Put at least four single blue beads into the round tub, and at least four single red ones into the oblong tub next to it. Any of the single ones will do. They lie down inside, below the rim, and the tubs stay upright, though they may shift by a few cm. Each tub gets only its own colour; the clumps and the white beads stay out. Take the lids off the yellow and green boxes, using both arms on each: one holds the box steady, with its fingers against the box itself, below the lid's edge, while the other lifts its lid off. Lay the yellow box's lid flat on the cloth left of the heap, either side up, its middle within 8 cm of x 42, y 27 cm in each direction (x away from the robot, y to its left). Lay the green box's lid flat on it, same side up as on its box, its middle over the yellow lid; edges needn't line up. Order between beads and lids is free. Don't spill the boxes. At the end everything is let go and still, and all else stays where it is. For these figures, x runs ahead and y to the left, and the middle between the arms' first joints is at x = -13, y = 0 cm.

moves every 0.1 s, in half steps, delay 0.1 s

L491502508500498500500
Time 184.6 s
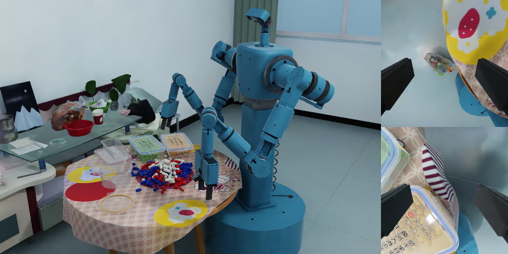C520 R465702794476597494536515592073e528688795 L512697590497600501468498595072e567672600

L481504519500494500500
L463510540500488500495
L445514555502482501495
L428520575502476501491
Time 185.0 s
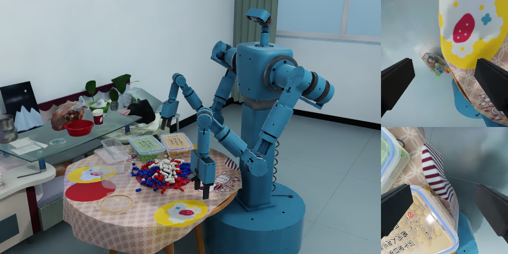C520 R465702794476597494536515592073e528688795 L507699594498600501461499592070e564672605

L415522587502474501492
L411522594502474501490
L411522592500472500492
L411522594500470500489e452462547
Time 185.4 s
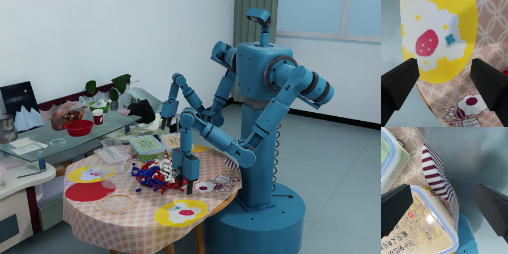C520 R465702794476597494536515592073e528688795 L490704611497600500443498582059e554668618

L411520594502472501492e452454536
L414520589502472501490
L414522591500472500492
L426516580500478500492e450432529
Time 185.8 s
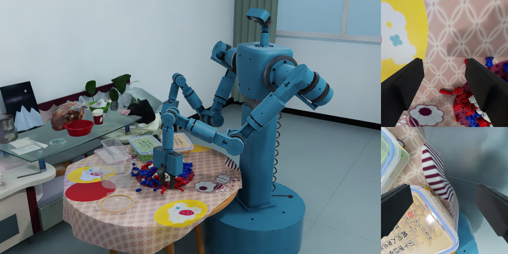C520 R465702794476597494536515592073e528688795 L471709630497600500425498566047e544658628

L437510567502482501494e454432512
L459508539500486500495
L476504526500492500500
L488502515
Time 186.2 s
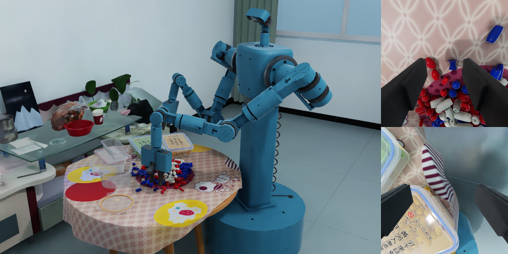C520 R465702794476597494536515592073e528688795 L460712641497600500417497556041e536647632

L496498507e492488491
L497498503e496492488
hold
L499500504
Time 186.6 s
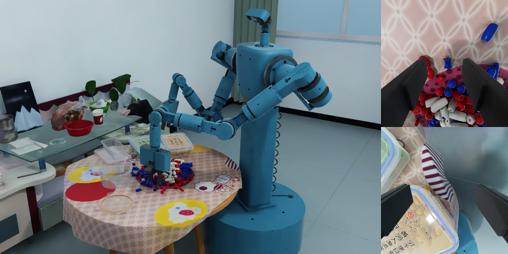C520 R465702794476597494536515592073e528688795 L459712642497600500417497556040e535645632

L499500504
hold
hold
L499516508500500500494
L499532515500500500494
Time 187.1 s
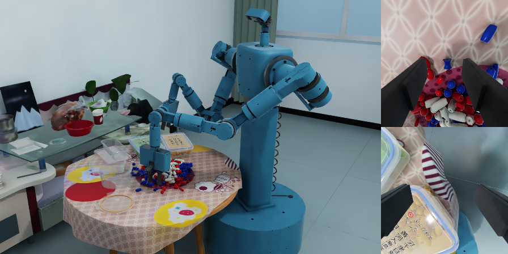C520 R465702794476597494536515592073e528688795 L459712642496600500417497556039e535645632

L503538516501500498491
L503540516501500498493e498498489
L501534509e496496482
L500528494
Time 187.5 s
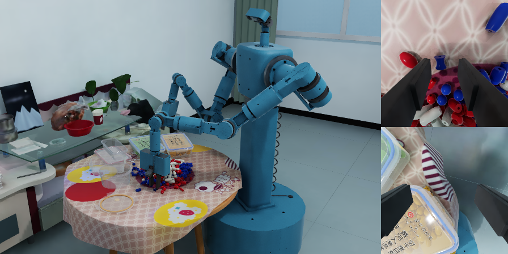C520 R465702794476597494536515592073e528688795 L459720647497600501417497556031e535645632

L501518498
L500508500
L500504500500500500479e498498487
L500502500500500500479e499498485
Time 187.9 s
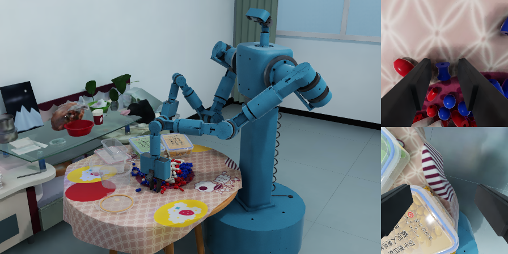C520 R465702794476597494536515592073e528688795 L459723646497600500417498556025e535645631

L501500496498500499490
L500500500500500500495
L500500500499500502495
L500500500500500500495
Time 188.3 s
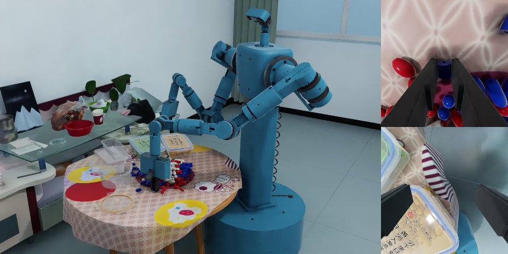C520 R465702794476597494536515592073e528688795 L458723646497600500417497556015e534644630

L500490500500500500504
L500480500
L500462500
L500446500e492484474
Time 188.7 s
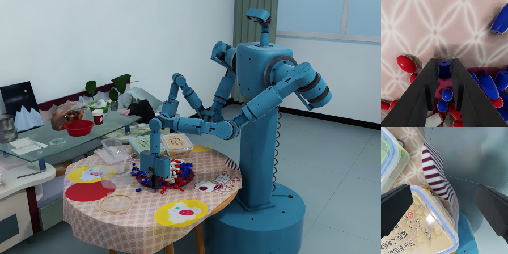C520 R465702794476597494536515592073e528688795 L459720646497600500417497556015e534644629

L497456501e491480471
L498472495
L499486497
L500496500
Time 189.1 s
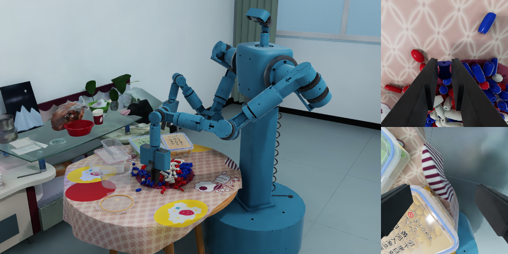C520 R465702794476597494536515592073e528688795 L459713646497600500417497556015e533642625

hold
hold
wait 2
L500488500500502500500
L500474500499504502500
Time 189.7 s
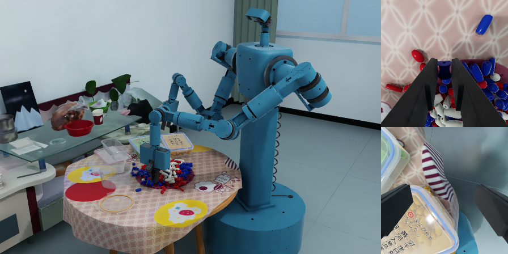C520 R465702794476597494536515592073e528688795 L459712646497600500417497556015e533641625

L488452504497512508500
L478436509494520513500e491476478
L454446518488532521500e489472483
L433460522486544529500
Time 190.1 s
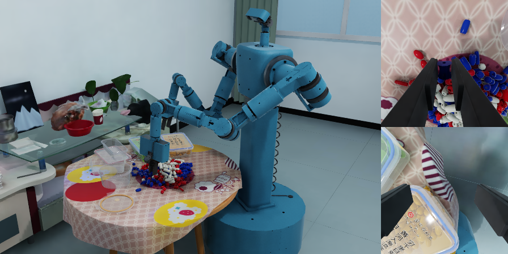C520 R465702794476597494536515592073e528688795 L455702648489599498425493566015e532639623

L426478532485548531500
L423492535483550530500
L423498535483550530500
L421500534485550531500
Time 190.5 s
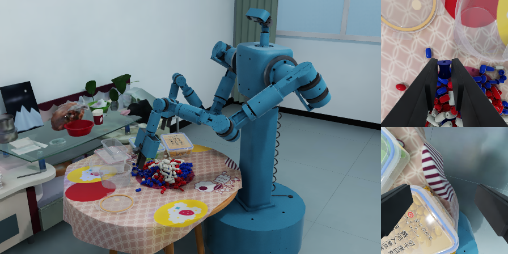C520 R465702794476597494536515592073e528688795 L438697654465593495456488589015e531637623

L421504534483550530500e506520519
L423508535483550530500e509522524
L437530536488544528500
L449548525488538523500
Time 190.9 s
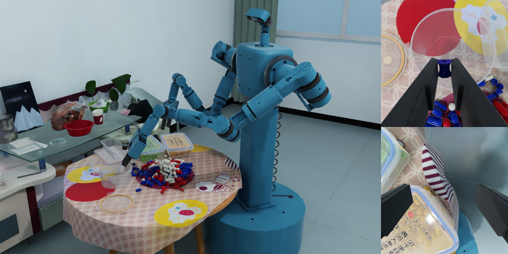C520 R465702794476597494536515592073e528688795 L421698662443582502495494600015e532639627

L470560513491526514500
L485562506495516509500e514528526
L495548502498508506500e515528524
L502538505499502502500
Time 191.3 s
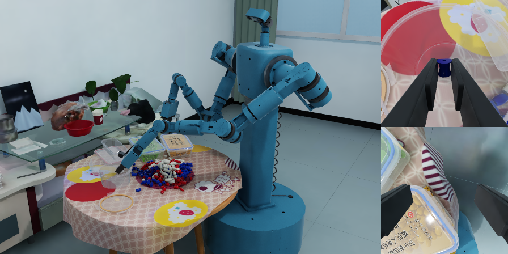C520 R465702794476597494536515592073e528688795 L415710664435576508513500599015e533643630

L501518503
L502504501
hold
hold
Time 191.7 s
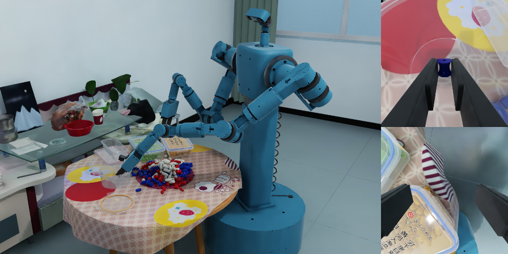C520 R465702794476597494536515592073e528688795 L415713665435575509514501599015e534645632

hold
hold
L500502500500500500514
L500504500502500501510
L499490502
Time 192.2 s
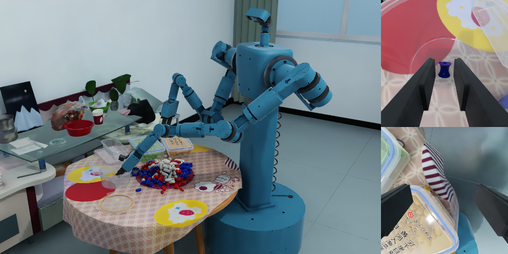C520 R465702794476597494536515592073e528688795 L415713665435575509514501599024e534645631

L500478500
L504454493499494496500
L510436489500488494500
L527436476503474492500
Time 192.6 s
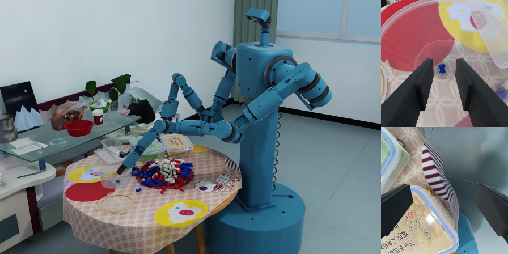C520 R465702794476597494536515592073e528688795 L416707664436577507511500599025e534645630

L545446461503460486500
L559470451504454482500
L566488444504450482500
L566512444504450482506
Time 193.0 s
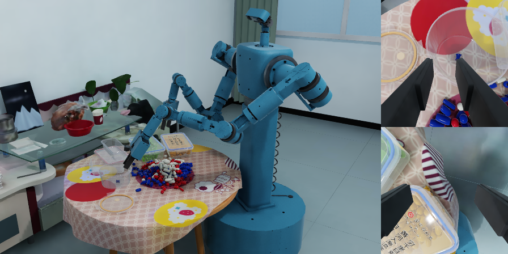C520 R465702794476597494536515592073e528688795 L427698654446583490479498598025e534645628

L562526449504452482506
L543544466503466486500
L526556479501478490500
L514546490502488494500
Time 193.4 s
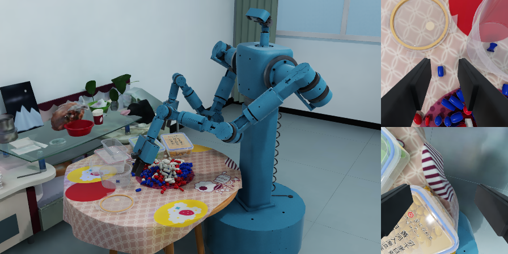C520 R465702794476597494536515592073e528688795 L438704645461589477451500587031e535646630

L503530499e499498497
L500516500e496494492
L501504498
hold
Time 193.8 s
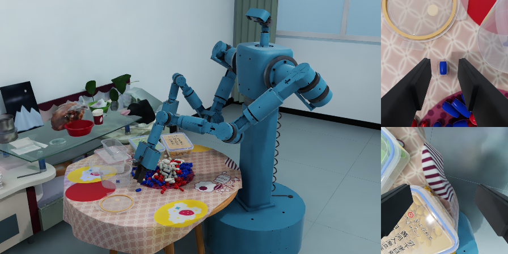C520 R465702794476597494536515592073e528688795 L439710645463590477448500585031e535647631

hold
hold
L498518495
L496534494
L498540495
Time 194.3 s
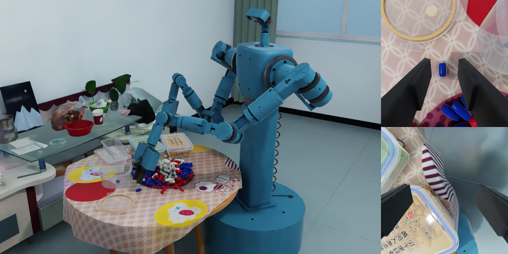C520 R465702794476597494536515592073e528688795 L438712644463590477448500585031e535647631

L498542493
L499536496
L501528498
L502518501
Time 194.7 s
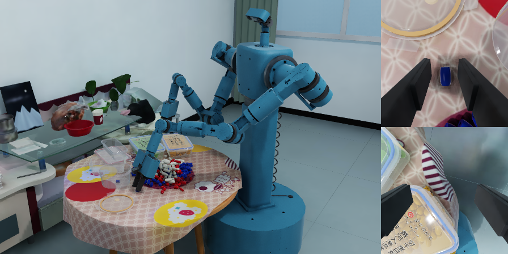C520 R465702794476597494536515592073e528688795 L438720643463590477448500585031e536648632

L502510501
L500504500500498500478
L500502500500498500478
L499500502500500500489
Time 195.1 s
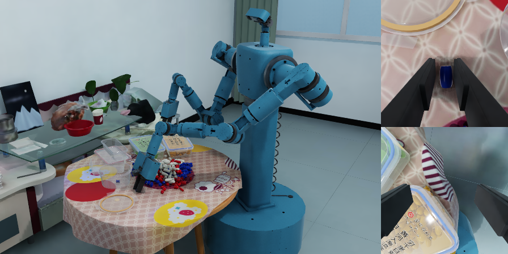C520 R465702794476597494536515592073e528688795 L438722643463590477447500585017e536648632

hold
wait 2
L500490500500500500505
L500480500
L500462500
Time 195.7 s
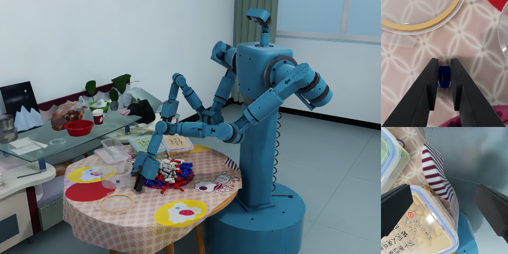C520 R465702794476597494536515592073e528688795 L438721643463590477447500585013e536648632

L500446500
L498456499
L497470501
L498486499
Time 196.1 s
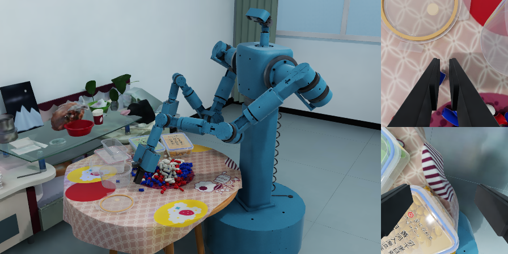C520 R465702794476597494536515592073e528688795 L438712644463590477447500585010e535646631

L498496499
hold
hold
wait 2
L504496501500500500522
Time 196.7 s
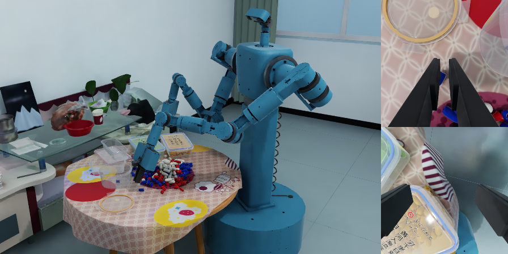C520 R465702794476597494536515592073e528688795 L438711643463590477447500585010e535646630

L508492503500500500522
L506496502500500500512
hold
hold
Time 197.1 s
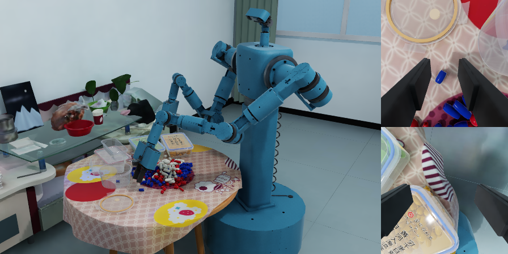C520 R465702794476597494536515592073e528688795 L439709643463590477447500585031e535646630

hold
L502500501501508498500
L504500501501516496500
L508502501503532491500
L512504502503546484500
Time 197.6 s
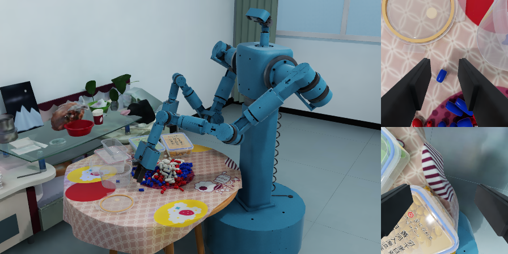C520 R465702794476597494536515592073e528688795 L440710644463591481456501590031e535647627

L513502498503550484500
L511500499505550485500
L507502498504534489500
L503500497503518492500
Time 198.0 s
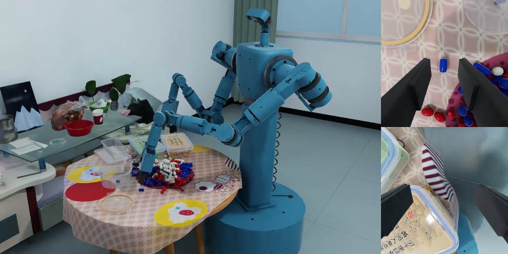C520 R465702794476597494536515592073e528688795 L443711645471595496491501600031e535645620

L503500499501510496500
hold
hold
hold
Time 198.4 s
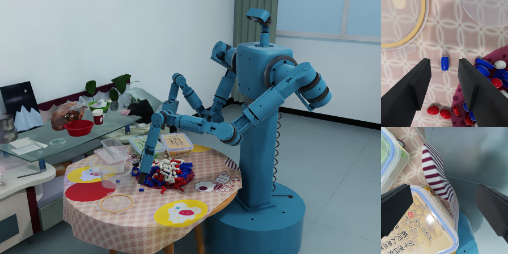C520 R465702794476597494536515592073e528688795 L443711644473596499497500600031e534643620

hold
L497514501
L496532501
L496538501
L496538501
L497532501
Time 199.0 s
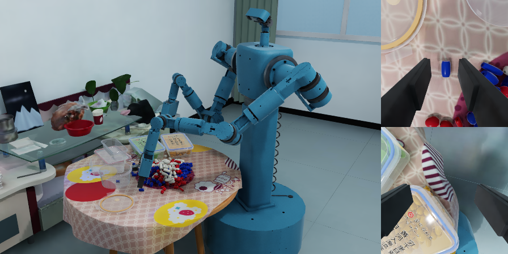C520 R465702794476597494536515592073e528688795 L442717644472596499497500600031e534643621

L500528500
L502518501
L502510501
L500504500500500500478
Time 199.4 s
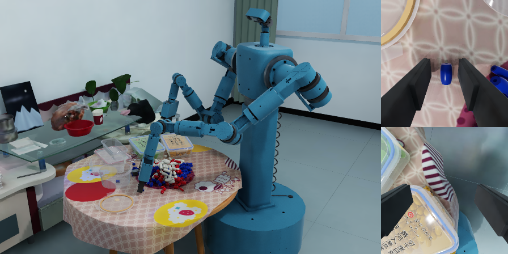C520 R465702794476597494536515592073e528688795 L442722644473596499497500600031e534644623

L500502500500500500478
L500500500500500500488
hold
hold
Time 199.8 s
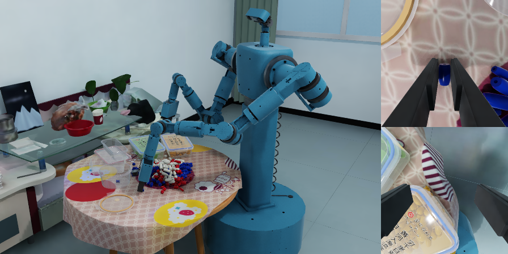C520 R465702794476597494536515592073e528688795 L441722644472596499497500600013e534644623

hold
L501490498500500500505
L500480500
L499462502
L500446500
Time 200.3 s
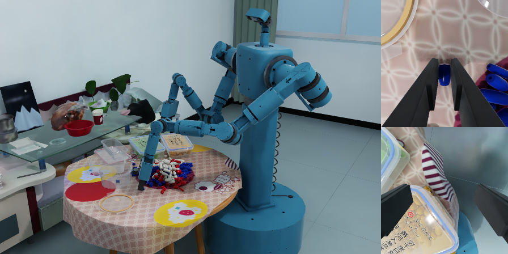C520 R465702794476597494536515592073e528688795 L442720645473596499498500600013e534644622

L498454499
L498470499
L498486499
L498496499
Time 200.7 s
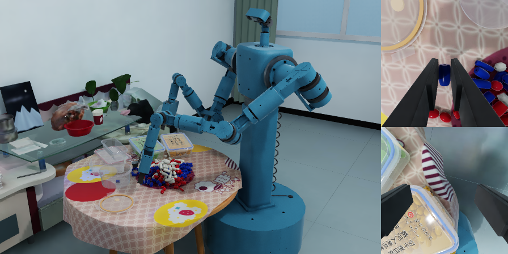C520 R465702794476597494536515592073e528688795 L442712645473596499498500600013e534642621

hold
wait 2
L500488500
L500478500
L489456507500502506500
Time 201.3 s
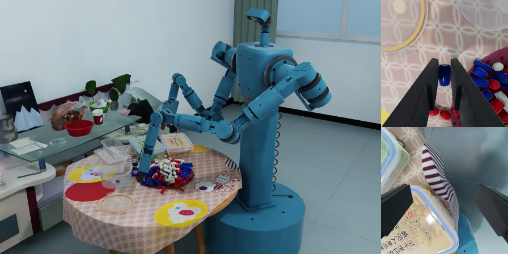C520 R465702794476597494536515592073e528688795 L442710645473596499498500600013e533641620

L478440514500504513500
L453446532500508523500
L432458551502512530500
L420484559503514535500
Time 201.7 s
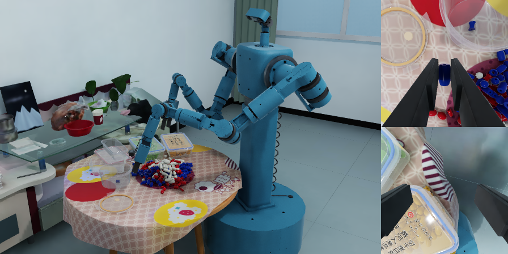C520 R465702794476597494536515592073e528688795 L434699649460592501502500600013e533640620

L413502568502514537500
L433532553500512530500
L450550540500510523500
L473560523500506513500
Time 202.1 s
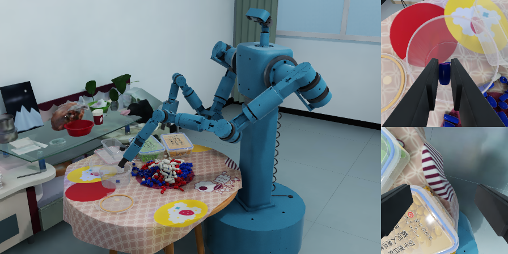C520 R465702794476597494536515592073e528688795 L417701661439579507512500599013e533643626

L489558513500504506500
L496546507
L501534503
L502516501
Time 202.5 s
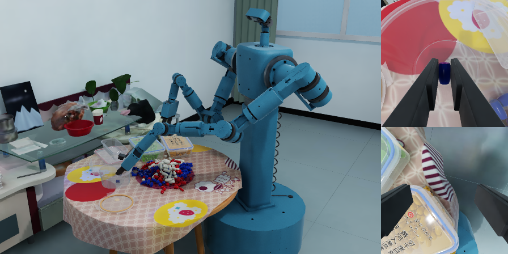C520 R465702794476597494536515592073e528688795 L414711664435576509514501599013e534645631

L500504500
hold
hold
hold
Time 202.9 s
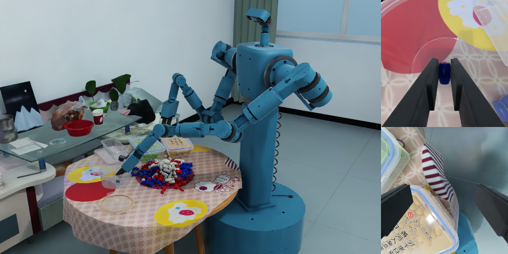C520 R465702794476597494536515592073e528688795 L415713664436576509514501599013e534645631

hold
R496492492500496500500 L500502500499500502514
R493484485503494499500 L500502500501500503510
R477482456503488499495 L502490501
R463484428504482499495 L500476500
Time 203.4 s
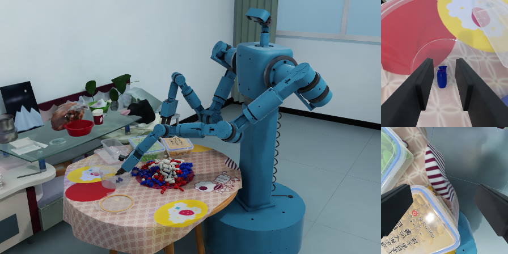C520 R463700791476597494533514593071e525686794 L415712664435575509514500599024e535646631

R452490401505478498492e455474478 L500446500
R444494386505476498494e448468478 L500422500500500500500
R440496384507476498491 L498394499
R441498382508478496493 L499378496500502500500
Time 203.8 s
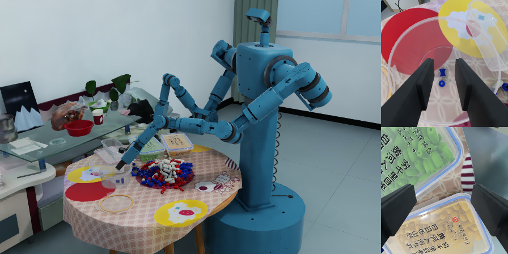C520 R453699770479598494518510598062e516680788 L415700664436576509514500599024e534644627

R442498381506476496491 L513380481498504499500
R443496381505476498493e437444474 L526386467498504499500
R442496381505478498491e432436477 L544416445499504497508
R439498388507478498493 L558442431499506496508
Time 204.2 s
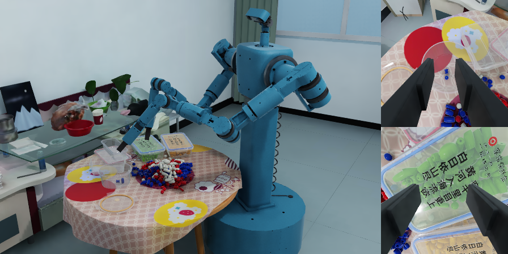C520 R441699744483598495500506600051e505669779 L420676660437577510517501599026e532638618

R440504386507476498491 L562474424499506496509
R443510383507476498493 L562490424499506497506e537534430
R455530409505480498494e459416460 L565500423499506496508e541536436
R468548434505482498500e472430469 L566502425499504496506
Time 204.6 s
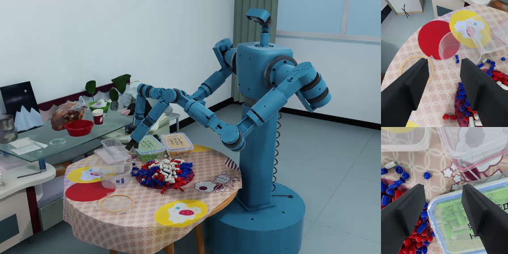C520 R428702720485599496483502599041e494652769 L433670645441580513522501597038e538641602

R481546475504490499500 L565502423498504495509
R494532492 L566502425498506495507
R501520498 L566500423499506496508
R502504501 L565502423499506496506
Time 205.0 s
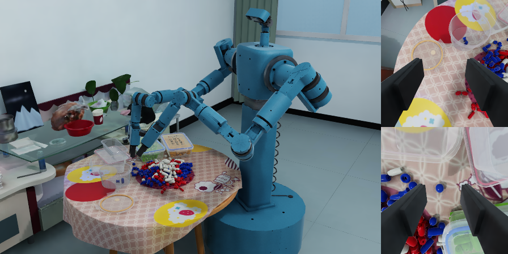C520 R425710714486599497477500597039e491645766 L448670630445582515527501596050e547644588

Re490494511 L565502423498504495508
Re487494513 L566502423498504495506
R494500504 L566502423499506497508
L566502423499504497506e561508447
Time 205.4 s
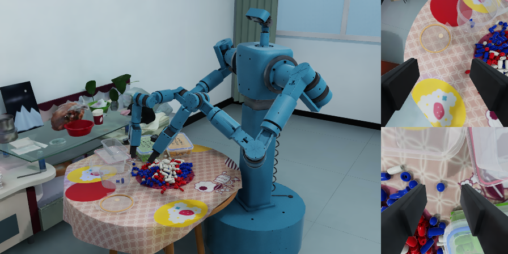C520 R425710714486599497477500597039e490644767 L462670615449584517532500595061e558645574

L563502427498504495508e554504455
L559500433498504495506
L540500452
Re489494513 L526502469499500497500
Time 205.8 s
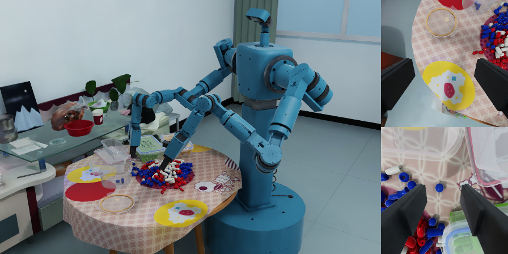C520 R425710714486599497477500597039e490644767 L474670601453586517535500594071e568645564

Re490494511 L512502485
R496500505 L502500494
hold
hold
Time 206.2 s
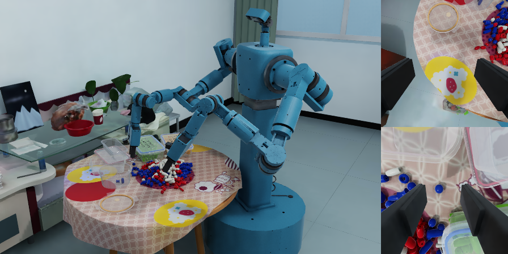C520 R425710714486599497477500597039e489644768 L476671598454587518536500593071e571644562

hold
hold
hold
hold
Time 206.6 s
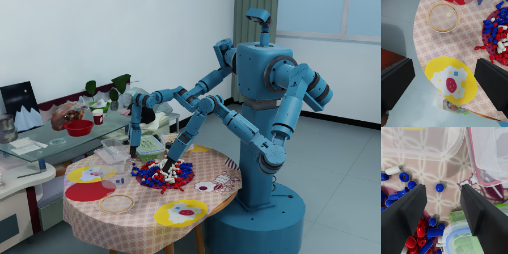C520 R425710714486599497477500597039e489644768 L476671598454587517536500593071e571644562

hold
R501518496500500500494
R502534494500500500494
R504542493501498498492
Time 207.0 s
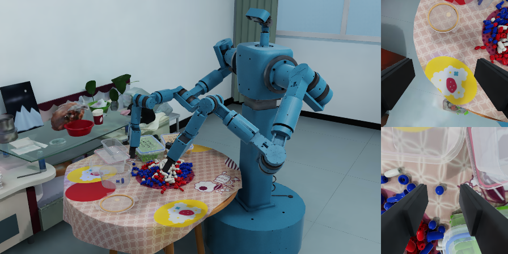C520 R425712714486599497477500597035e489644768 L476671598454587517536500593071e571644562

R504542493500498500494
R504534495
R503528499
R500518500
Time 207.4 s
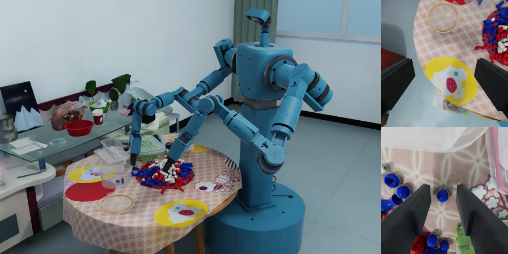C520 R425720712486599496477500597029e491644766 L476671598454587517536500593071e571644562

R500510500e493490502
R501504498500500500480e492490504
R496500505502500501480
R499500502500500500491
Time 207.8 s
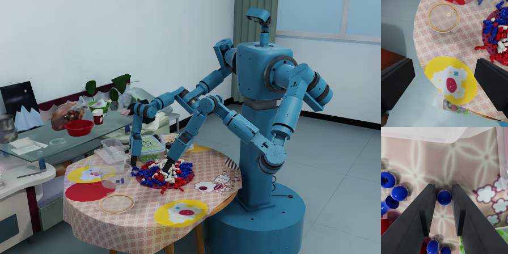C520 R426723712486599497476500597017e491644766 L476671598454587517536500593071e571644562

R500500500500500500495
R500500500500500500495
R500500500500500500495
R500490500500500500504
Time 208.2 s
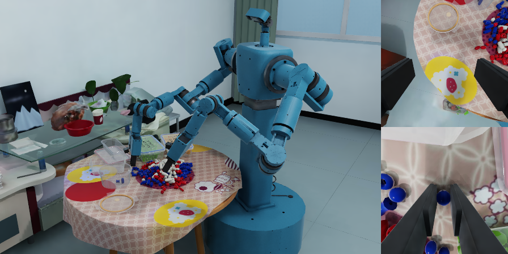C520 R426722712486599497476500597015e491644766 L476671598454587517536500593071e571644562

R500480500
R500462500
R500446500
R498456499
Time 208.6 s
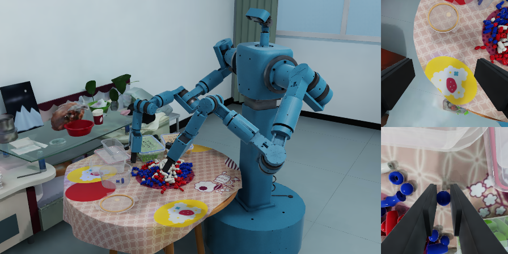C520 R426715712486599497476500597015e490643767 L476671598454587517536500593071e571644562

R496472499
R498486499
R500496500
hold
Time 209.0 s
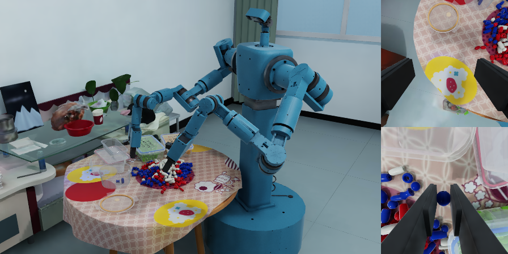C520 R425711712486599497476500597015e488642768 L476671598454587517536500593071e571644562

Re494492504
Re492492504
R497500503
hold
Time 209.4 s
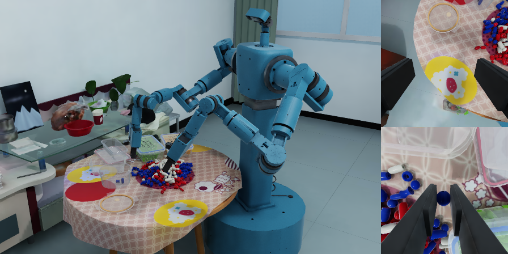C520 R426712712486599497476500597015e488642769 L476671598454587517536500593071e571644562

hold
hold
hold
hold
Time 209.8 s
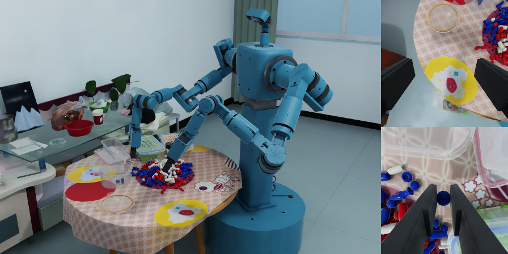C520 R426712712486599497476500597015e488642769 L476671598454587517536500593071e571644562

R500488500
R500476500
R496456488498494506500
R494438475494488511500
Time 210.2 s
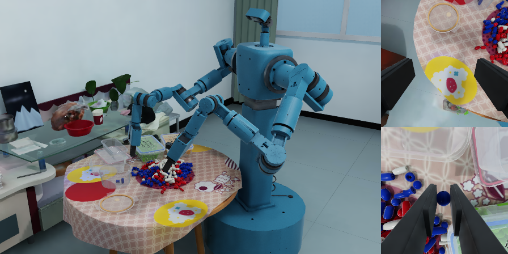C520 R426708711485599496475500597015e487641769 L476671598454587517536500593071e571644562

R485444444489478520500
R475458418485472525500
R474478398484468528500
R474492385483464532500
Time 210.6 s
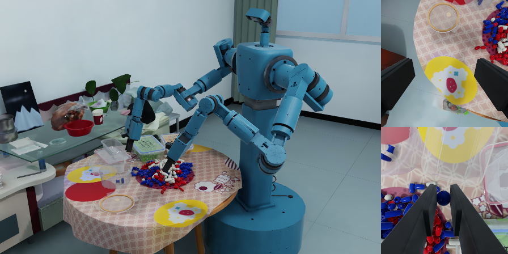C520 R421697698472595484459504591015e487640769 L476671598454587517536500593071e571644562

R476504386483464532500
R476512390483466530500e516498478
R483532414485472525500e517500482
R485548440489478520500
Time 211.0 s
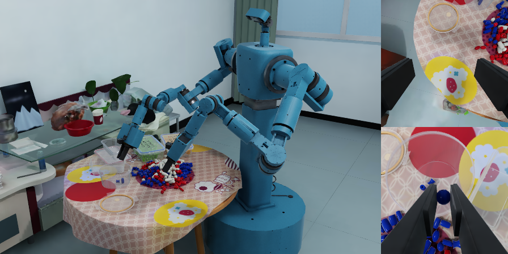C520 R415698674458582462436502577015e491641764 L476671598454587517536500593071e571644562

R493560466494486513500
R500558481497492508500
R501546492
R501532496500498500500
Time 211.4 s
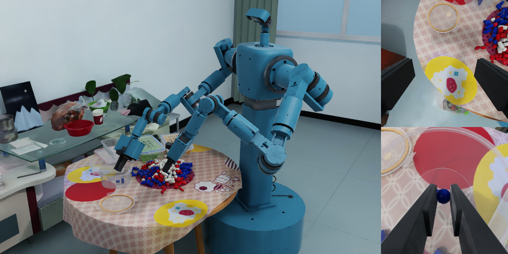C520 R413709667455577454429499570015e496642759 L476671598454587517536500593071e571644562

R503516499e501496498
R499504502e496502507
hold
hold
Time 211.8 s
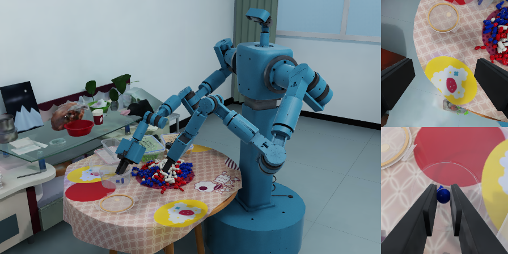C520 R414713666456577454428499569015e497641757 L476671598454587517536500593071e571644562

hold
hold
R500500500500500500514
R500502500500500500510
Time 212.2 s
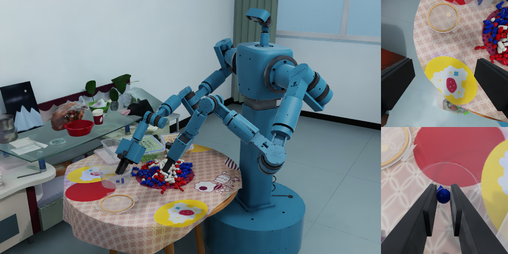C520 R414713666455577454428499569018e497641758 L476671598454587517536500593071e571644562

R499488502500502500500
R499474502498504499500
R503450510499516497500
R511430517498526493500e457484540
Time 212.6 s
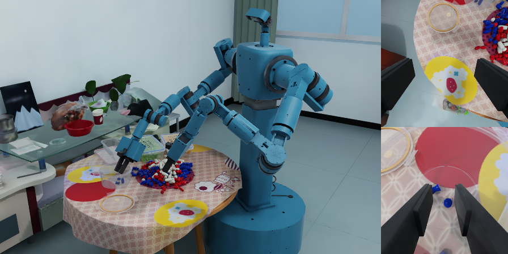C520 R415708667454577455431501572025e494641761 L476671598454587517536500593071e571644562

R531436534497540490500e462494542
R544452555498554489500
R560478561496558486500
R565494564496560486500
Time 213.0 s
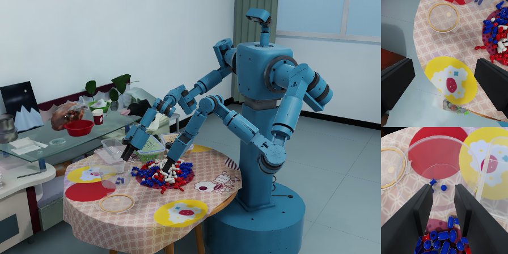C520 R422697675448580471460507591025e489642767 L476671598454587517536500593071e571644562

R569502564497560484500
R570502562495560484500
R570502562494560485500
R570502562494560485500
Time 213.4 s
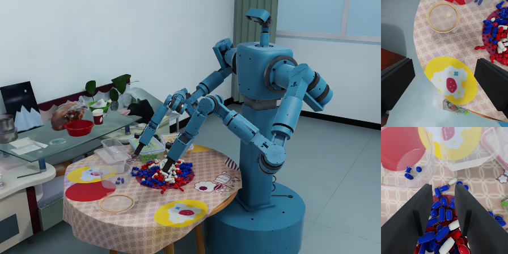C520 R436696691448585493508512599025e493646767 L476671598454587517536500593071e571644562

R569502564495560484504
R571502564495560484500
R572504563495560484500
R572504563496560482500
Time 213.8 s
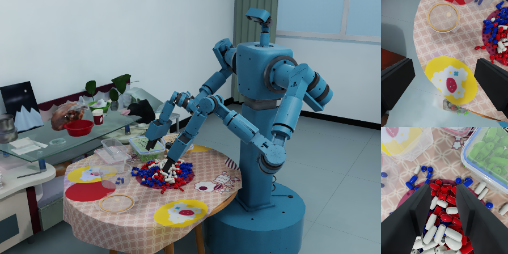C520 R450696706460591512554513583028e498651765 L476671598454587517536500593071e571644562

R567514559495560484500
R563524556495560484500
R547544542496548486500e507522517
R531558526498536489500e499518521
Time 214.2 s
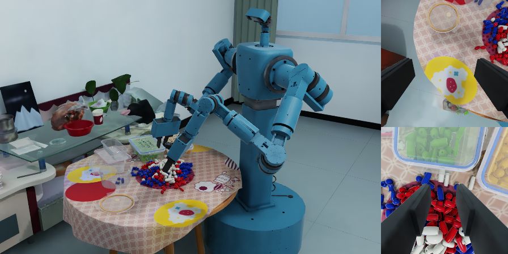C520 R464700718479595522586507551028e502656766 L476671598454587517536500593071e571644562

R512548515500522494500
R505536504501510496500
R502518501
R502506501e491498508
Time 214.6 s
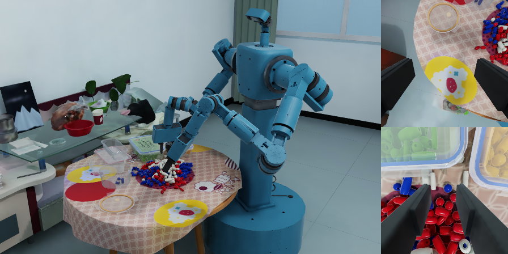C520 R466709721486596525593504537028e503659768 L476671598454587517536500593071e571644562

Re491498508
hold
hold
hold
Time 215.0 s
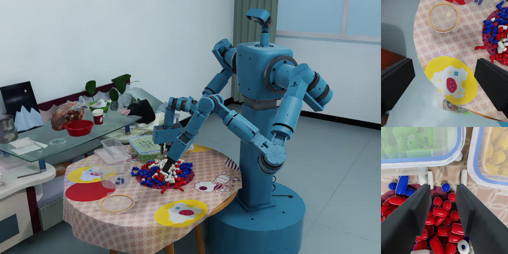C520 R467710720487596525593503537028e502658768 L476671598454587517536500593071e571644562

hold
hold
R501518504
R499536508
R501544511500500500496
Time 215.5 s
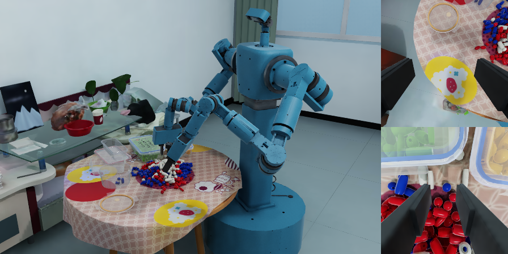C520 R467712720487596524593503537028e502659769 L476671598454587517536500593071e571644562

R501544511e492510525
R499536508e487504521
R496528507
R499518502
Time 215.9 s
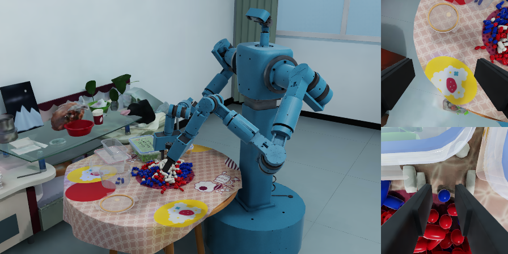C520 R467720722487596524593503538025e502661773 L476671598454587517536500593071e571644562

R502510501
R500504500500500500484e489494507
R500502500500500500484e487494506
R497500501500500500493
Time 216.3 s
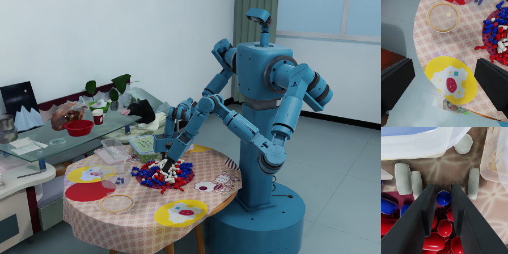C520 R467722722487596525593503537016e501661773 L476671598454587517536500593071e571644562

R500500500500500500495
R500500500500500500495
R499500502500500500495
R500490500500500500504
R500480500
R500460500
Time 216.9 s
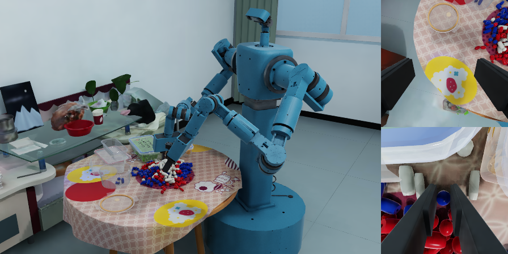C520 R467721722486596525593503538015e500660774 L476671598454587517536500593071e571644562

R500446500
R499456497e476478502
R499470497e477480505
R495486502
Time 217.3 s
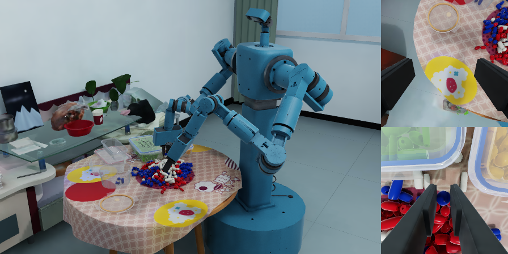C520 R467712722487596524593503538015e497657773 L476671598454587517536500593071e571644562

R497496501
hold
hold
R500488500499498502500
R500478500499494502500
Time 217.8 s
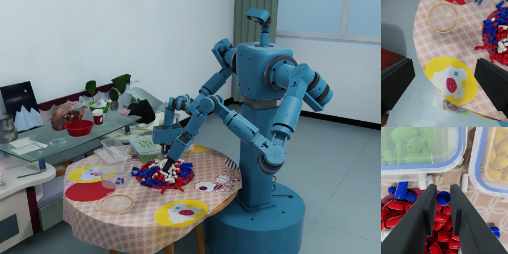C520 R467710722486596524592504538015e496656773 L476671598454587517536500593071e571644562

R492458491501484503500
R484440484502476507500
R466446465502460511500
R451460452504448514500
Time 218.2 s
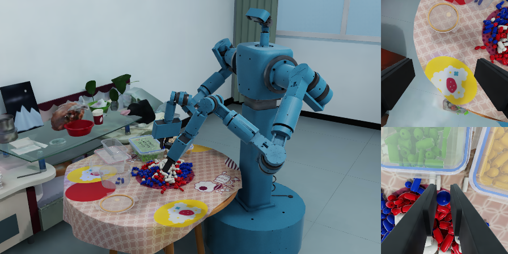C520 R464701720479595523586507551015e493652772 L476671598454587517536500593071e571644562

R441476444504444514500
R435490436503442516500
R435496436505442516500
R435496437505442516500
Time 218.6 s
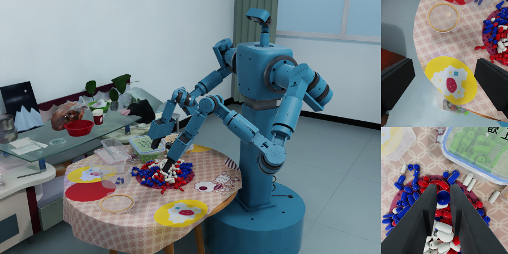C520 R452697706462592512554512583015e489644770 L476671598454587517536500593071e571644562

R435496437503444516500
R435498437504444514500e498498499
R435498437506442515500e502502501
R439502437504442514500
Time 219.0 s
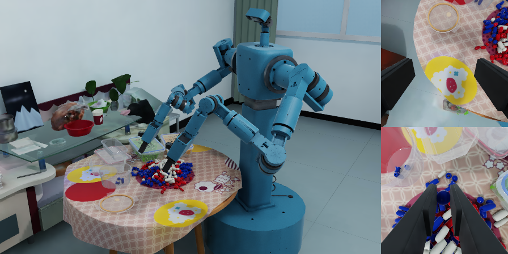C520 R438696692450586494511513599015e487641770 L476671598454587517536500593071e571644562

R439500437503442516500
R436498440505444516500
R437504438506444515500e503494491
R437508438504444514500e510496482
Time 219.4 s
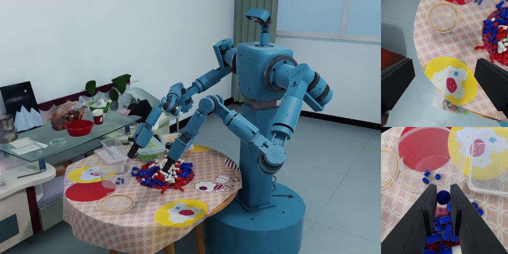C520 R424696678447581474465508593015e486639770 L476671598454587517536500593071e571644562

R452528448502450511500
R460544461502456511500
R476556477501470509500
R489558488501482504500
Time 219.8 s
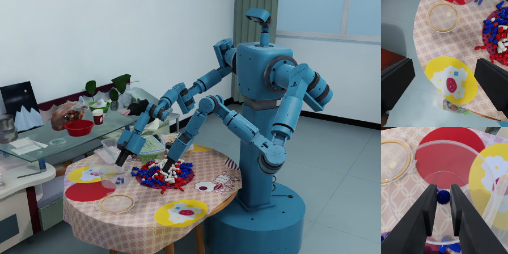C520 R414703668453577457434501575015e489638765 L476671598454587517536500593071e571644562

R498548495501488503500
R501534496
R503518499
R503504499
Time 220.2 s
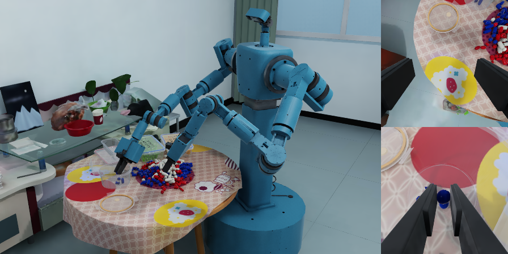C520 R413712667454576454428499570015e494640760 L476671598454587517536500593071e571644562

hold
hold
hold
R500500500500498500514
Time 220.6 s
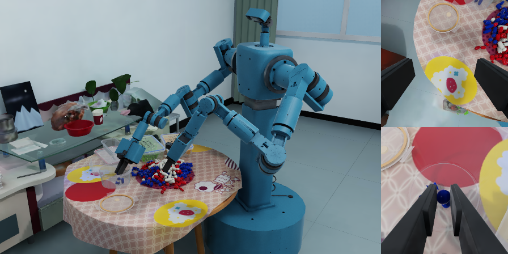C520 R414712667455576454428500570015e495640760 L476671598454587517536500593071e571644562

R500502500500498500510
R500490500501502498500
R502476501501504498500
R504450506499514497500e457484538
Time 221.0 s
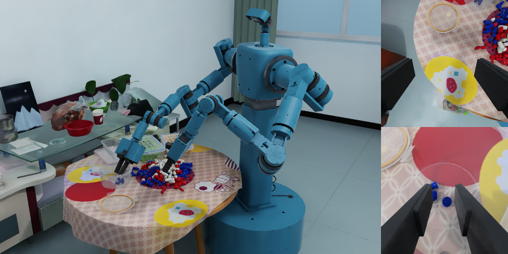C520 R414711666455577454429500570025e493639760 L476671598454587517536500593071e571644562

R508432513498522493500e454478541
R526436530497536490500
R545446543493550485500
R556472553493554483500
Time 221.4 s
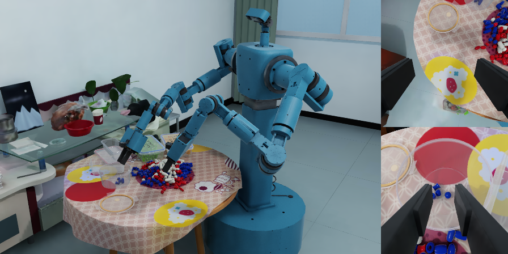C520 R419699671451579464448507585025e487637767 L476671598454587517536500593071e571644562

R561492557494556481500
R565500558494556481500e523540500
R567502559494556481500e529542495
R573506552493556478500
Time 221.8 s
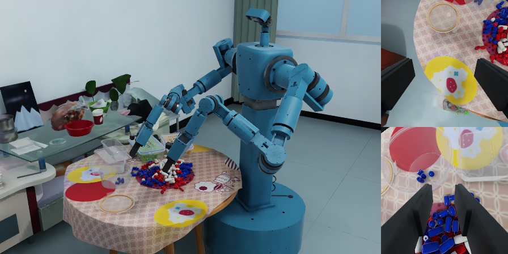C520 R431696685449584483492515598025e487642770 L476671598454587517536500593071e571644562

R570504556494556479500
R568502555494556481500
R570502556494556481500
R569502558494556481504
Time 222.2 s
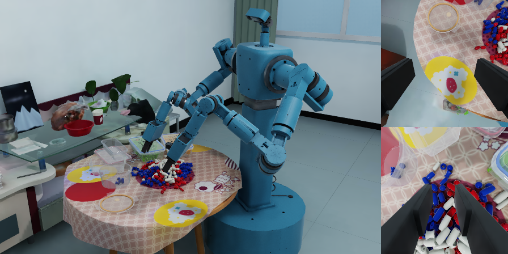C520 R445697698458591499538518591025e492647769 L476671598454587517536500593071e571644562

R567502557494556481500
R570504556493556478500
R570506556493556478500
R565518552494554481500
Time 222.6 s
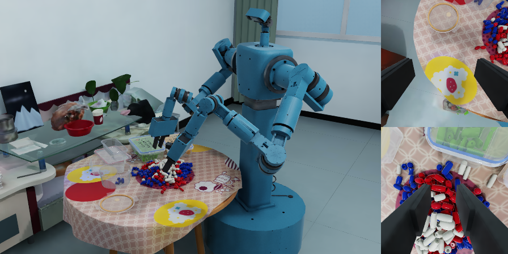C520 R460697710473596510576514563028e496653769 L476671598454587517536500593071e571644562

R562528549494554481500
R545546535495544484500e512532525
R527560520496532486500e505526529
R510548514498518493500
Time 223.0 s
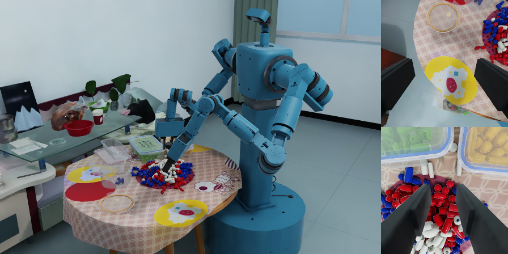C520 R471704719489599513595507531028e501660772 L476671598454587517536500593071e571644562

R505534504498508495500
R502518501
R502506501e491496508
Re490494505
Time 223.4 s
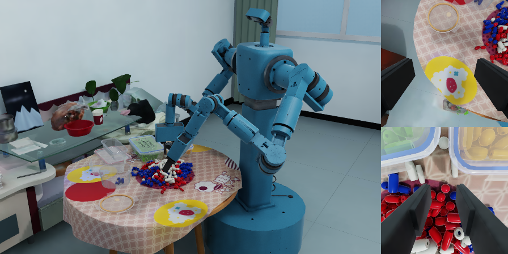C520 R472710720493599512597504524028e502663775 L476671598454587517536500593071e571644562

hold
hold
hold
R502518501
R501536503
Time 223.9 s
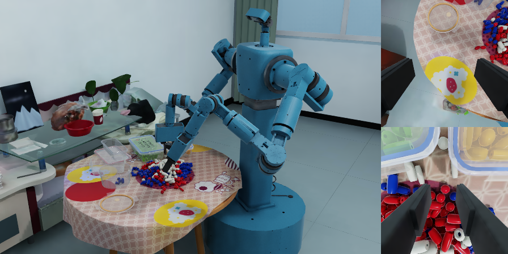C520 R472710720493599512597504524028e501663776 L476671598454587517536500593071e571644562

R501544503
R501544503
R501536503e490500516
R501530503e484496516
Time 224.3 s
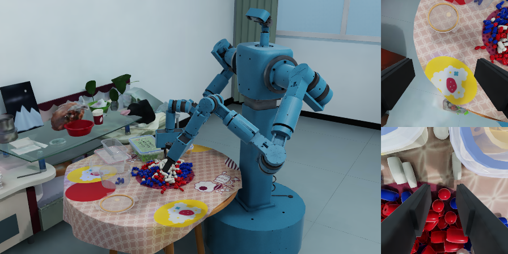C520 R472719720493599512597504524028e503665777 L476671598454587517536500593071e571644562

R497518503
R499510502
R500504500500500500481
R500502500500500500481
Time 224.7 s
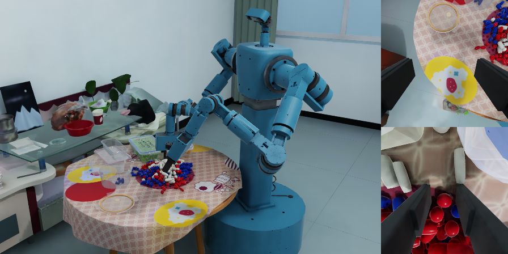C520 R472722720493599512597504524024e501665779 L476671598454587517536500593071e571644562

R500500500500500500491
R500500500500500500495
R500500500500500500495
R500500500500500500495
R500490500500500500504
R500480500
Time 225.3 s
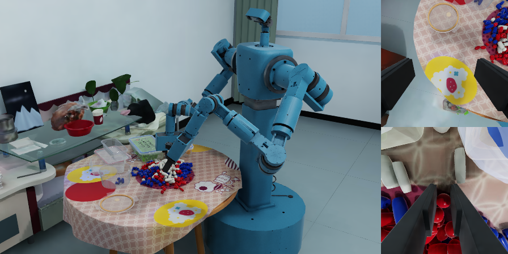C520 R472722720493599512597504524015e501664779 L476671598454587517536500593071e571644562

R500462500e474478502
R500446500e468472500
R496456501
R499470497
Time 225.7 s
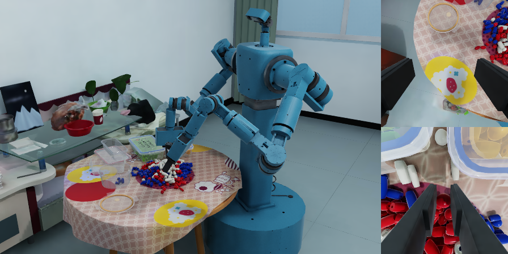C520 R472714720493599512597504524015e497661779 L476671598454587517536500593071e571644562

R500486500
hold
hold
hold
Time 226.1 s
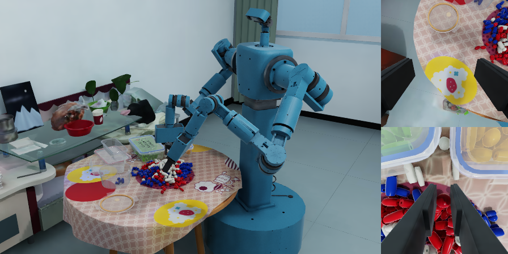C520 R471711720493599512597504524015e496660779 L476671598454587517536500593071e571644562

R499488497502496501500
R498476499502492501500
R481460494501480504500
R466452488500470506500
R437462480501456509500
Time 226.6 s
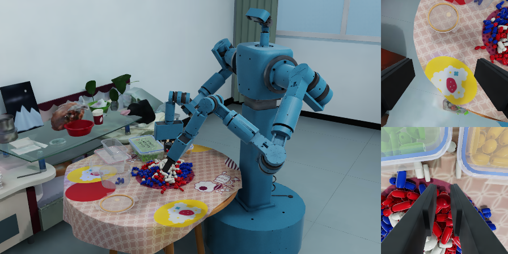C520 R469705719490599512594505535015e493656778 L476671598454587517536500593071e571644562

R414476475500444513500
R400486472502440513500
R395494473502440513500
R395496473502442513500
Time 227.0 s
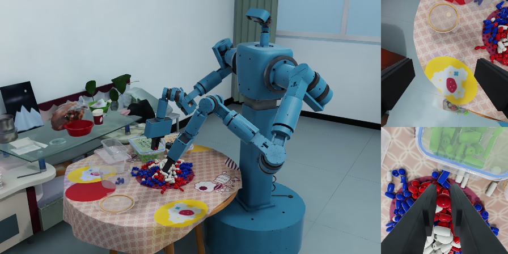C520 R451701713478597505569512571015e486647779 L476671598454587517536500593071e571644562

R395498473502440513500e485476499
R396498471502440513500e491482495
R401500468502442511500
R400500470502440511500
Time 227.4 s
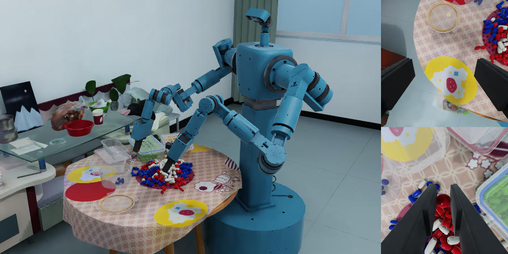C520 R429701707469595494528515595015e482641779 L476671598454587517536500593071e571644562

R398502471502440513500
R413524476501448511500e508484471
R431542480501456509500e519492456
R462556487500470506500
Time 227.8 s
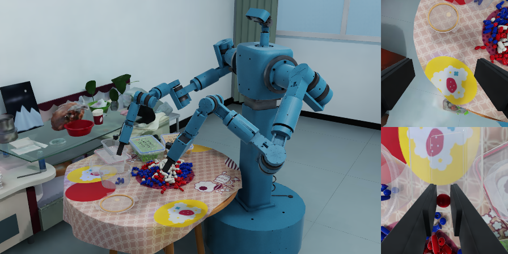C520 R409704701466592481484514598015e481635774 L476671598454587517536500593071e571644562

R481560494501480504500
R494552498502488501500
R501534498500496500500
R503516497
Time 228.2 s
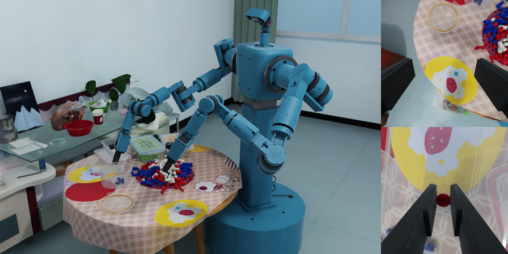C520 R404715700467591477470513595015e486635766 L476671598454587517536500593071e571644562

R500506500
hold
hold
hold
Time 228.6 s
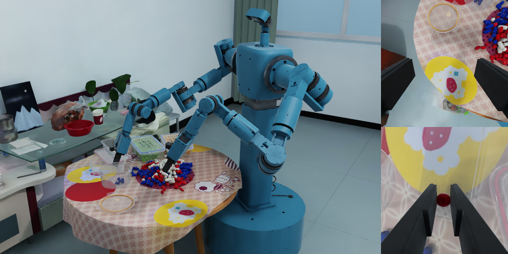C520 R405717700467591477470513594015e488635764 L476671598454587517536500593071e571644562

hold
hold
hold
R500500500500500500514
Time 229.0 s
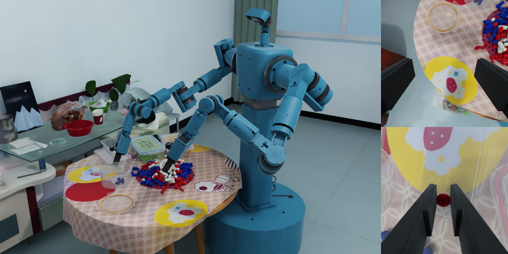C520 R405717700467591476470513594015e488635764 L476671598454587517536500593071e571644562

R502502501500500500510
R502488501500498500500
R500472500
R516446495502492501500
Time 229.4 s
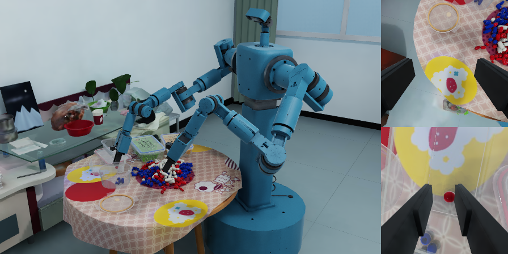C520 R406715698467591475469514594025e486636767 L476671598454587517536500593071e571644562

R534424488504486501500
R568436479504480501500
R602456467506474500500
R620482463506472500500
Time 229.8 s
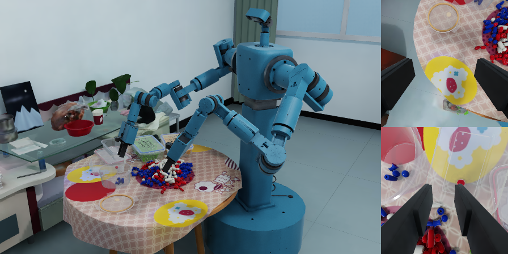C520 R417702694470592475458511590025e481637776 L476671598454587517536500593071e571644562

R626494459506472500500
R628502459506472500500e532544486
R626502459506472500500e539544478
R634504453504472499500
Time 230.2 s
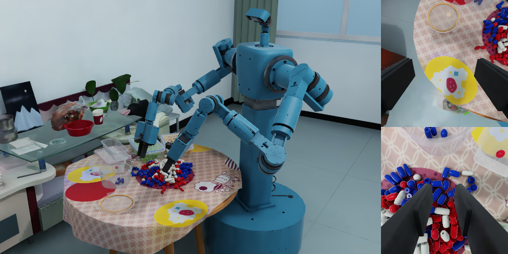C520 R443701687475593474440506580025e485643776 L476671598454587517536500593071e571644562

R631500456504472499500
R631502458506472500504
R629500456506472500500
R631504456506472500500
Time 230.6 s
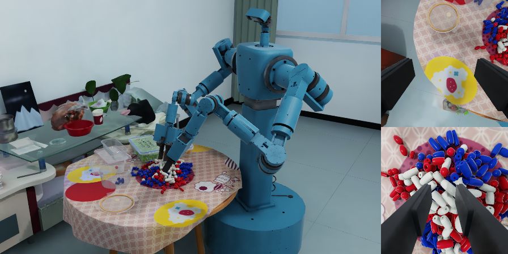C520 R470701677481594474425503566028e492648769 L476671598454587517536500593071e571644562

R629508457506472500500
R607524465506474500500
R586538472504476499500
R549538485502486501500
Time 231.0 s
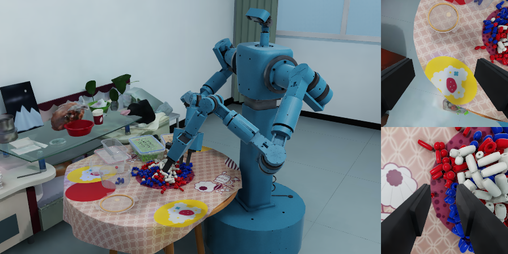C520 R494704669486596475413500550029e500649761 L476671598454587517536500593071e571644562

R518534496502494501500
R504518501
R501504503
hold
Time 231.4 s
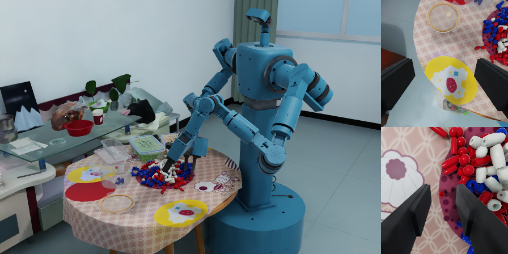C520 R498710668487596475411500546029e503651760 L476671598454587517536500593071e571644562

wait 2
R504518501
R506538502
R506546502500500500494
R505546504500500500494
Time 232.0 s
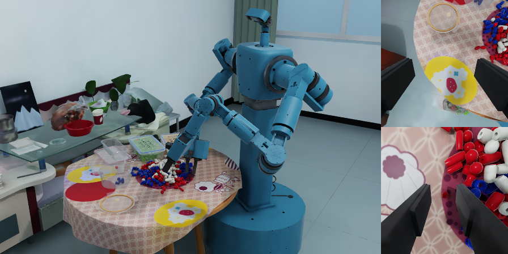C520 R499714667487596475411500545027e504653760 L476671598454587517536500593071e571644562

R503538503e498504506
R501530503e492496504
R497516501
R499510502
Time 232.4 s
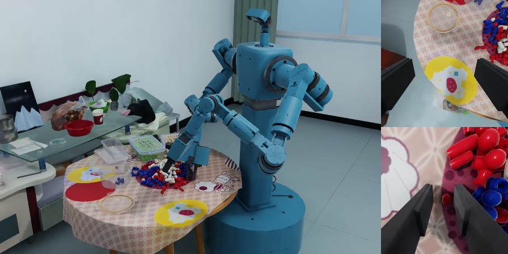C520 R500722668487596475411500545024e505654761 L476671598454587517536500593071e571644562

R500504500500500500483
R502502501500500500483
R502500501500500500493
hold
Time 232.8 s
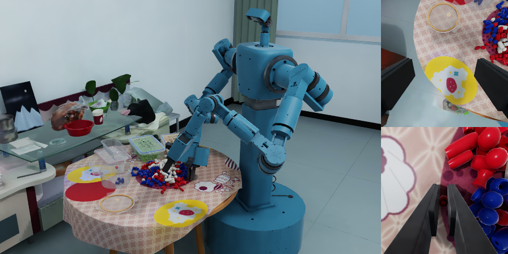C520 R499722668487596475411499545009e505654761 L476671598454587517536500593071e571644562

hold
hold
R499490502
R500480500
R500462500
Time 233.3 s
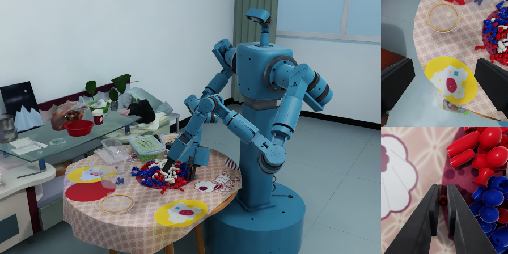C520 R500721668487596475411499545009e504654761 L476671598454587517536500593071e571644562

R498446499e477470494
R499454497e479472495
R499468497
R500486500
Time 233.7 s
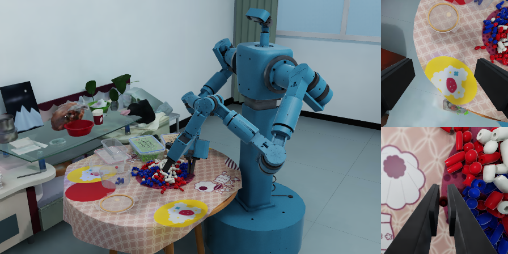C520 R500712668487596475411500545009e501650761 L476671598454587517536500593071e571644562

hold
hold
hold
R498486499
R496474501498504499500
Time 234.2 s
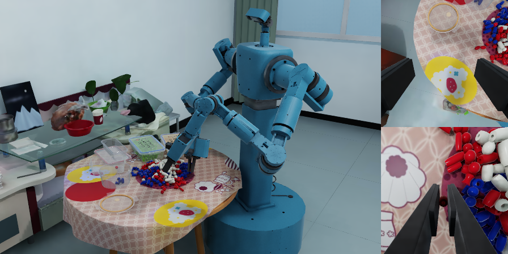C520 R500711668487596475411499545009e500649761 L476671598454587517536500593071e571644562

R470460509496512501500
R444452517495516502500
R409464526493520502500
R383480532491524501500
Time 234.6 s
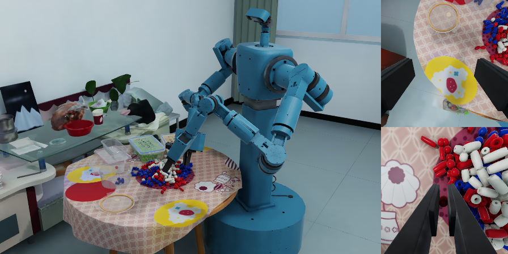C520 R492703670484595473415501553009e496647763 L476671598454587517536500593071e571644562

R371492536490526503500e470512549
R371496538490526503500e478514545
R373500539491526501500
R371500538491526501500
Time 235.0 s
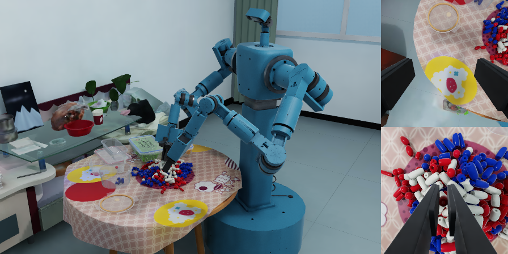C520 R465701677478593470427504568009e490647772 L476671598454587517536500593071e571644562

R371498538491524501500
R373498539491524501500
R373498539490526503500e491498514
R373498539490526503500e494496504
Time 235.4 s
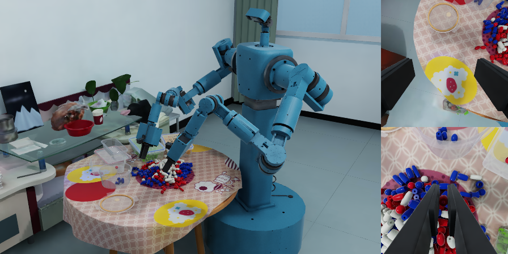C520 R437700685470590469440508580009e485645778 L476671598454587517536500593071e571644562

R377502538491526501500
R375502538491526501500
R385516534491524501500
R396530532491522501500
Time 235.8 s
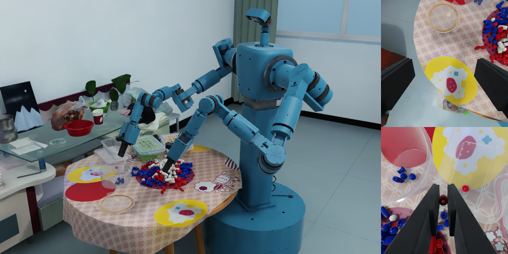C520 R410702694463587469456513589009e483642778 L476671598454587517536500593071e571644562

R432546521495518502500
R462556512497514501500
R486548504498506499500
R497534501498504499500
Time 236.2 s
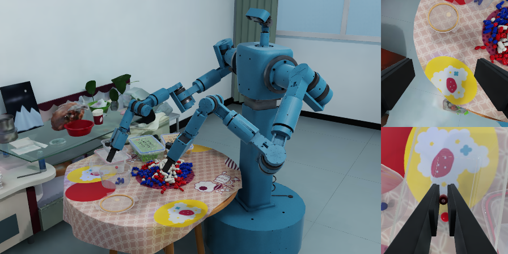C520 R397711698458586470467517593009e485639771 L476671598454587517536500593071e571644562

R501518498
R503506499
hold
hold
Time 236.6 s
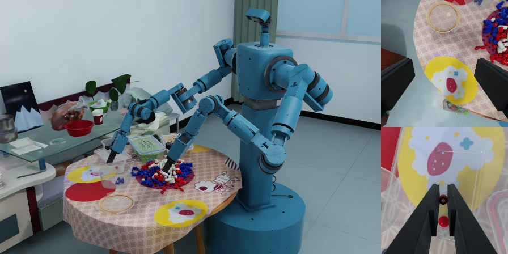C520 R397714698458586470468517593009e487639768 L476671598454587517536500593071e571644562

hold
hold
R500502500500500500514
R500502500500500500514
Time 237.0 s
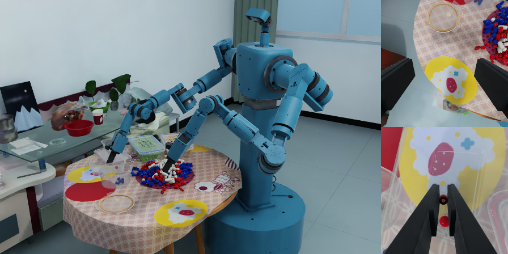C520 R397714698458586470468517593012e487639769 L476671598454587517536500593071e571644562

R499488502500498500507
R500472500
R507446492499494504500
R518424483498488506500
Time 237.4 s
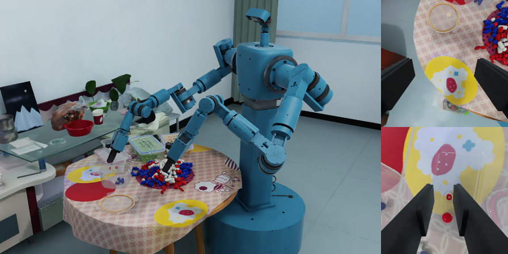C520 R398710697459585469466518592022e485640772 L476671598454587517536500593071e571644562

R546430463499480510500
R572442438497474514500
R590472423495472513500
R598494417496470511500
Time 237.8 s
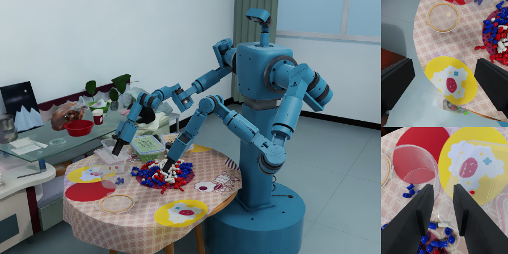C520 R410696686457581460451516586022e483643779 L476671598454587517536500593071e571644562

R603502417496470511500
R604502413495470513500
R603504415497470514506
R603504415497470514506e540528469
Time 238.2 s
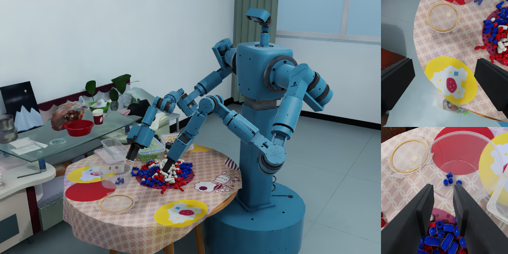C520 R430696669459576449432512573024e488650777 L476671598454587517536500593071e571644562

R606502414495470513500e541524467
R610504413496468511500
R604512417498468512500
R600520418495470513500
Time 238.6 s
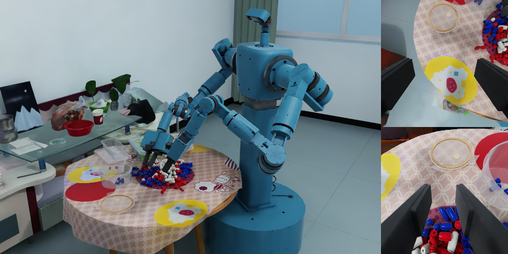C520 R452697651465571439416506555028e496654771 L476671598454587517536500593071e571644562

R576542437496476511500
R555560457499480508500
R526554479501488504500e506500494
R508538494499494502500e493494502
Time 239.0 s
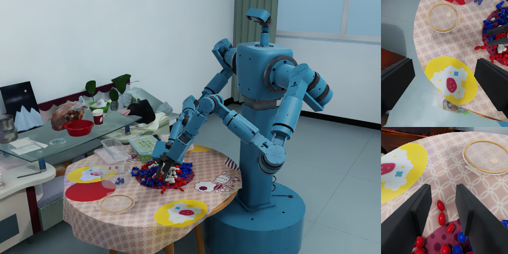C520 R467706639471567432408500539028e503656766 L476671598454587517536500593071e571644562

R500516500
R499506502
hold
hold
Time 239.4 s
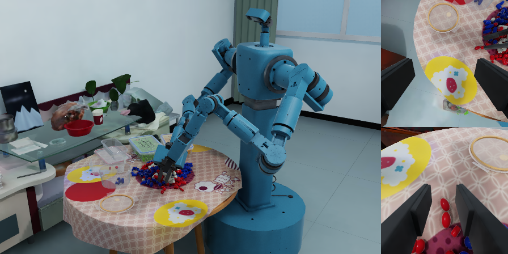C520 R468709638472567431407499537028e502656765 L476671598454587517536500593071e571644562

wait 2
R497518497
R496536494
R496542494
R496540492
R499534496e502492488
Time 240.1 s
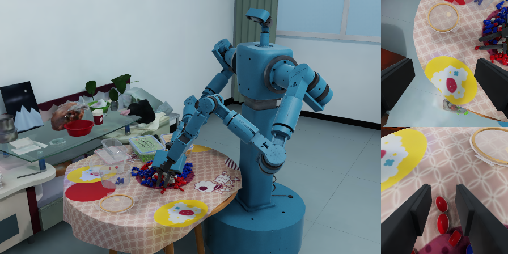C520 R466716638471566431407499538028e505656764 L476671598454587517536500593071e571644562

R503528499e498492493
R500516500
R497510501
R500506500500500500481
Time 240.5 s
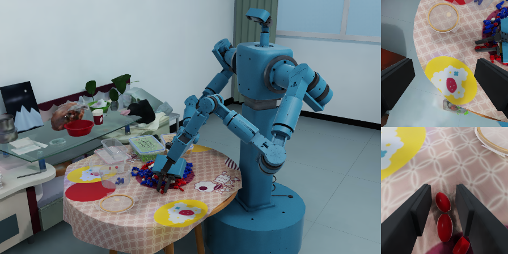C520 R466721637472567431407499538028e505656762 L476671598454587517536500593071e571644562

R500502500500500500481
R500500500500500500491
R500500500500500500493
R500500500500500500493
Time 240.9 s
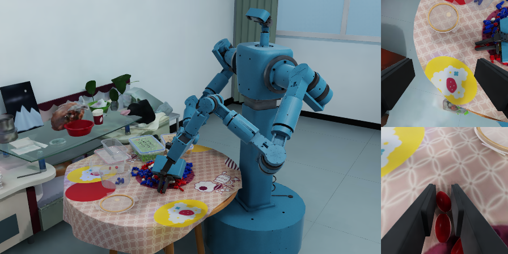C520 R466721637472566431407499538017e506656762 L476671598454587517536500593071e571644562

R500500500500500500493
R500490500
R501480498
R500460500e470480509
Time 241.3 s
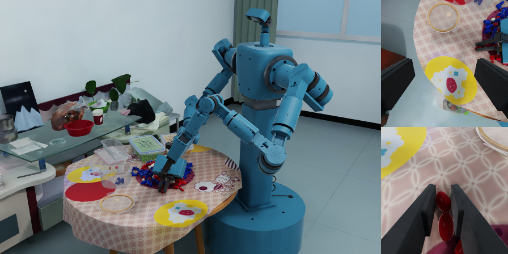C520 R467720637472567431407499537017e505655762 L476671598454587517536500593071e571644562

R499446502e462474512
R496456501
R496470499
R497486501
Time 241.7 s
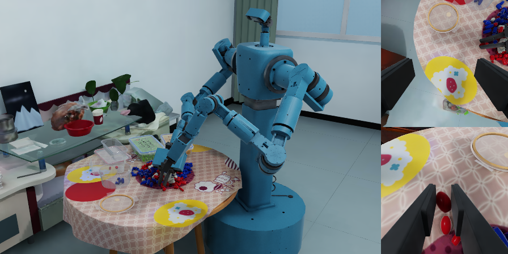C520 R467711637472567431407499537017e500652764 L476671598454587517536500593071e571644562

R500496500
hold
hold
R497486501500502500490
R497472501501504498490
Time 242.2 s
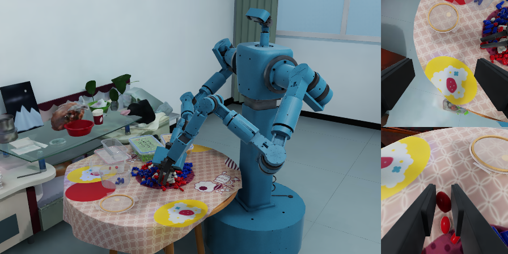C520 R467710637472567431407500537017e499651764 L476671598454587517536500593071e571644562

R482450517502510494490
R466434533503516492490
R433448560504524489490
R411470580507530486490
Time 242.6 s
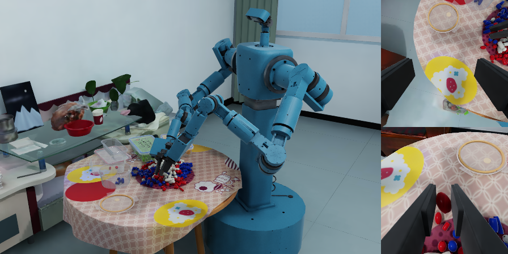C520 R461700643469569435411503546016e494647767 L476671598454587517536500593071e571644562

R401486591508532484490e472500537
R401492591505532485490e482506534
R403498592506532483490
R401498591506532483490
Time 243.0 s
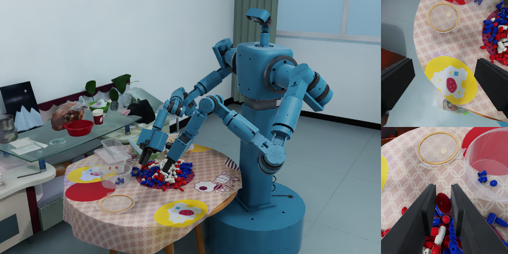C520 R441697661464577447426510566016e487646774 L476671598454587517536500593071e571644562

R399494590507532486490
R399496592507532486490
R399500592505534485490e488484504
R402506593507534486490e494482494
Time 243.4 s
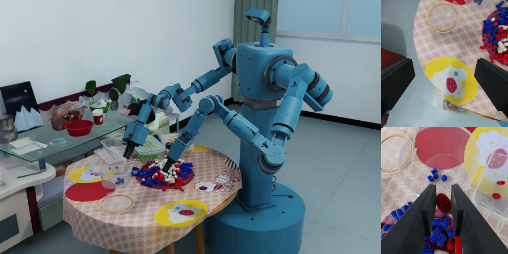C520 R420697682462584461446514583016e482641778 L476671598454587517536500593071e571644562

R423532575505528485490
R435550560505524487490
R462560538503518491490
R482560517502510494490
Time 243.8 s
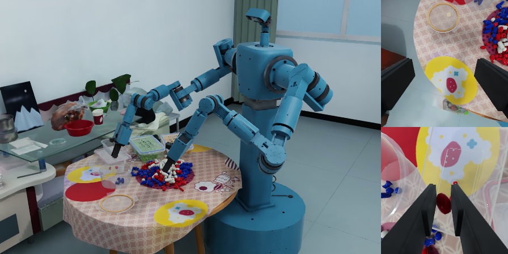C520 R404705697463589472465515593016e482637774 L476671598454587517536500593071e571644562

R496552505501506496490
R500538500
R501518498
R503504499
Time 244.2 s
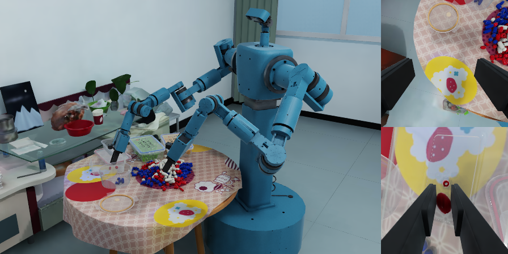C520 R402715699465590474469515594016e486636767 L476671598454587517536500593071e571644562

hold
hold
hold
hold
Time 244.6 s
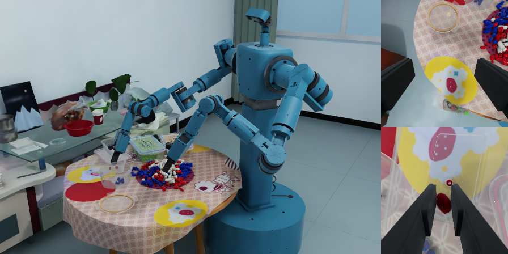C520 R402715698465590473469515594016e487636767 L476671598454587517536500593071e571644562

R501502498502500501514
R501502498502500501510
R503486499
R500472500499498502500
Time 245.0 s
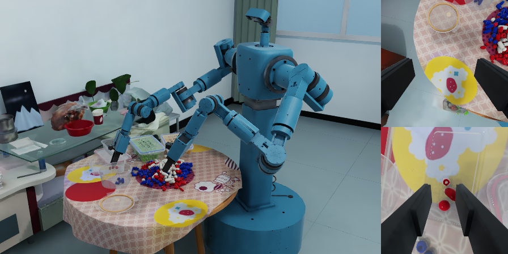C520 R403714698465590474469515594027e486636767 L476671598454587517536500593071e571644562

R515450488498490506500
R532434475500484506500
R559448452501476511500
R587466426499468515500
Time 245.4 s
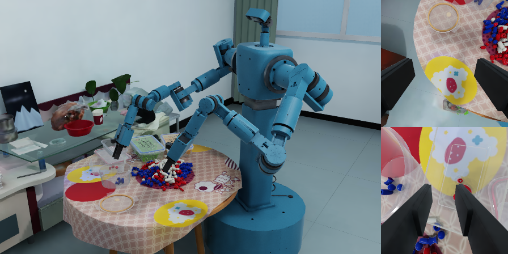C520 R408703694463588470460514590026e482639775 L476671598454587517536500593071e571644562

R602490419500466513500
R604500417500466513500
R607506416499466515500
R608508414499468515500e544536471
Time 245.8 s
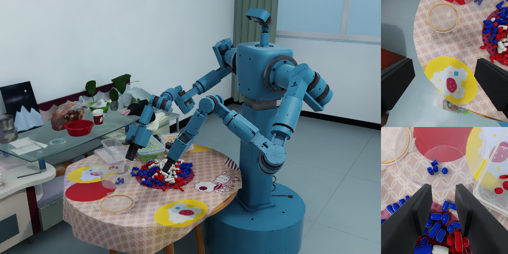C520 R429700677463584461438509578026e486645776 L476671598454587517536500593071e571644562

R608508414500468513500e546530463
R610506413498466512500
R606506414500466513504
R606510414500466513500
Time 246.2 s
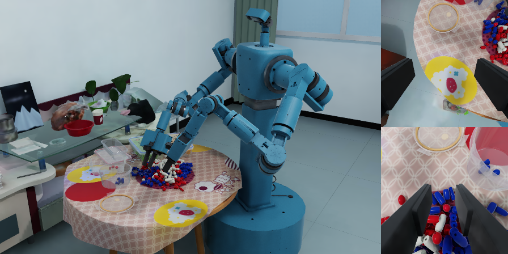C520 R451701659465580451420502560027e494650770 L476671598454587517536500593071e571644562

R586524428500470513500
R568540445501474511500
R538540471500484506500
R515534488501492504500
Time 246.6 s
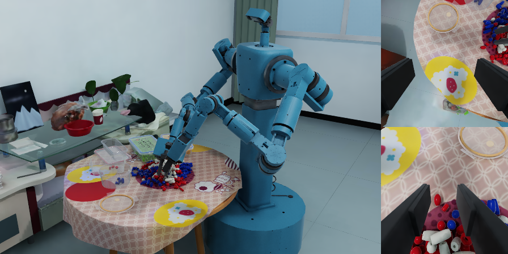C520 R468706646470577443409496542030e500652764 L476671598454587517536500593071e571644562

R501520496e496494499
R498506499e490490499
R494500500
hold
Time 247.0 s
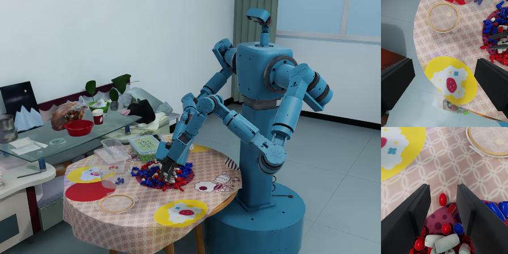C520 R469709645470576443408494540030e501652764 L476671598454587517536500593071e571644562

hold
hold
hold
hold
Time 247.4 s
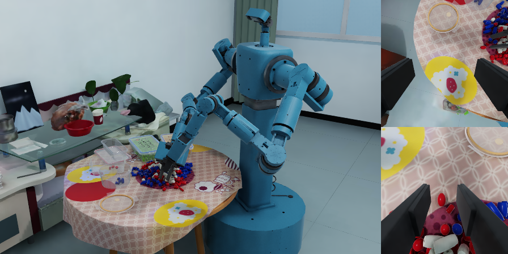C520 R469709645470576443409494540030e501652764 L476671598454587517536500593071e571644562

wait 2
R498516495499500497500
R496534492496498494500
R496540492496498492500
R496542494498498493500e496490492
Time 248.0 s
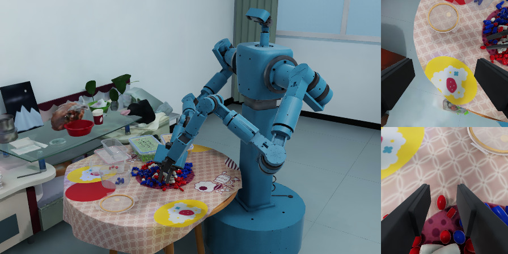C520 R468714644472576441408497539030e502653763 L476671598454587517536500593071e571644562

R498534495e494486494
R496526501
R497516501
R500510500
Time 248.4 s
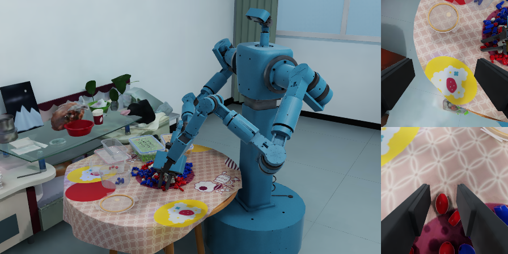C520 R468720643475576440408499538030e502652762 L476671598454587517536500593071e571644562

R500504500500500500479
R502502501500500500479e491490501
R500502500500500500489e489490501
R497500501500500500494
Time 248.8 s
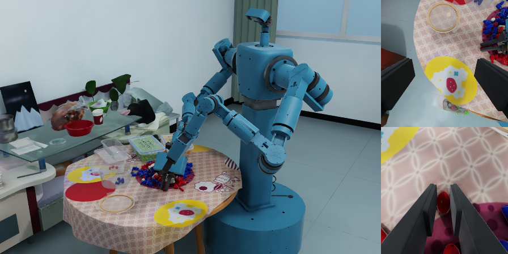C520 R469721643475576440407500538015e502651762 L476671598454587517536500593071e571644562

R500500500500500500494
R499500502500500500494
R500490500
R500480500
R498460499
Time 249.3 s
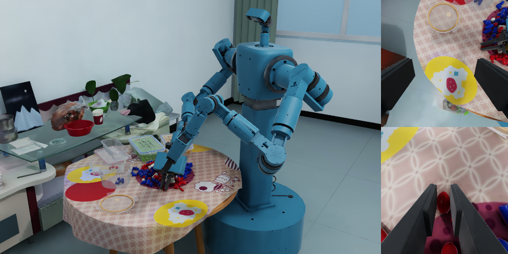C520 R468720643475576440407500538015e500650762 L476671598454587517536500593071e571644562

R498446499
R498454499
R500470500
R500486500
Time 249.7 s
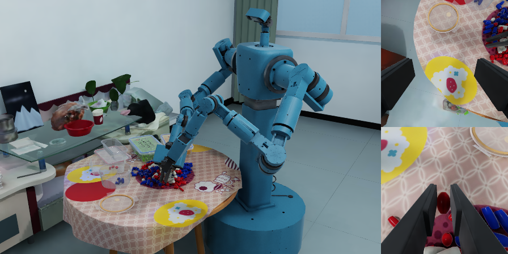C520 R468711643475576440407499538015e497647763 L476671598454587517536500593071e571644562

hold
hold
hold
R499486502
R497472501501502498490
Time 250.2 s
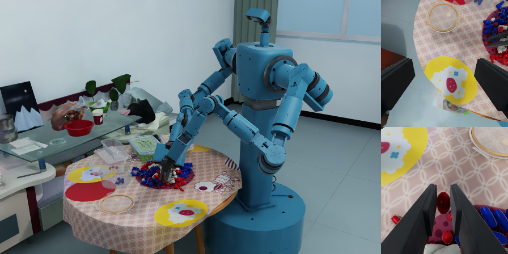C520 R468710643475576440407499538015e496646763 L476671598454587517536500593071e571644562

R480452514501512496490
R463436528502518494490
R431448553501524492490
R405468573499530489490e474506540
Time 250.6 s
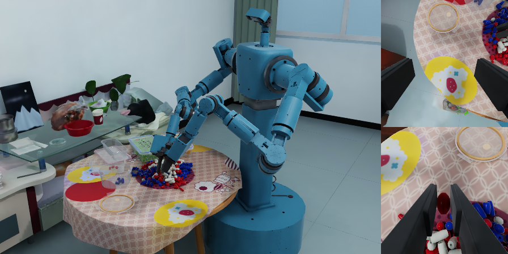C520 R462700648472578444412502547015e492643765 L476671598454587517536500593071e571644562

R395486584501532490490e481516542
R400498582502532488490
R396498583502534488490
R393496584501534490490
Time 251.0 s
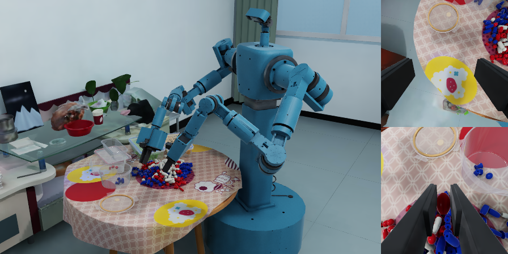C520 R441697665466581452426509567015e486643773 L476671598454587517536500593071e571644562

R393498584501532490490e486496523
R393498584501532490490e489494513
R398504581500532487490
R398508581502532488490
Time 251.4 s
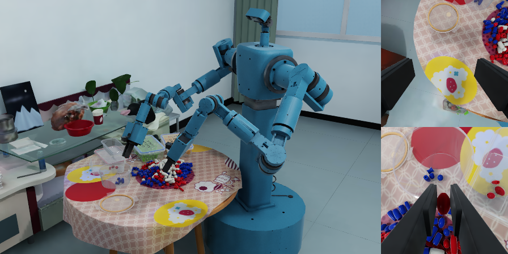C520 R419697683463585462445513583015e483641777 L476671598454587517536500593071e571644562

R413530569501530490490
R430550556501526492490
R459560534502518494490
R480560514501510496490
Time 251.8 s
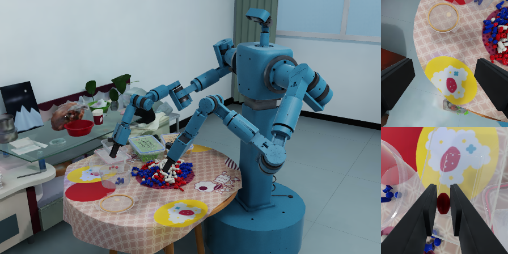C520 R401705697462588471465516592015e482637775 L476671598454587517536500593071e571644562

R497550503
R500536500500504500490
R501518498
R503506499
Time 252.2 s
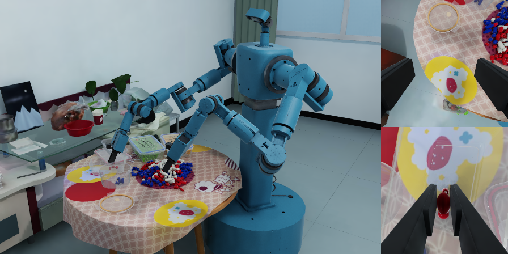C520 R399714699461588473469516594015e486637768 L476671598454587517536500593071e571644562

hold
hold
hold
hold
R500500500500500500514 L502504511501504503500
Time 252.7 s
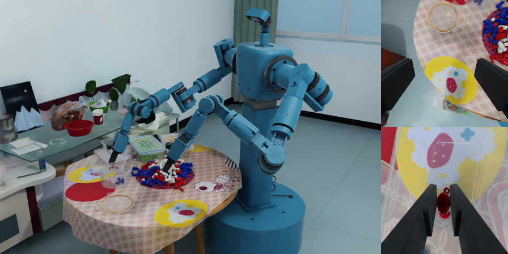C520 R400715698461588472469516594015e487637767 L476671598454587517536500593071e571645562

R500502500500500500510 L503506522501506503500
R500488500 L507514549503510503500
R502474501 L508520570507514504500
R504444506 L512530595509520505500
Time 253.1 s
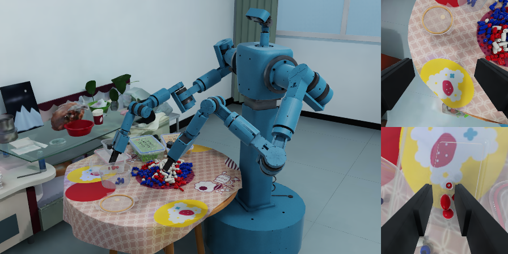C520 R401713698462588472469516594025e485637769 L477672605453585522541499591071e571648564

R505420510499502497500 L514534613508524507500
R510422527494514494500 L515536622508526507500
R519430538491524490500 L515536622508528507500
R528460560487538483500 L515538622510526508500
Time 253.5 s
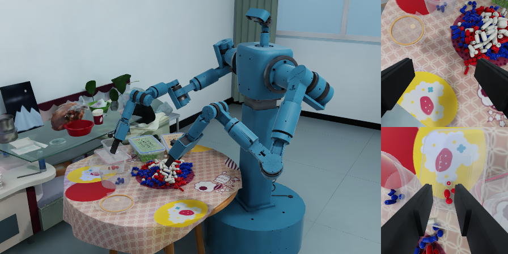C520 R403698701463589472476520595025e479637780 L480679628453581535557497582071e571657572

R536482574481550476500 L515538622510526508500
R547494592476560471506 L517536622508526507500
R553494605474568466506e522578577 L515534622508526507500
R555494610472572465506e535584569 L515536622511526506500
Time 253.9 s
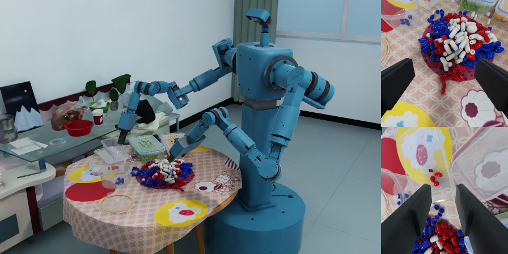C520 R412693718469591473521534591029e478645797 L483687654457576549572496569071e571666582

R559496607470574464500 L515536622511526506500
R557494611472574463505 L515536622510526508500e497540571
R559494611472574463500 L517536622508526507500e497538577
R562494604474572459500e549558542 L517536622509524505500
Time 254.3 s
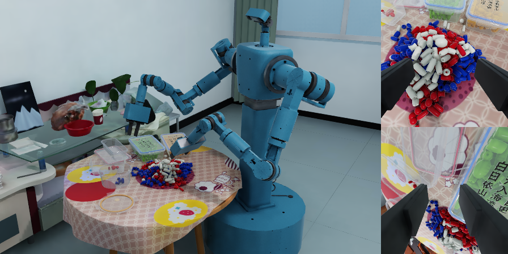C520 R425692741478592468575537555036e485660811 L485694680464570562584496553071e570673595

R564494598474570453500e546550526 L515534622510524508500
R563492587476566447500 L515534622510526508500
R564494583478562442500 L516534620509526505500e495522589
R564494577477558437500 L514528602507522504500e499520589
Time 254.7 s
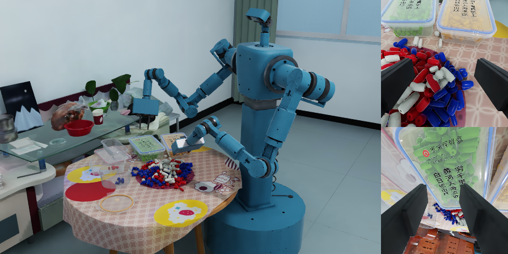C520 R439690762494591459600508502037e494670818 L488702705473563572593499536071e568678609

R565492571478554435500 L513520587509516505500
R565490571478554433500 L508514558505510504500
R565490571478554435500e529526508 L505510535502508501500
R565492571478554435500e536530512 L501504515
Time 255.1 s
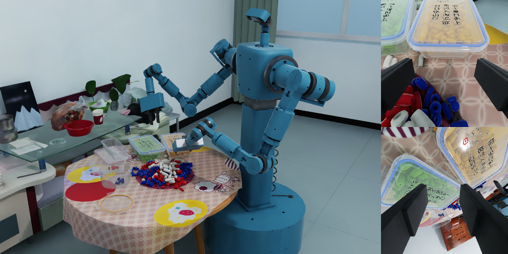C520 R453688778516581443583458464037e498675822 L491707721480560578597500525071e567680622

R563492568476554435500 Le506506515
R557492562480548442500 Le510508514
R551494555481544449500
R539510541486534459500e559528556
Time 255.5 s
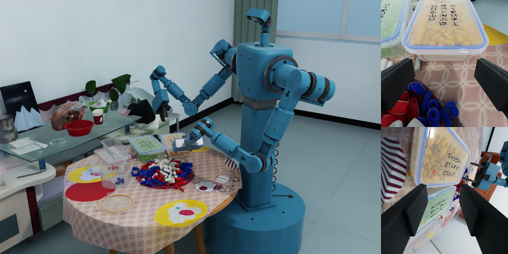C520 R466686792523560424537422450037e506681826 L491707722481559578597500524071e567680624

R532524530490526469500e565526563
R526552517496514482500
R515572499497506490500
R509558492498502495500
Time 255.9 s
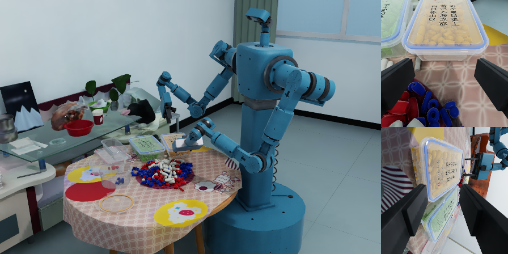C520 R472694797521551416514414451037e518686834 L491707722481559578597500524071e567680624

R506540494
R501518496
R501504498
Re503500510
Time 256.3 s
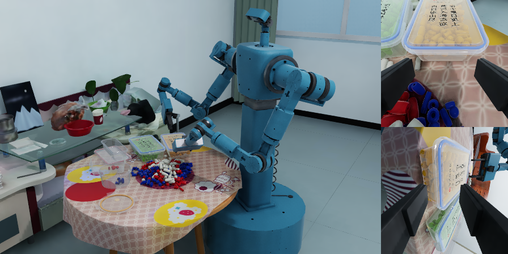C520 R473701796521550416512413452037e522688834 L491707722481559578597500524071e567680624

Re504500508
hold
hold
hold
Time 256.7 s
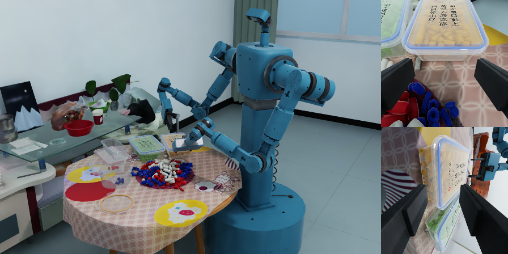C520 R473701796521550416512413452037e522688834 L491707722481559578597500524071e567680624

hold
R501504498 L500510506
R501506496 L498520512
R503512492 L495536520
R501516490 L495548526
R501516490500502500500 L497540528
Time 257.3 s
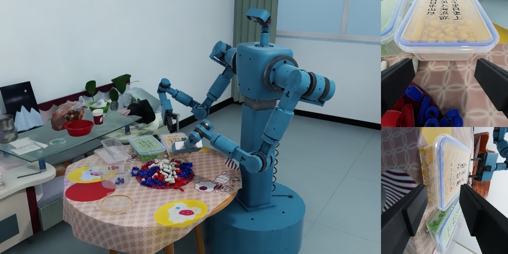C520 R473702795521550416512413452037e523688834 L490712725481559578597500524071e568681627

R501516490 L495528528
R504516489 L495514521
R504516489 L497504516
R503512492 L498500512
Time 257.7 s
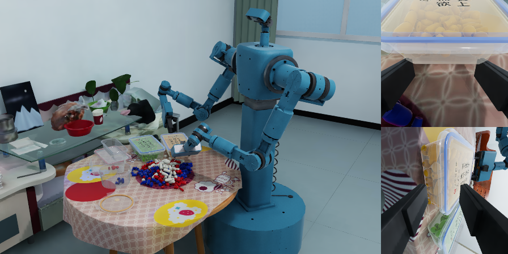C520 R474706793520550416512413452037e525689832 L489717730481559578597500524071e567681631

R502508494 L499500510
R501504496 L500502506
hold
hold
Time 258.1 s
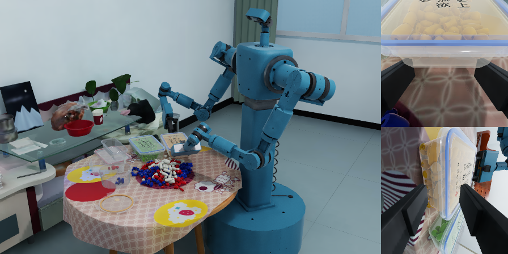C520 R474707792520550416512413452037e526690832 L488717731481559578597500524071e567681633

hold
R502506494
R503512486500502500500
R506514483
R506512483
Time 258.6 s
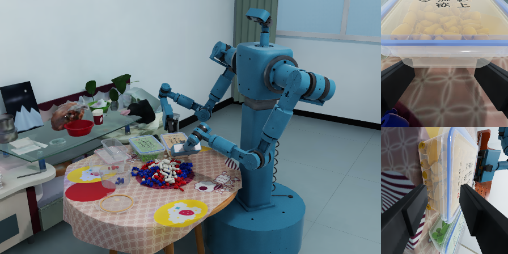C520 R474709790519550415511413452037e527690831 L488717731481559578597500524071e567681633

R505508487
R503506491
R501504496500500500463
R501500498500500500463
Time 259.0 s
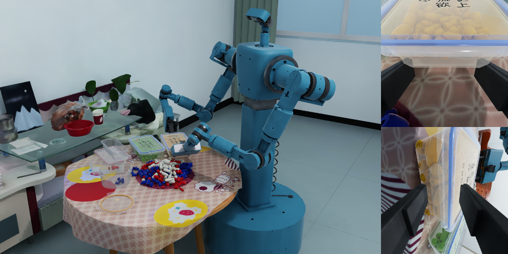C520 R475710788519550415511413452031e529691829 L488717731481559578597500524071e567681633

R500500500500500500476
R500500500500500500477
R498500499500500500477
R500500500500500500477
R500496500 L499500502
R500490500
R500486500
R500484500 L499500502
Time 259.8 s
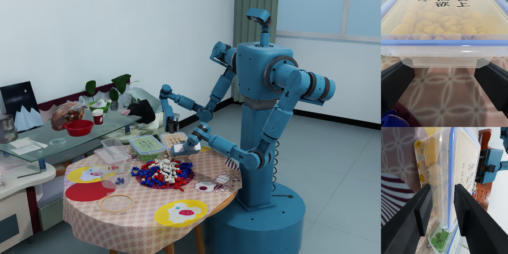C520 R475710788519550416511413451024e528691829 L488718732481559578597500524071e567681633

R498474499 L499500504
R498464499 L499498504
R498456499 L499500504
R500452500
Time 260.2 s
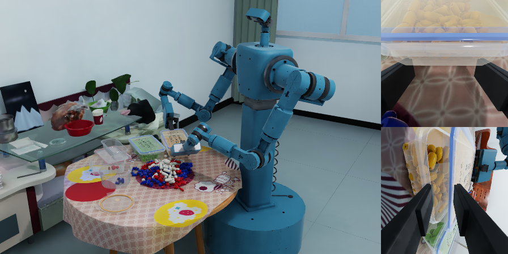C520 R475703788519550416511413451022e526690829 L488718732481559578597500524071e567680633

R500462500
R498470499
R498484499
R498496499
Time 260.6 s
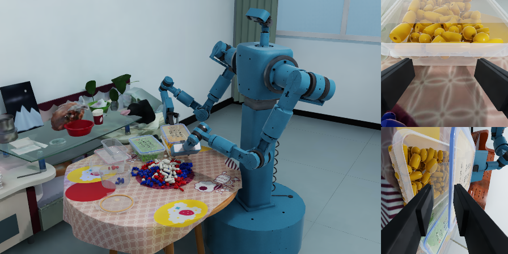C520 R475696787519550416511413451022e524689828 L488718732481559578597500524071e567680633

hold
hold
L502496488
L505490479
L507468462
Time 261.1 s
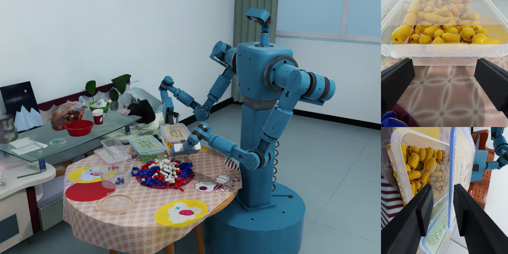C520 R475696787519550416511413451022e523689828 L489717732481559578597500524071e567680632

L506450451
L502422444500498500500
L500402439
R501492496498500499490 L484408425496488499500
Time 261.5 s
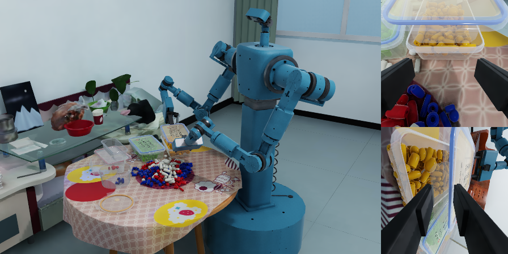C520 R475696787519550416511413451022e523689828 L491704721481559578597499524071e566680624

R501486492494502498490 L473424412492480497500
R503484465492504497490 L460448400487470494500
R508486439490506499490 L447466391485462488500
R513492405492510499490 L445472390483460488500
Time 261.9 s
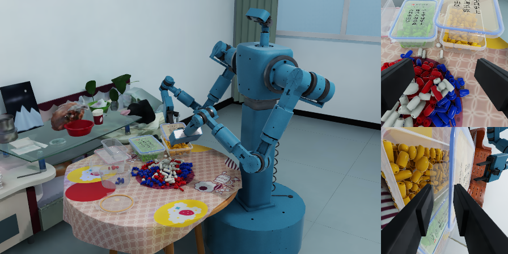C520 R475693783518546413509411455022e525690824 L484690702471566569591496542071e563676615

R516498385494514498490 L443472388483458488500
R520498374494512498490 L443472388485460488500
R522498368496512501490 L445472390485460488500
R523498366496514501490 L445472388483460488500
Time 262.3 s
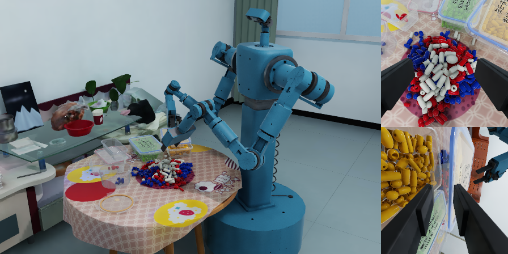C520 R478692759509543410504409458022e535692807 L472685678459577550573495568071e557669610

R522498368496514499490 L445472388483460488500
R522498368498514499490e574494443 L459472385486464491500
R523498366498512499490e575492454 L475472382487470494500
R528502370500512500490 L497476379491478495500
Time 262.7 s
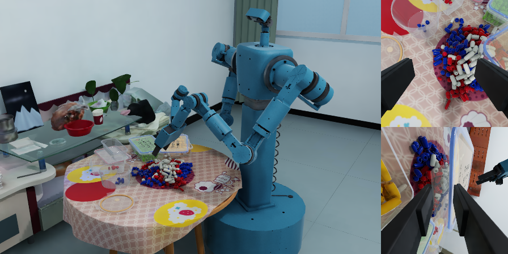C520 R481692731498541409500409459022e550692791 L463680654455585528551498586071e551661605

R524498369498514499490 L512478377495482496500
R526498367499514497490e549500512 L525480378498488499500
R529504372501512498490e531502521 L535482381500492500500
R530506375502510501490 L540484378500494500500
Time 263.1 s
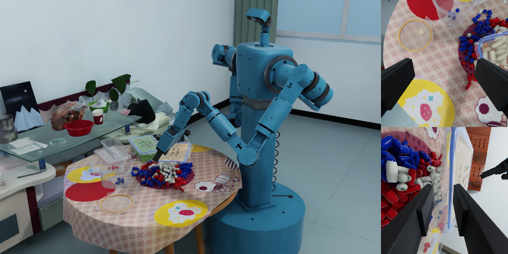C520 R485691703488540409494408460022e561690786 L466675628454587520541500591071e554658593

R528506374502512501490 L539482380500494500500
R528502370500512500490e492496497 L534486393500494500500
R527502372500512500490e472496495 L529488409500494500500
R522502374501512503490 L520492437e521498476
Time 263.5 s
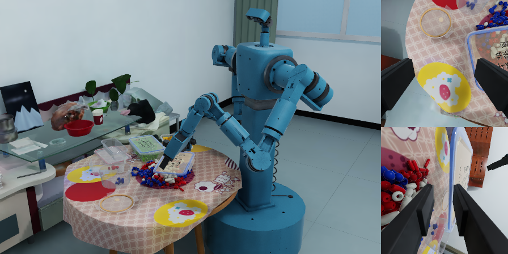C520 R490692675479541411489409461021e562688785 L474671605454587519537500593071e563656580

R521500372501512503490 L513494462e512500489
R519502369501512503490e421480465 L505496485
R516510372503512503490e398470459 L501500496
R511522394505510504490
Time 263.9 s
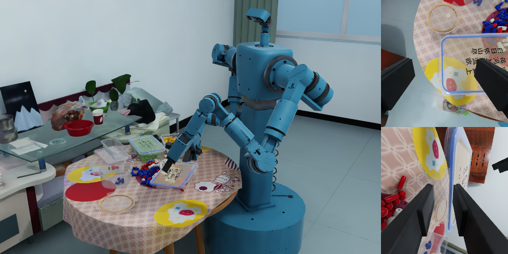C520 R494693648469541414484409462021e550685778 L476670598453587518536500593071e566656576

R509532412506508502490
R507548449506504500490e434466469
R501560479510500501490e461480484
R498562495509500499490
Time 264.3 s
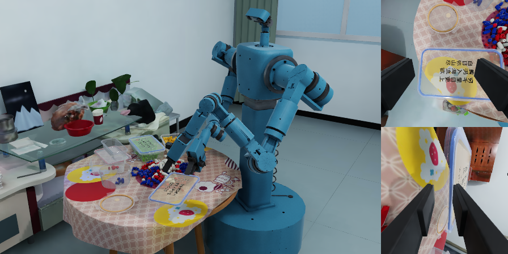C520 R496702633465545418482411459021e535678770 L476670598453587518536500593071e566656576

R499552497507500498490
R500544500
R501534498e484494499
R500528500503500499490e477492500
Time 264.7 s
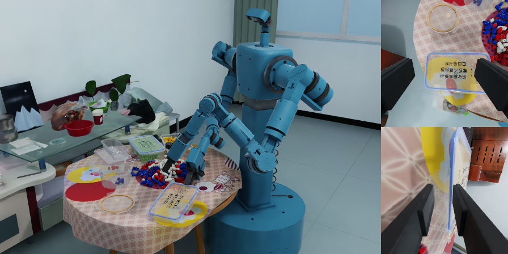C520 R496713633466549420480413455020e534677769 L476671598453587518536500593071e566656576

R497524501
R499510497502500501514
R499502497502500501509
R498498495500500500513e480490497
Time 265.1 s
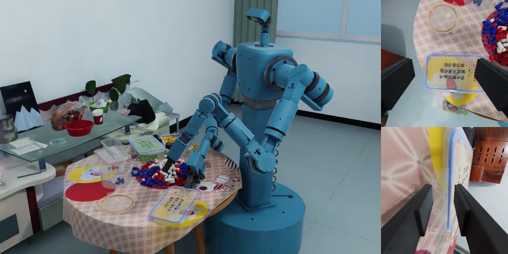C520 R495716632466550420481413454028e531676768 L476671598453587518536500593071e566656576

R498498495500500500506e478490497
R495498496499500502512
R498498495500500500509
hold
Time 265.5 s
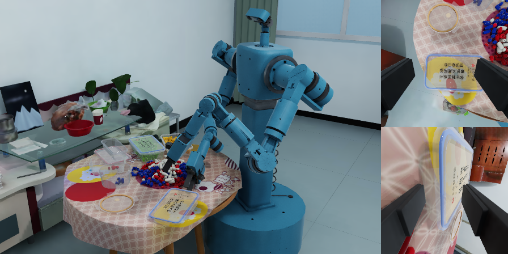C520 R495716632465550421481413454044e529674768 L476671598453587518536500593071e566656576

hold
hold
hold
R505494510
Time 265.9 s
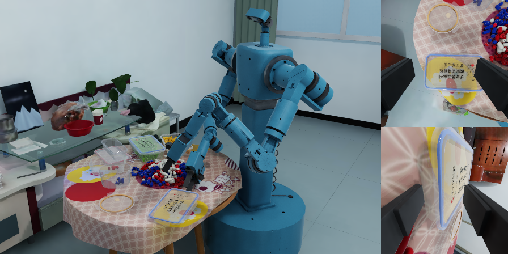C520 R494716632465550421481413454045e529674768 L476671598453587518536500593071e566656576

R508488520
R511486523
R511488525
R506480515 L498504512499502502500
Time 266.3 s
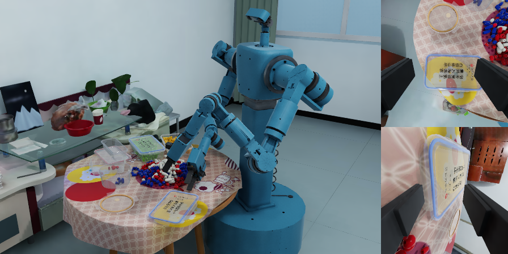C520 R496713635465550420481413454045e527676771 L476671598453587518536500593071e566656577

R501470504e470492507 L496508524501504503500
R494442513500494500500e448486516 L492518554503510503500
R487418525499490502500 L486524578506514506500
R469424559497490501500 L483532604508520507500
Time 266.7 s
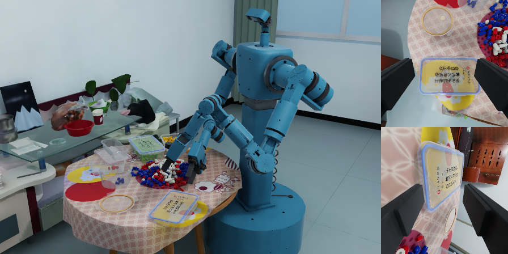C520 R497704638468550420482413453045e520675776 L475673606452585522541500591071e565659580

R457438589499488502500 L480538620508522507500
R443468611501486503500 L480540626510522508500
R440488619499486502500 L480540626509524510500
R434502623501488503500e462504631 L480540626509524510500e495536570
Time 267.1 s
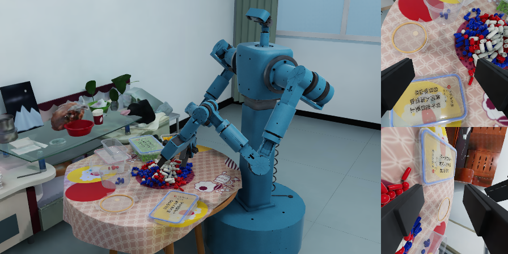C520 R489693656476549416488413452045e505673794 L470680630451580535555497583071e564666591

R434504623501488503500e471498628 L482540627510522508500e492532573
R437502622500488500500 L481538629510522508500
R434500623502488501500 L480540626508524507500
R433500623501488503500e460448628 L480540626508524507500
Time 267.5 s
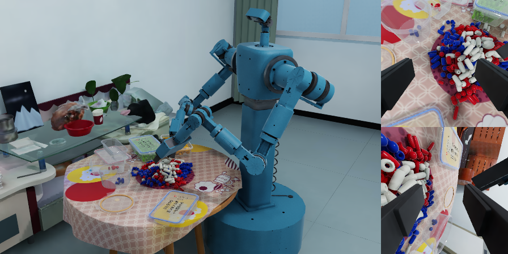C520 R476693682484549414494413451045e495669821 L465689657453574548569497572071e563672605

R433500623501488503500e469438622 L482538627510522508500
R434500623500488500500 L482538625509522510500
R434500625501488503500 L482538625509522510500
R431502627501490503500e462380597 L480538626510522508500
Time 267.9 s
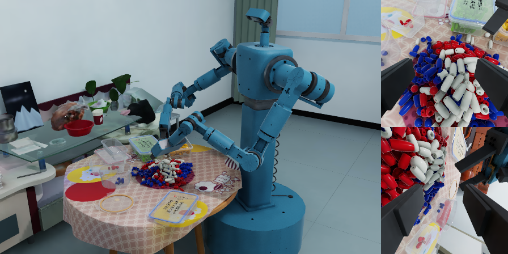C520 R464693707494549413500413451045e487654846 L461697683457567561581498559071e560673617

R432500625501488503500e496424581 L480538626508524507500e464476543
R433496627500488500500 L484532609506520506500e461470529
R432490635498486499500e543508566 L487528588506516506500
R434488638496486499500e544518551 L490518560505512504500
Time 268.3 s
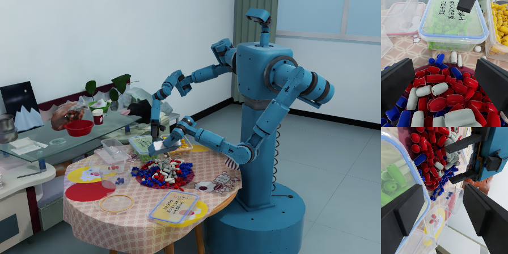C520 R452694731501551414508414450045e485640861 L457705708464561571589499545071e554669626

R438494625496490499500 L493510538504506501500
R441500617500488500495 L496502518e483482488
R439498616499488502495 L500500506e484484471
R439500616499488502500e493502489 L499502496
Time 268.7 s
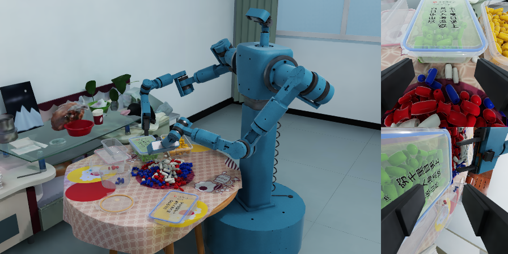C520 R440694759511550414513414451043e489642867 L456707716467558574591500541071e550666629

R441504617500488500500e480502472
R450516595498488499500
R456526580499488502500
R475530542499492502500 Le493490485
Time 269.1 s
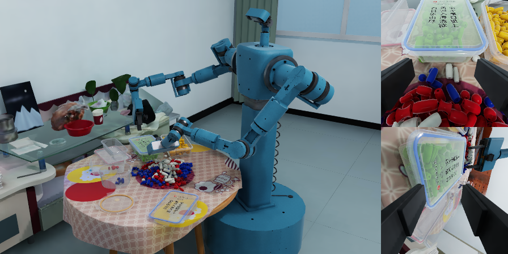C520 R429696783519550415519414453041e485641861 L456707716467559574591500541071e549665627

R488526511498496499500 Le491490484
R497516501
R499502497
hold
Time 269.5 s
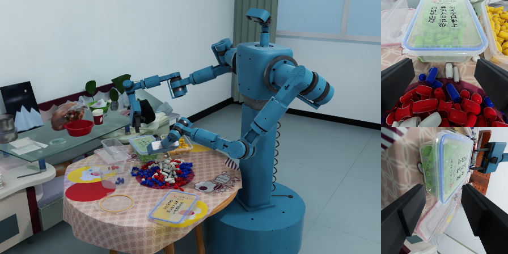C520 R426701786522549416521413454041e480641852 L456707716467559574591500541071e548664625

hold
hold
hold
hold
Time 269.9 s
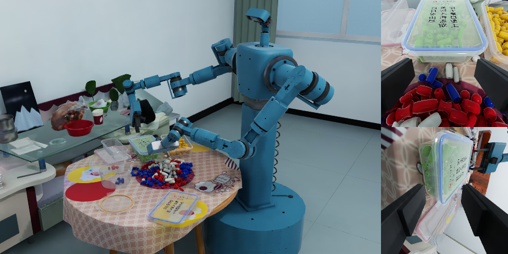C520 R426701786522549416521413454041e480641852 L456707716467559574591500541071e548664625

hold
R501504496 L498510506
R500506494 L497522509
R501510492 L492536516
R503514491 L490550524
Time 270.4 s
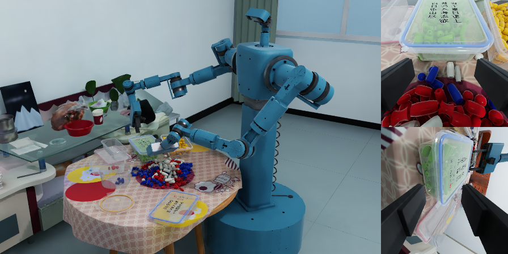C520 R426701785522549416520413454041e480641852 L455710717467559574591500541071e548664627

R504516489 L488538528
R504516489 L489524526
R502514488 L490512522
R505514487 L494504517
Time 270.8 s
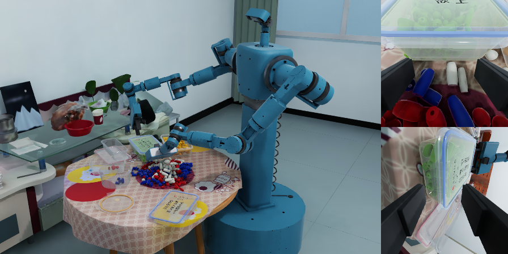C520 R427704783522549416520413455041e480643850 L453718722467559574591500541071e546662633

R503512491e508514501 L495500513e489486502
R502510494 L495500509e488486498
R500502494e505506504 L497500503
Re505502510
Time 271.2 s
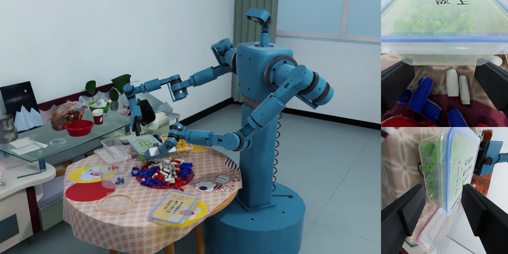C520 R427707782522550416521413454041e480644848 L452718724467559574591499541071e544660635

Re505500510
Re505500510
Re505502510
Re505502510
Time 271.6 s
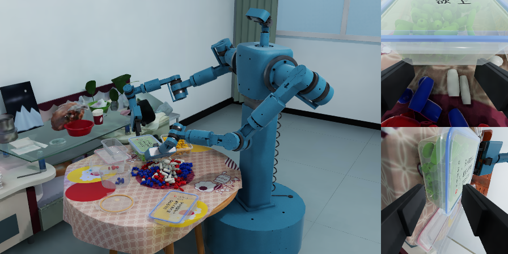C520 R427707781522550416520413454041e480644848 L452718724467559574591499541071e544659635

Re505500510
Re505502510
R502506494e506506506
R503510486500502500500e506508502
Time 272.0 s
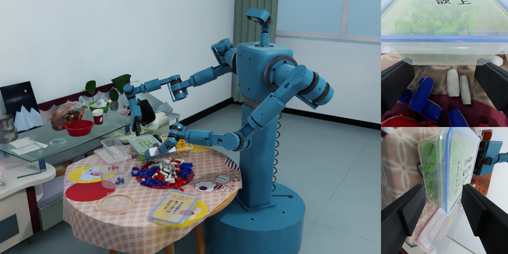C520 R427707781522549416520413454041e481645848 L452718724467559574591499541071e544659635

R504512482e506510502
R506514483
R505510487
R503506492
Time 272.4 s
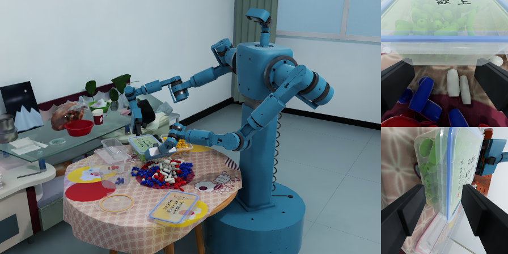C520 R428709778521549416520413454041e481646848 L452718724467559574591499541071e544659635

R501502496500500500460
R501500498500500500460
R500500500500500500471
R498500499500500500477
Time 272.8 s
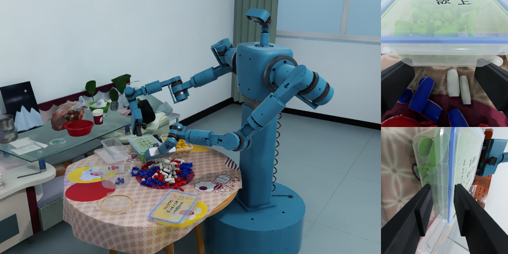C520 R429710777522550416520413454023e482647847 L452718724467559574591499541071e544659635

R499500502500500500477
R500500500500500500477
R500496500 L499500502
R500490500 L499500504
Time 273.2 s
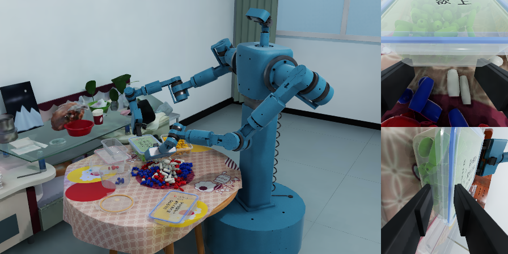C520 R429710777522549416520413454023e482647848 L452718724467559574591499541071e544659635

R500486500
R500484500
R500474500 L499500502
R499466502 L499500504
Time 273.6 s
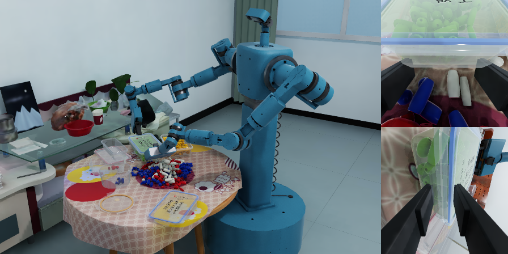C520 R429707777521550416520414454023e482646850 L452718724467559574591499541071e544659636

R499456502 L499500504
R500450500 L499500504
R499460502
R499472502e506502508
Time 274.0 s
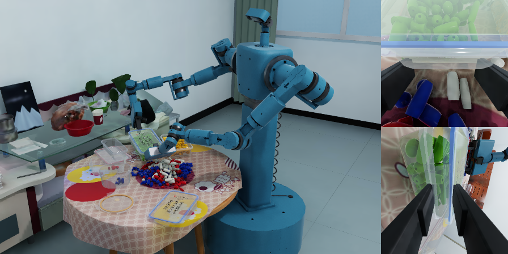C520 R429698777522550416520414454020e483644855 L452719725467559574591499541071e543659636

R499486502e504508501
R498494499
hold
hold
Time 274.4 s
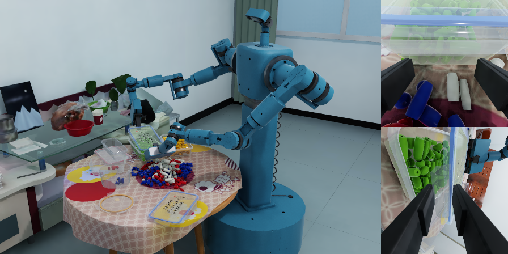C520 R428695777521550416520414454020e484644856 L452718725467559574591499541071e543659636

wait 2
L504496489
L510490478
L513470462
L516450453
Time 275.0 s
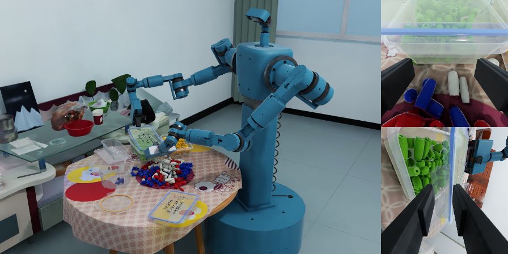C520 R428695777521550416520414454020e484644856 L452715722467558574591500541071e544660632

L513424443497498501500
L511402438
R501496498496500499490 L508408420495490496500
R502492494491500497490 L508422403490480492500e515502444
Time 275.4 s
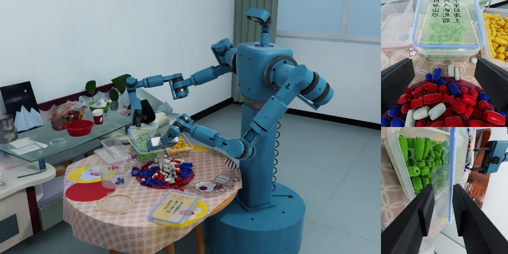C520 R428695777521549416520413454020e484644856 L456698710466560573590499543071e547661618

R512488472486504493490 L507446388485470488500e521510457
R521486450484506492490 L505462381484462484500
R537494422487510495490 L504470377482460483500
R547498400489512496490e551562511 L504470377480460485500
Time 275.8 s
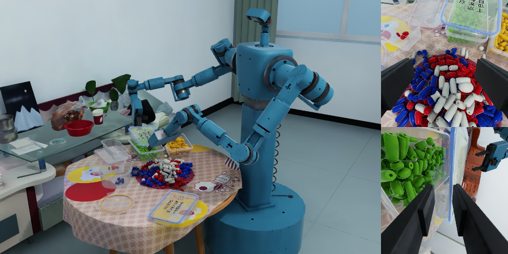C520 R431692769520540410515408463020e486648856 L458688687458571556577496564071e549660607

R557502390491512497490e551564500 L504468377482462485500e495484477
R557500382491514497490 L504466377482462483500e491480482
R559502383494514498490 L509468381486466487500
R558502380496514499490 L514470380488472492500
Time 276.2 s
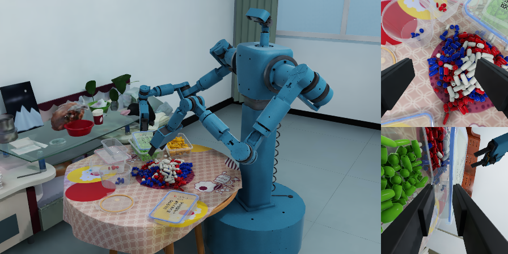C520 R441692745510533406509406468020e496659856 L459682660455583532555498583071e549656600

R560500381496512499490 L523476377492480493500
R560500381496512499490e518538460 L529476379496484494500
R558500380498514499490e512534451 L533480378497488497500
R561498377500514500490 L537482380498492499500
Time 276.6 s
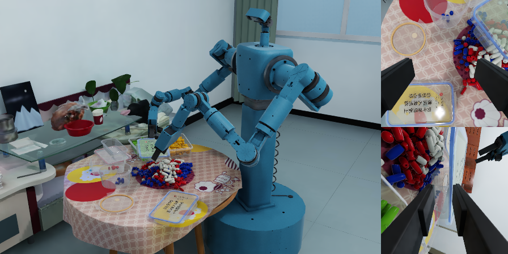C520 R452692720499531405504405469020e500666850 L465676635455587521542500591071e553653588

R560500379499512502490 L540484378500494500500e554502434
R560498379499510502490 L540484378500494500500e557500439
R562500380499512502490e580586377 L534486393500494500500
R563500378497514501490e615594356 L531486409500494500500
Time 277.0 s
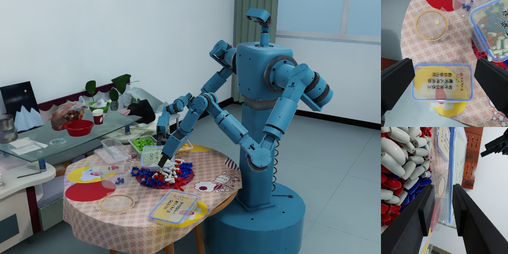C520 R463692694489531406502405468020e504674834 L472672610454587519538500592071e562651575

R564498376497514497490 L521492438
R562496375499514497490 L514496460
R559496377498514499490e622526347 L506498481
R560496375498514499490e623506352 L502500494
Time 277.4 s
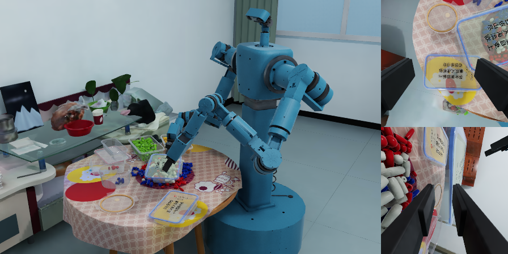C520 R475693669478531408499405468020e527687804 L476670598454587518536500593071e568650568

R559498377499514497490
R559500378499514497490
R553512395501512496490
R545522412504510499490
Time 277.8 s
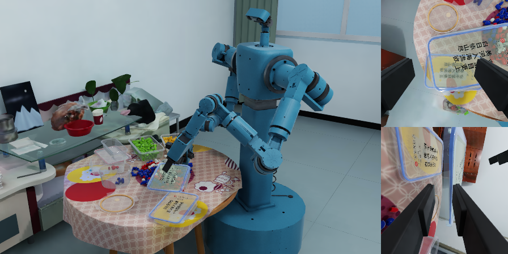C520 R486694644468532411493405469020e545685778 L477670598454587518536500593071e569650568

R521538450508504503490
R512550477510500501490
R503550492511502498490
R501544496513500500490
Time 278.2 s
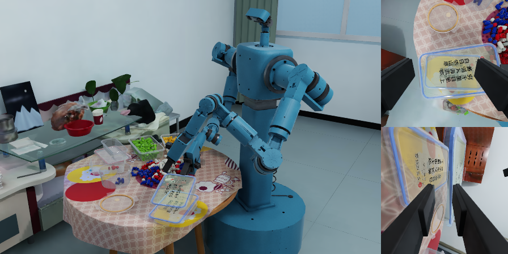C520 R491702635465537414491407464020e540681772 L477670598454587518536500593071e569650568

R500540500513500498490e461488495
R500534500516500497490e454484493
R496526501515498499490
R498518499511498499490
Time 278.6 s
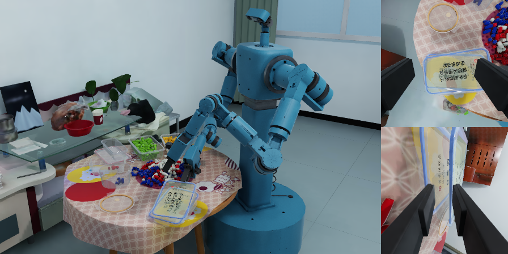C520 R491709634466545418489411455020e533678771 L477670598454587518536500593071e569650568

R498510499504500499514
R499502496502500501509e473490499
R498498495500500500513e466486501
R495498496501500503506
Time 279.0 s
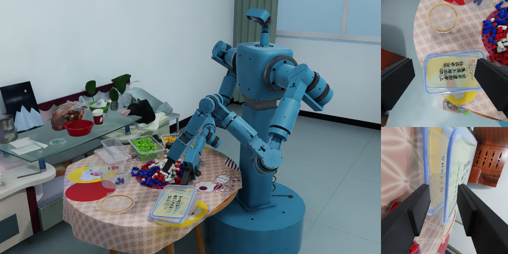C520 R491712634467549420489413452032e530676770 L477670598454587518536500593071e569650568

R498498495500500500513
R500498494500500500510
Re479490499
Re478492503
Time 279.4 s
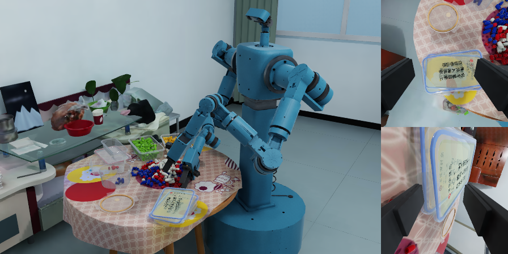C520 R490712633466549420489413452046e527675769 L477670598454587518536500593071e569650568

R496500501
hold
hold
R503494510
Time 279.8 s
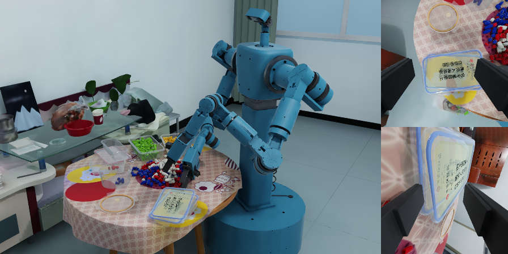C520 R490711633466549420490413451046e525674770 L477670598454587518536500593071e569650568

R507490517
R511484525
R512478527e471504530
R511452525e460494524
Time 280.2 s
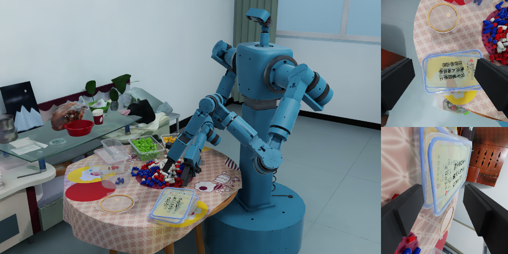C520 R492708636466549420489413452046e523675773 L477670598454587518536500593071e569650568

R507430523
R508422520
R506422519
R506442515
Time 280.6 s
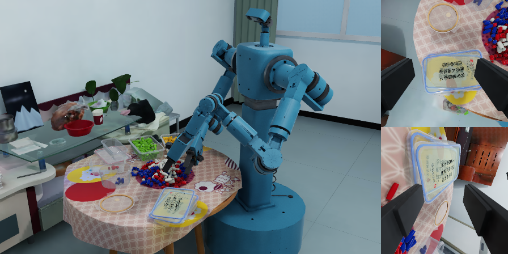C520 R494694641466549420489413451046e517674776 L477670598454587518536500593071e569650568

R504464508
R501484503
R500496500
hold
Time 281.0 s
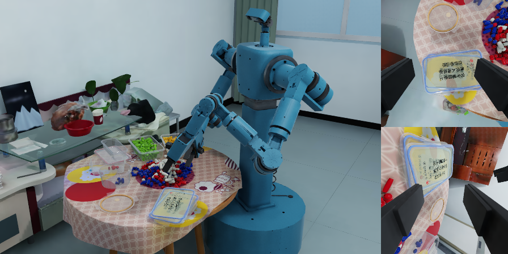C520 R495688643466549420489413452046e515672776 L477670598454587518536500593071e569650568

hold
hold
hold
hold
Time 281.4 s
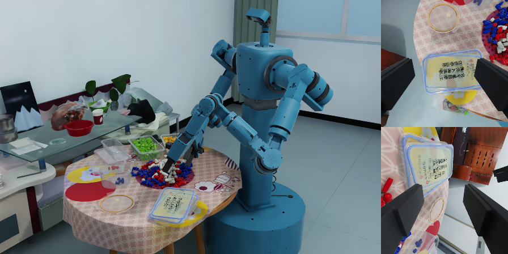C520 R495688643466549420489413452046e514672776 L477670598454587518536500593071e569650568

hold
hold
hold
hold
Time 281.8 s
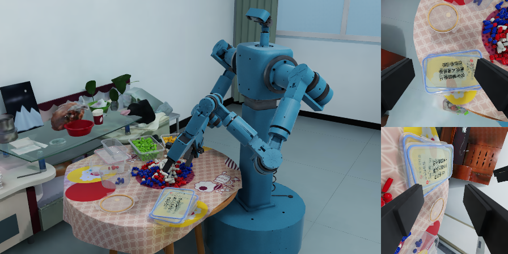C520 R495688643466549420489413452046e514672776 L477670598454587518536500593071e569650568

hold
hold
hold
hold
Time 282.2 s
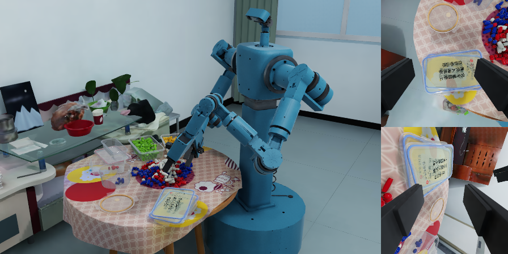C520 R495688643466549420489413452046e514672776 L477670598454587518536500593071e569650568

done
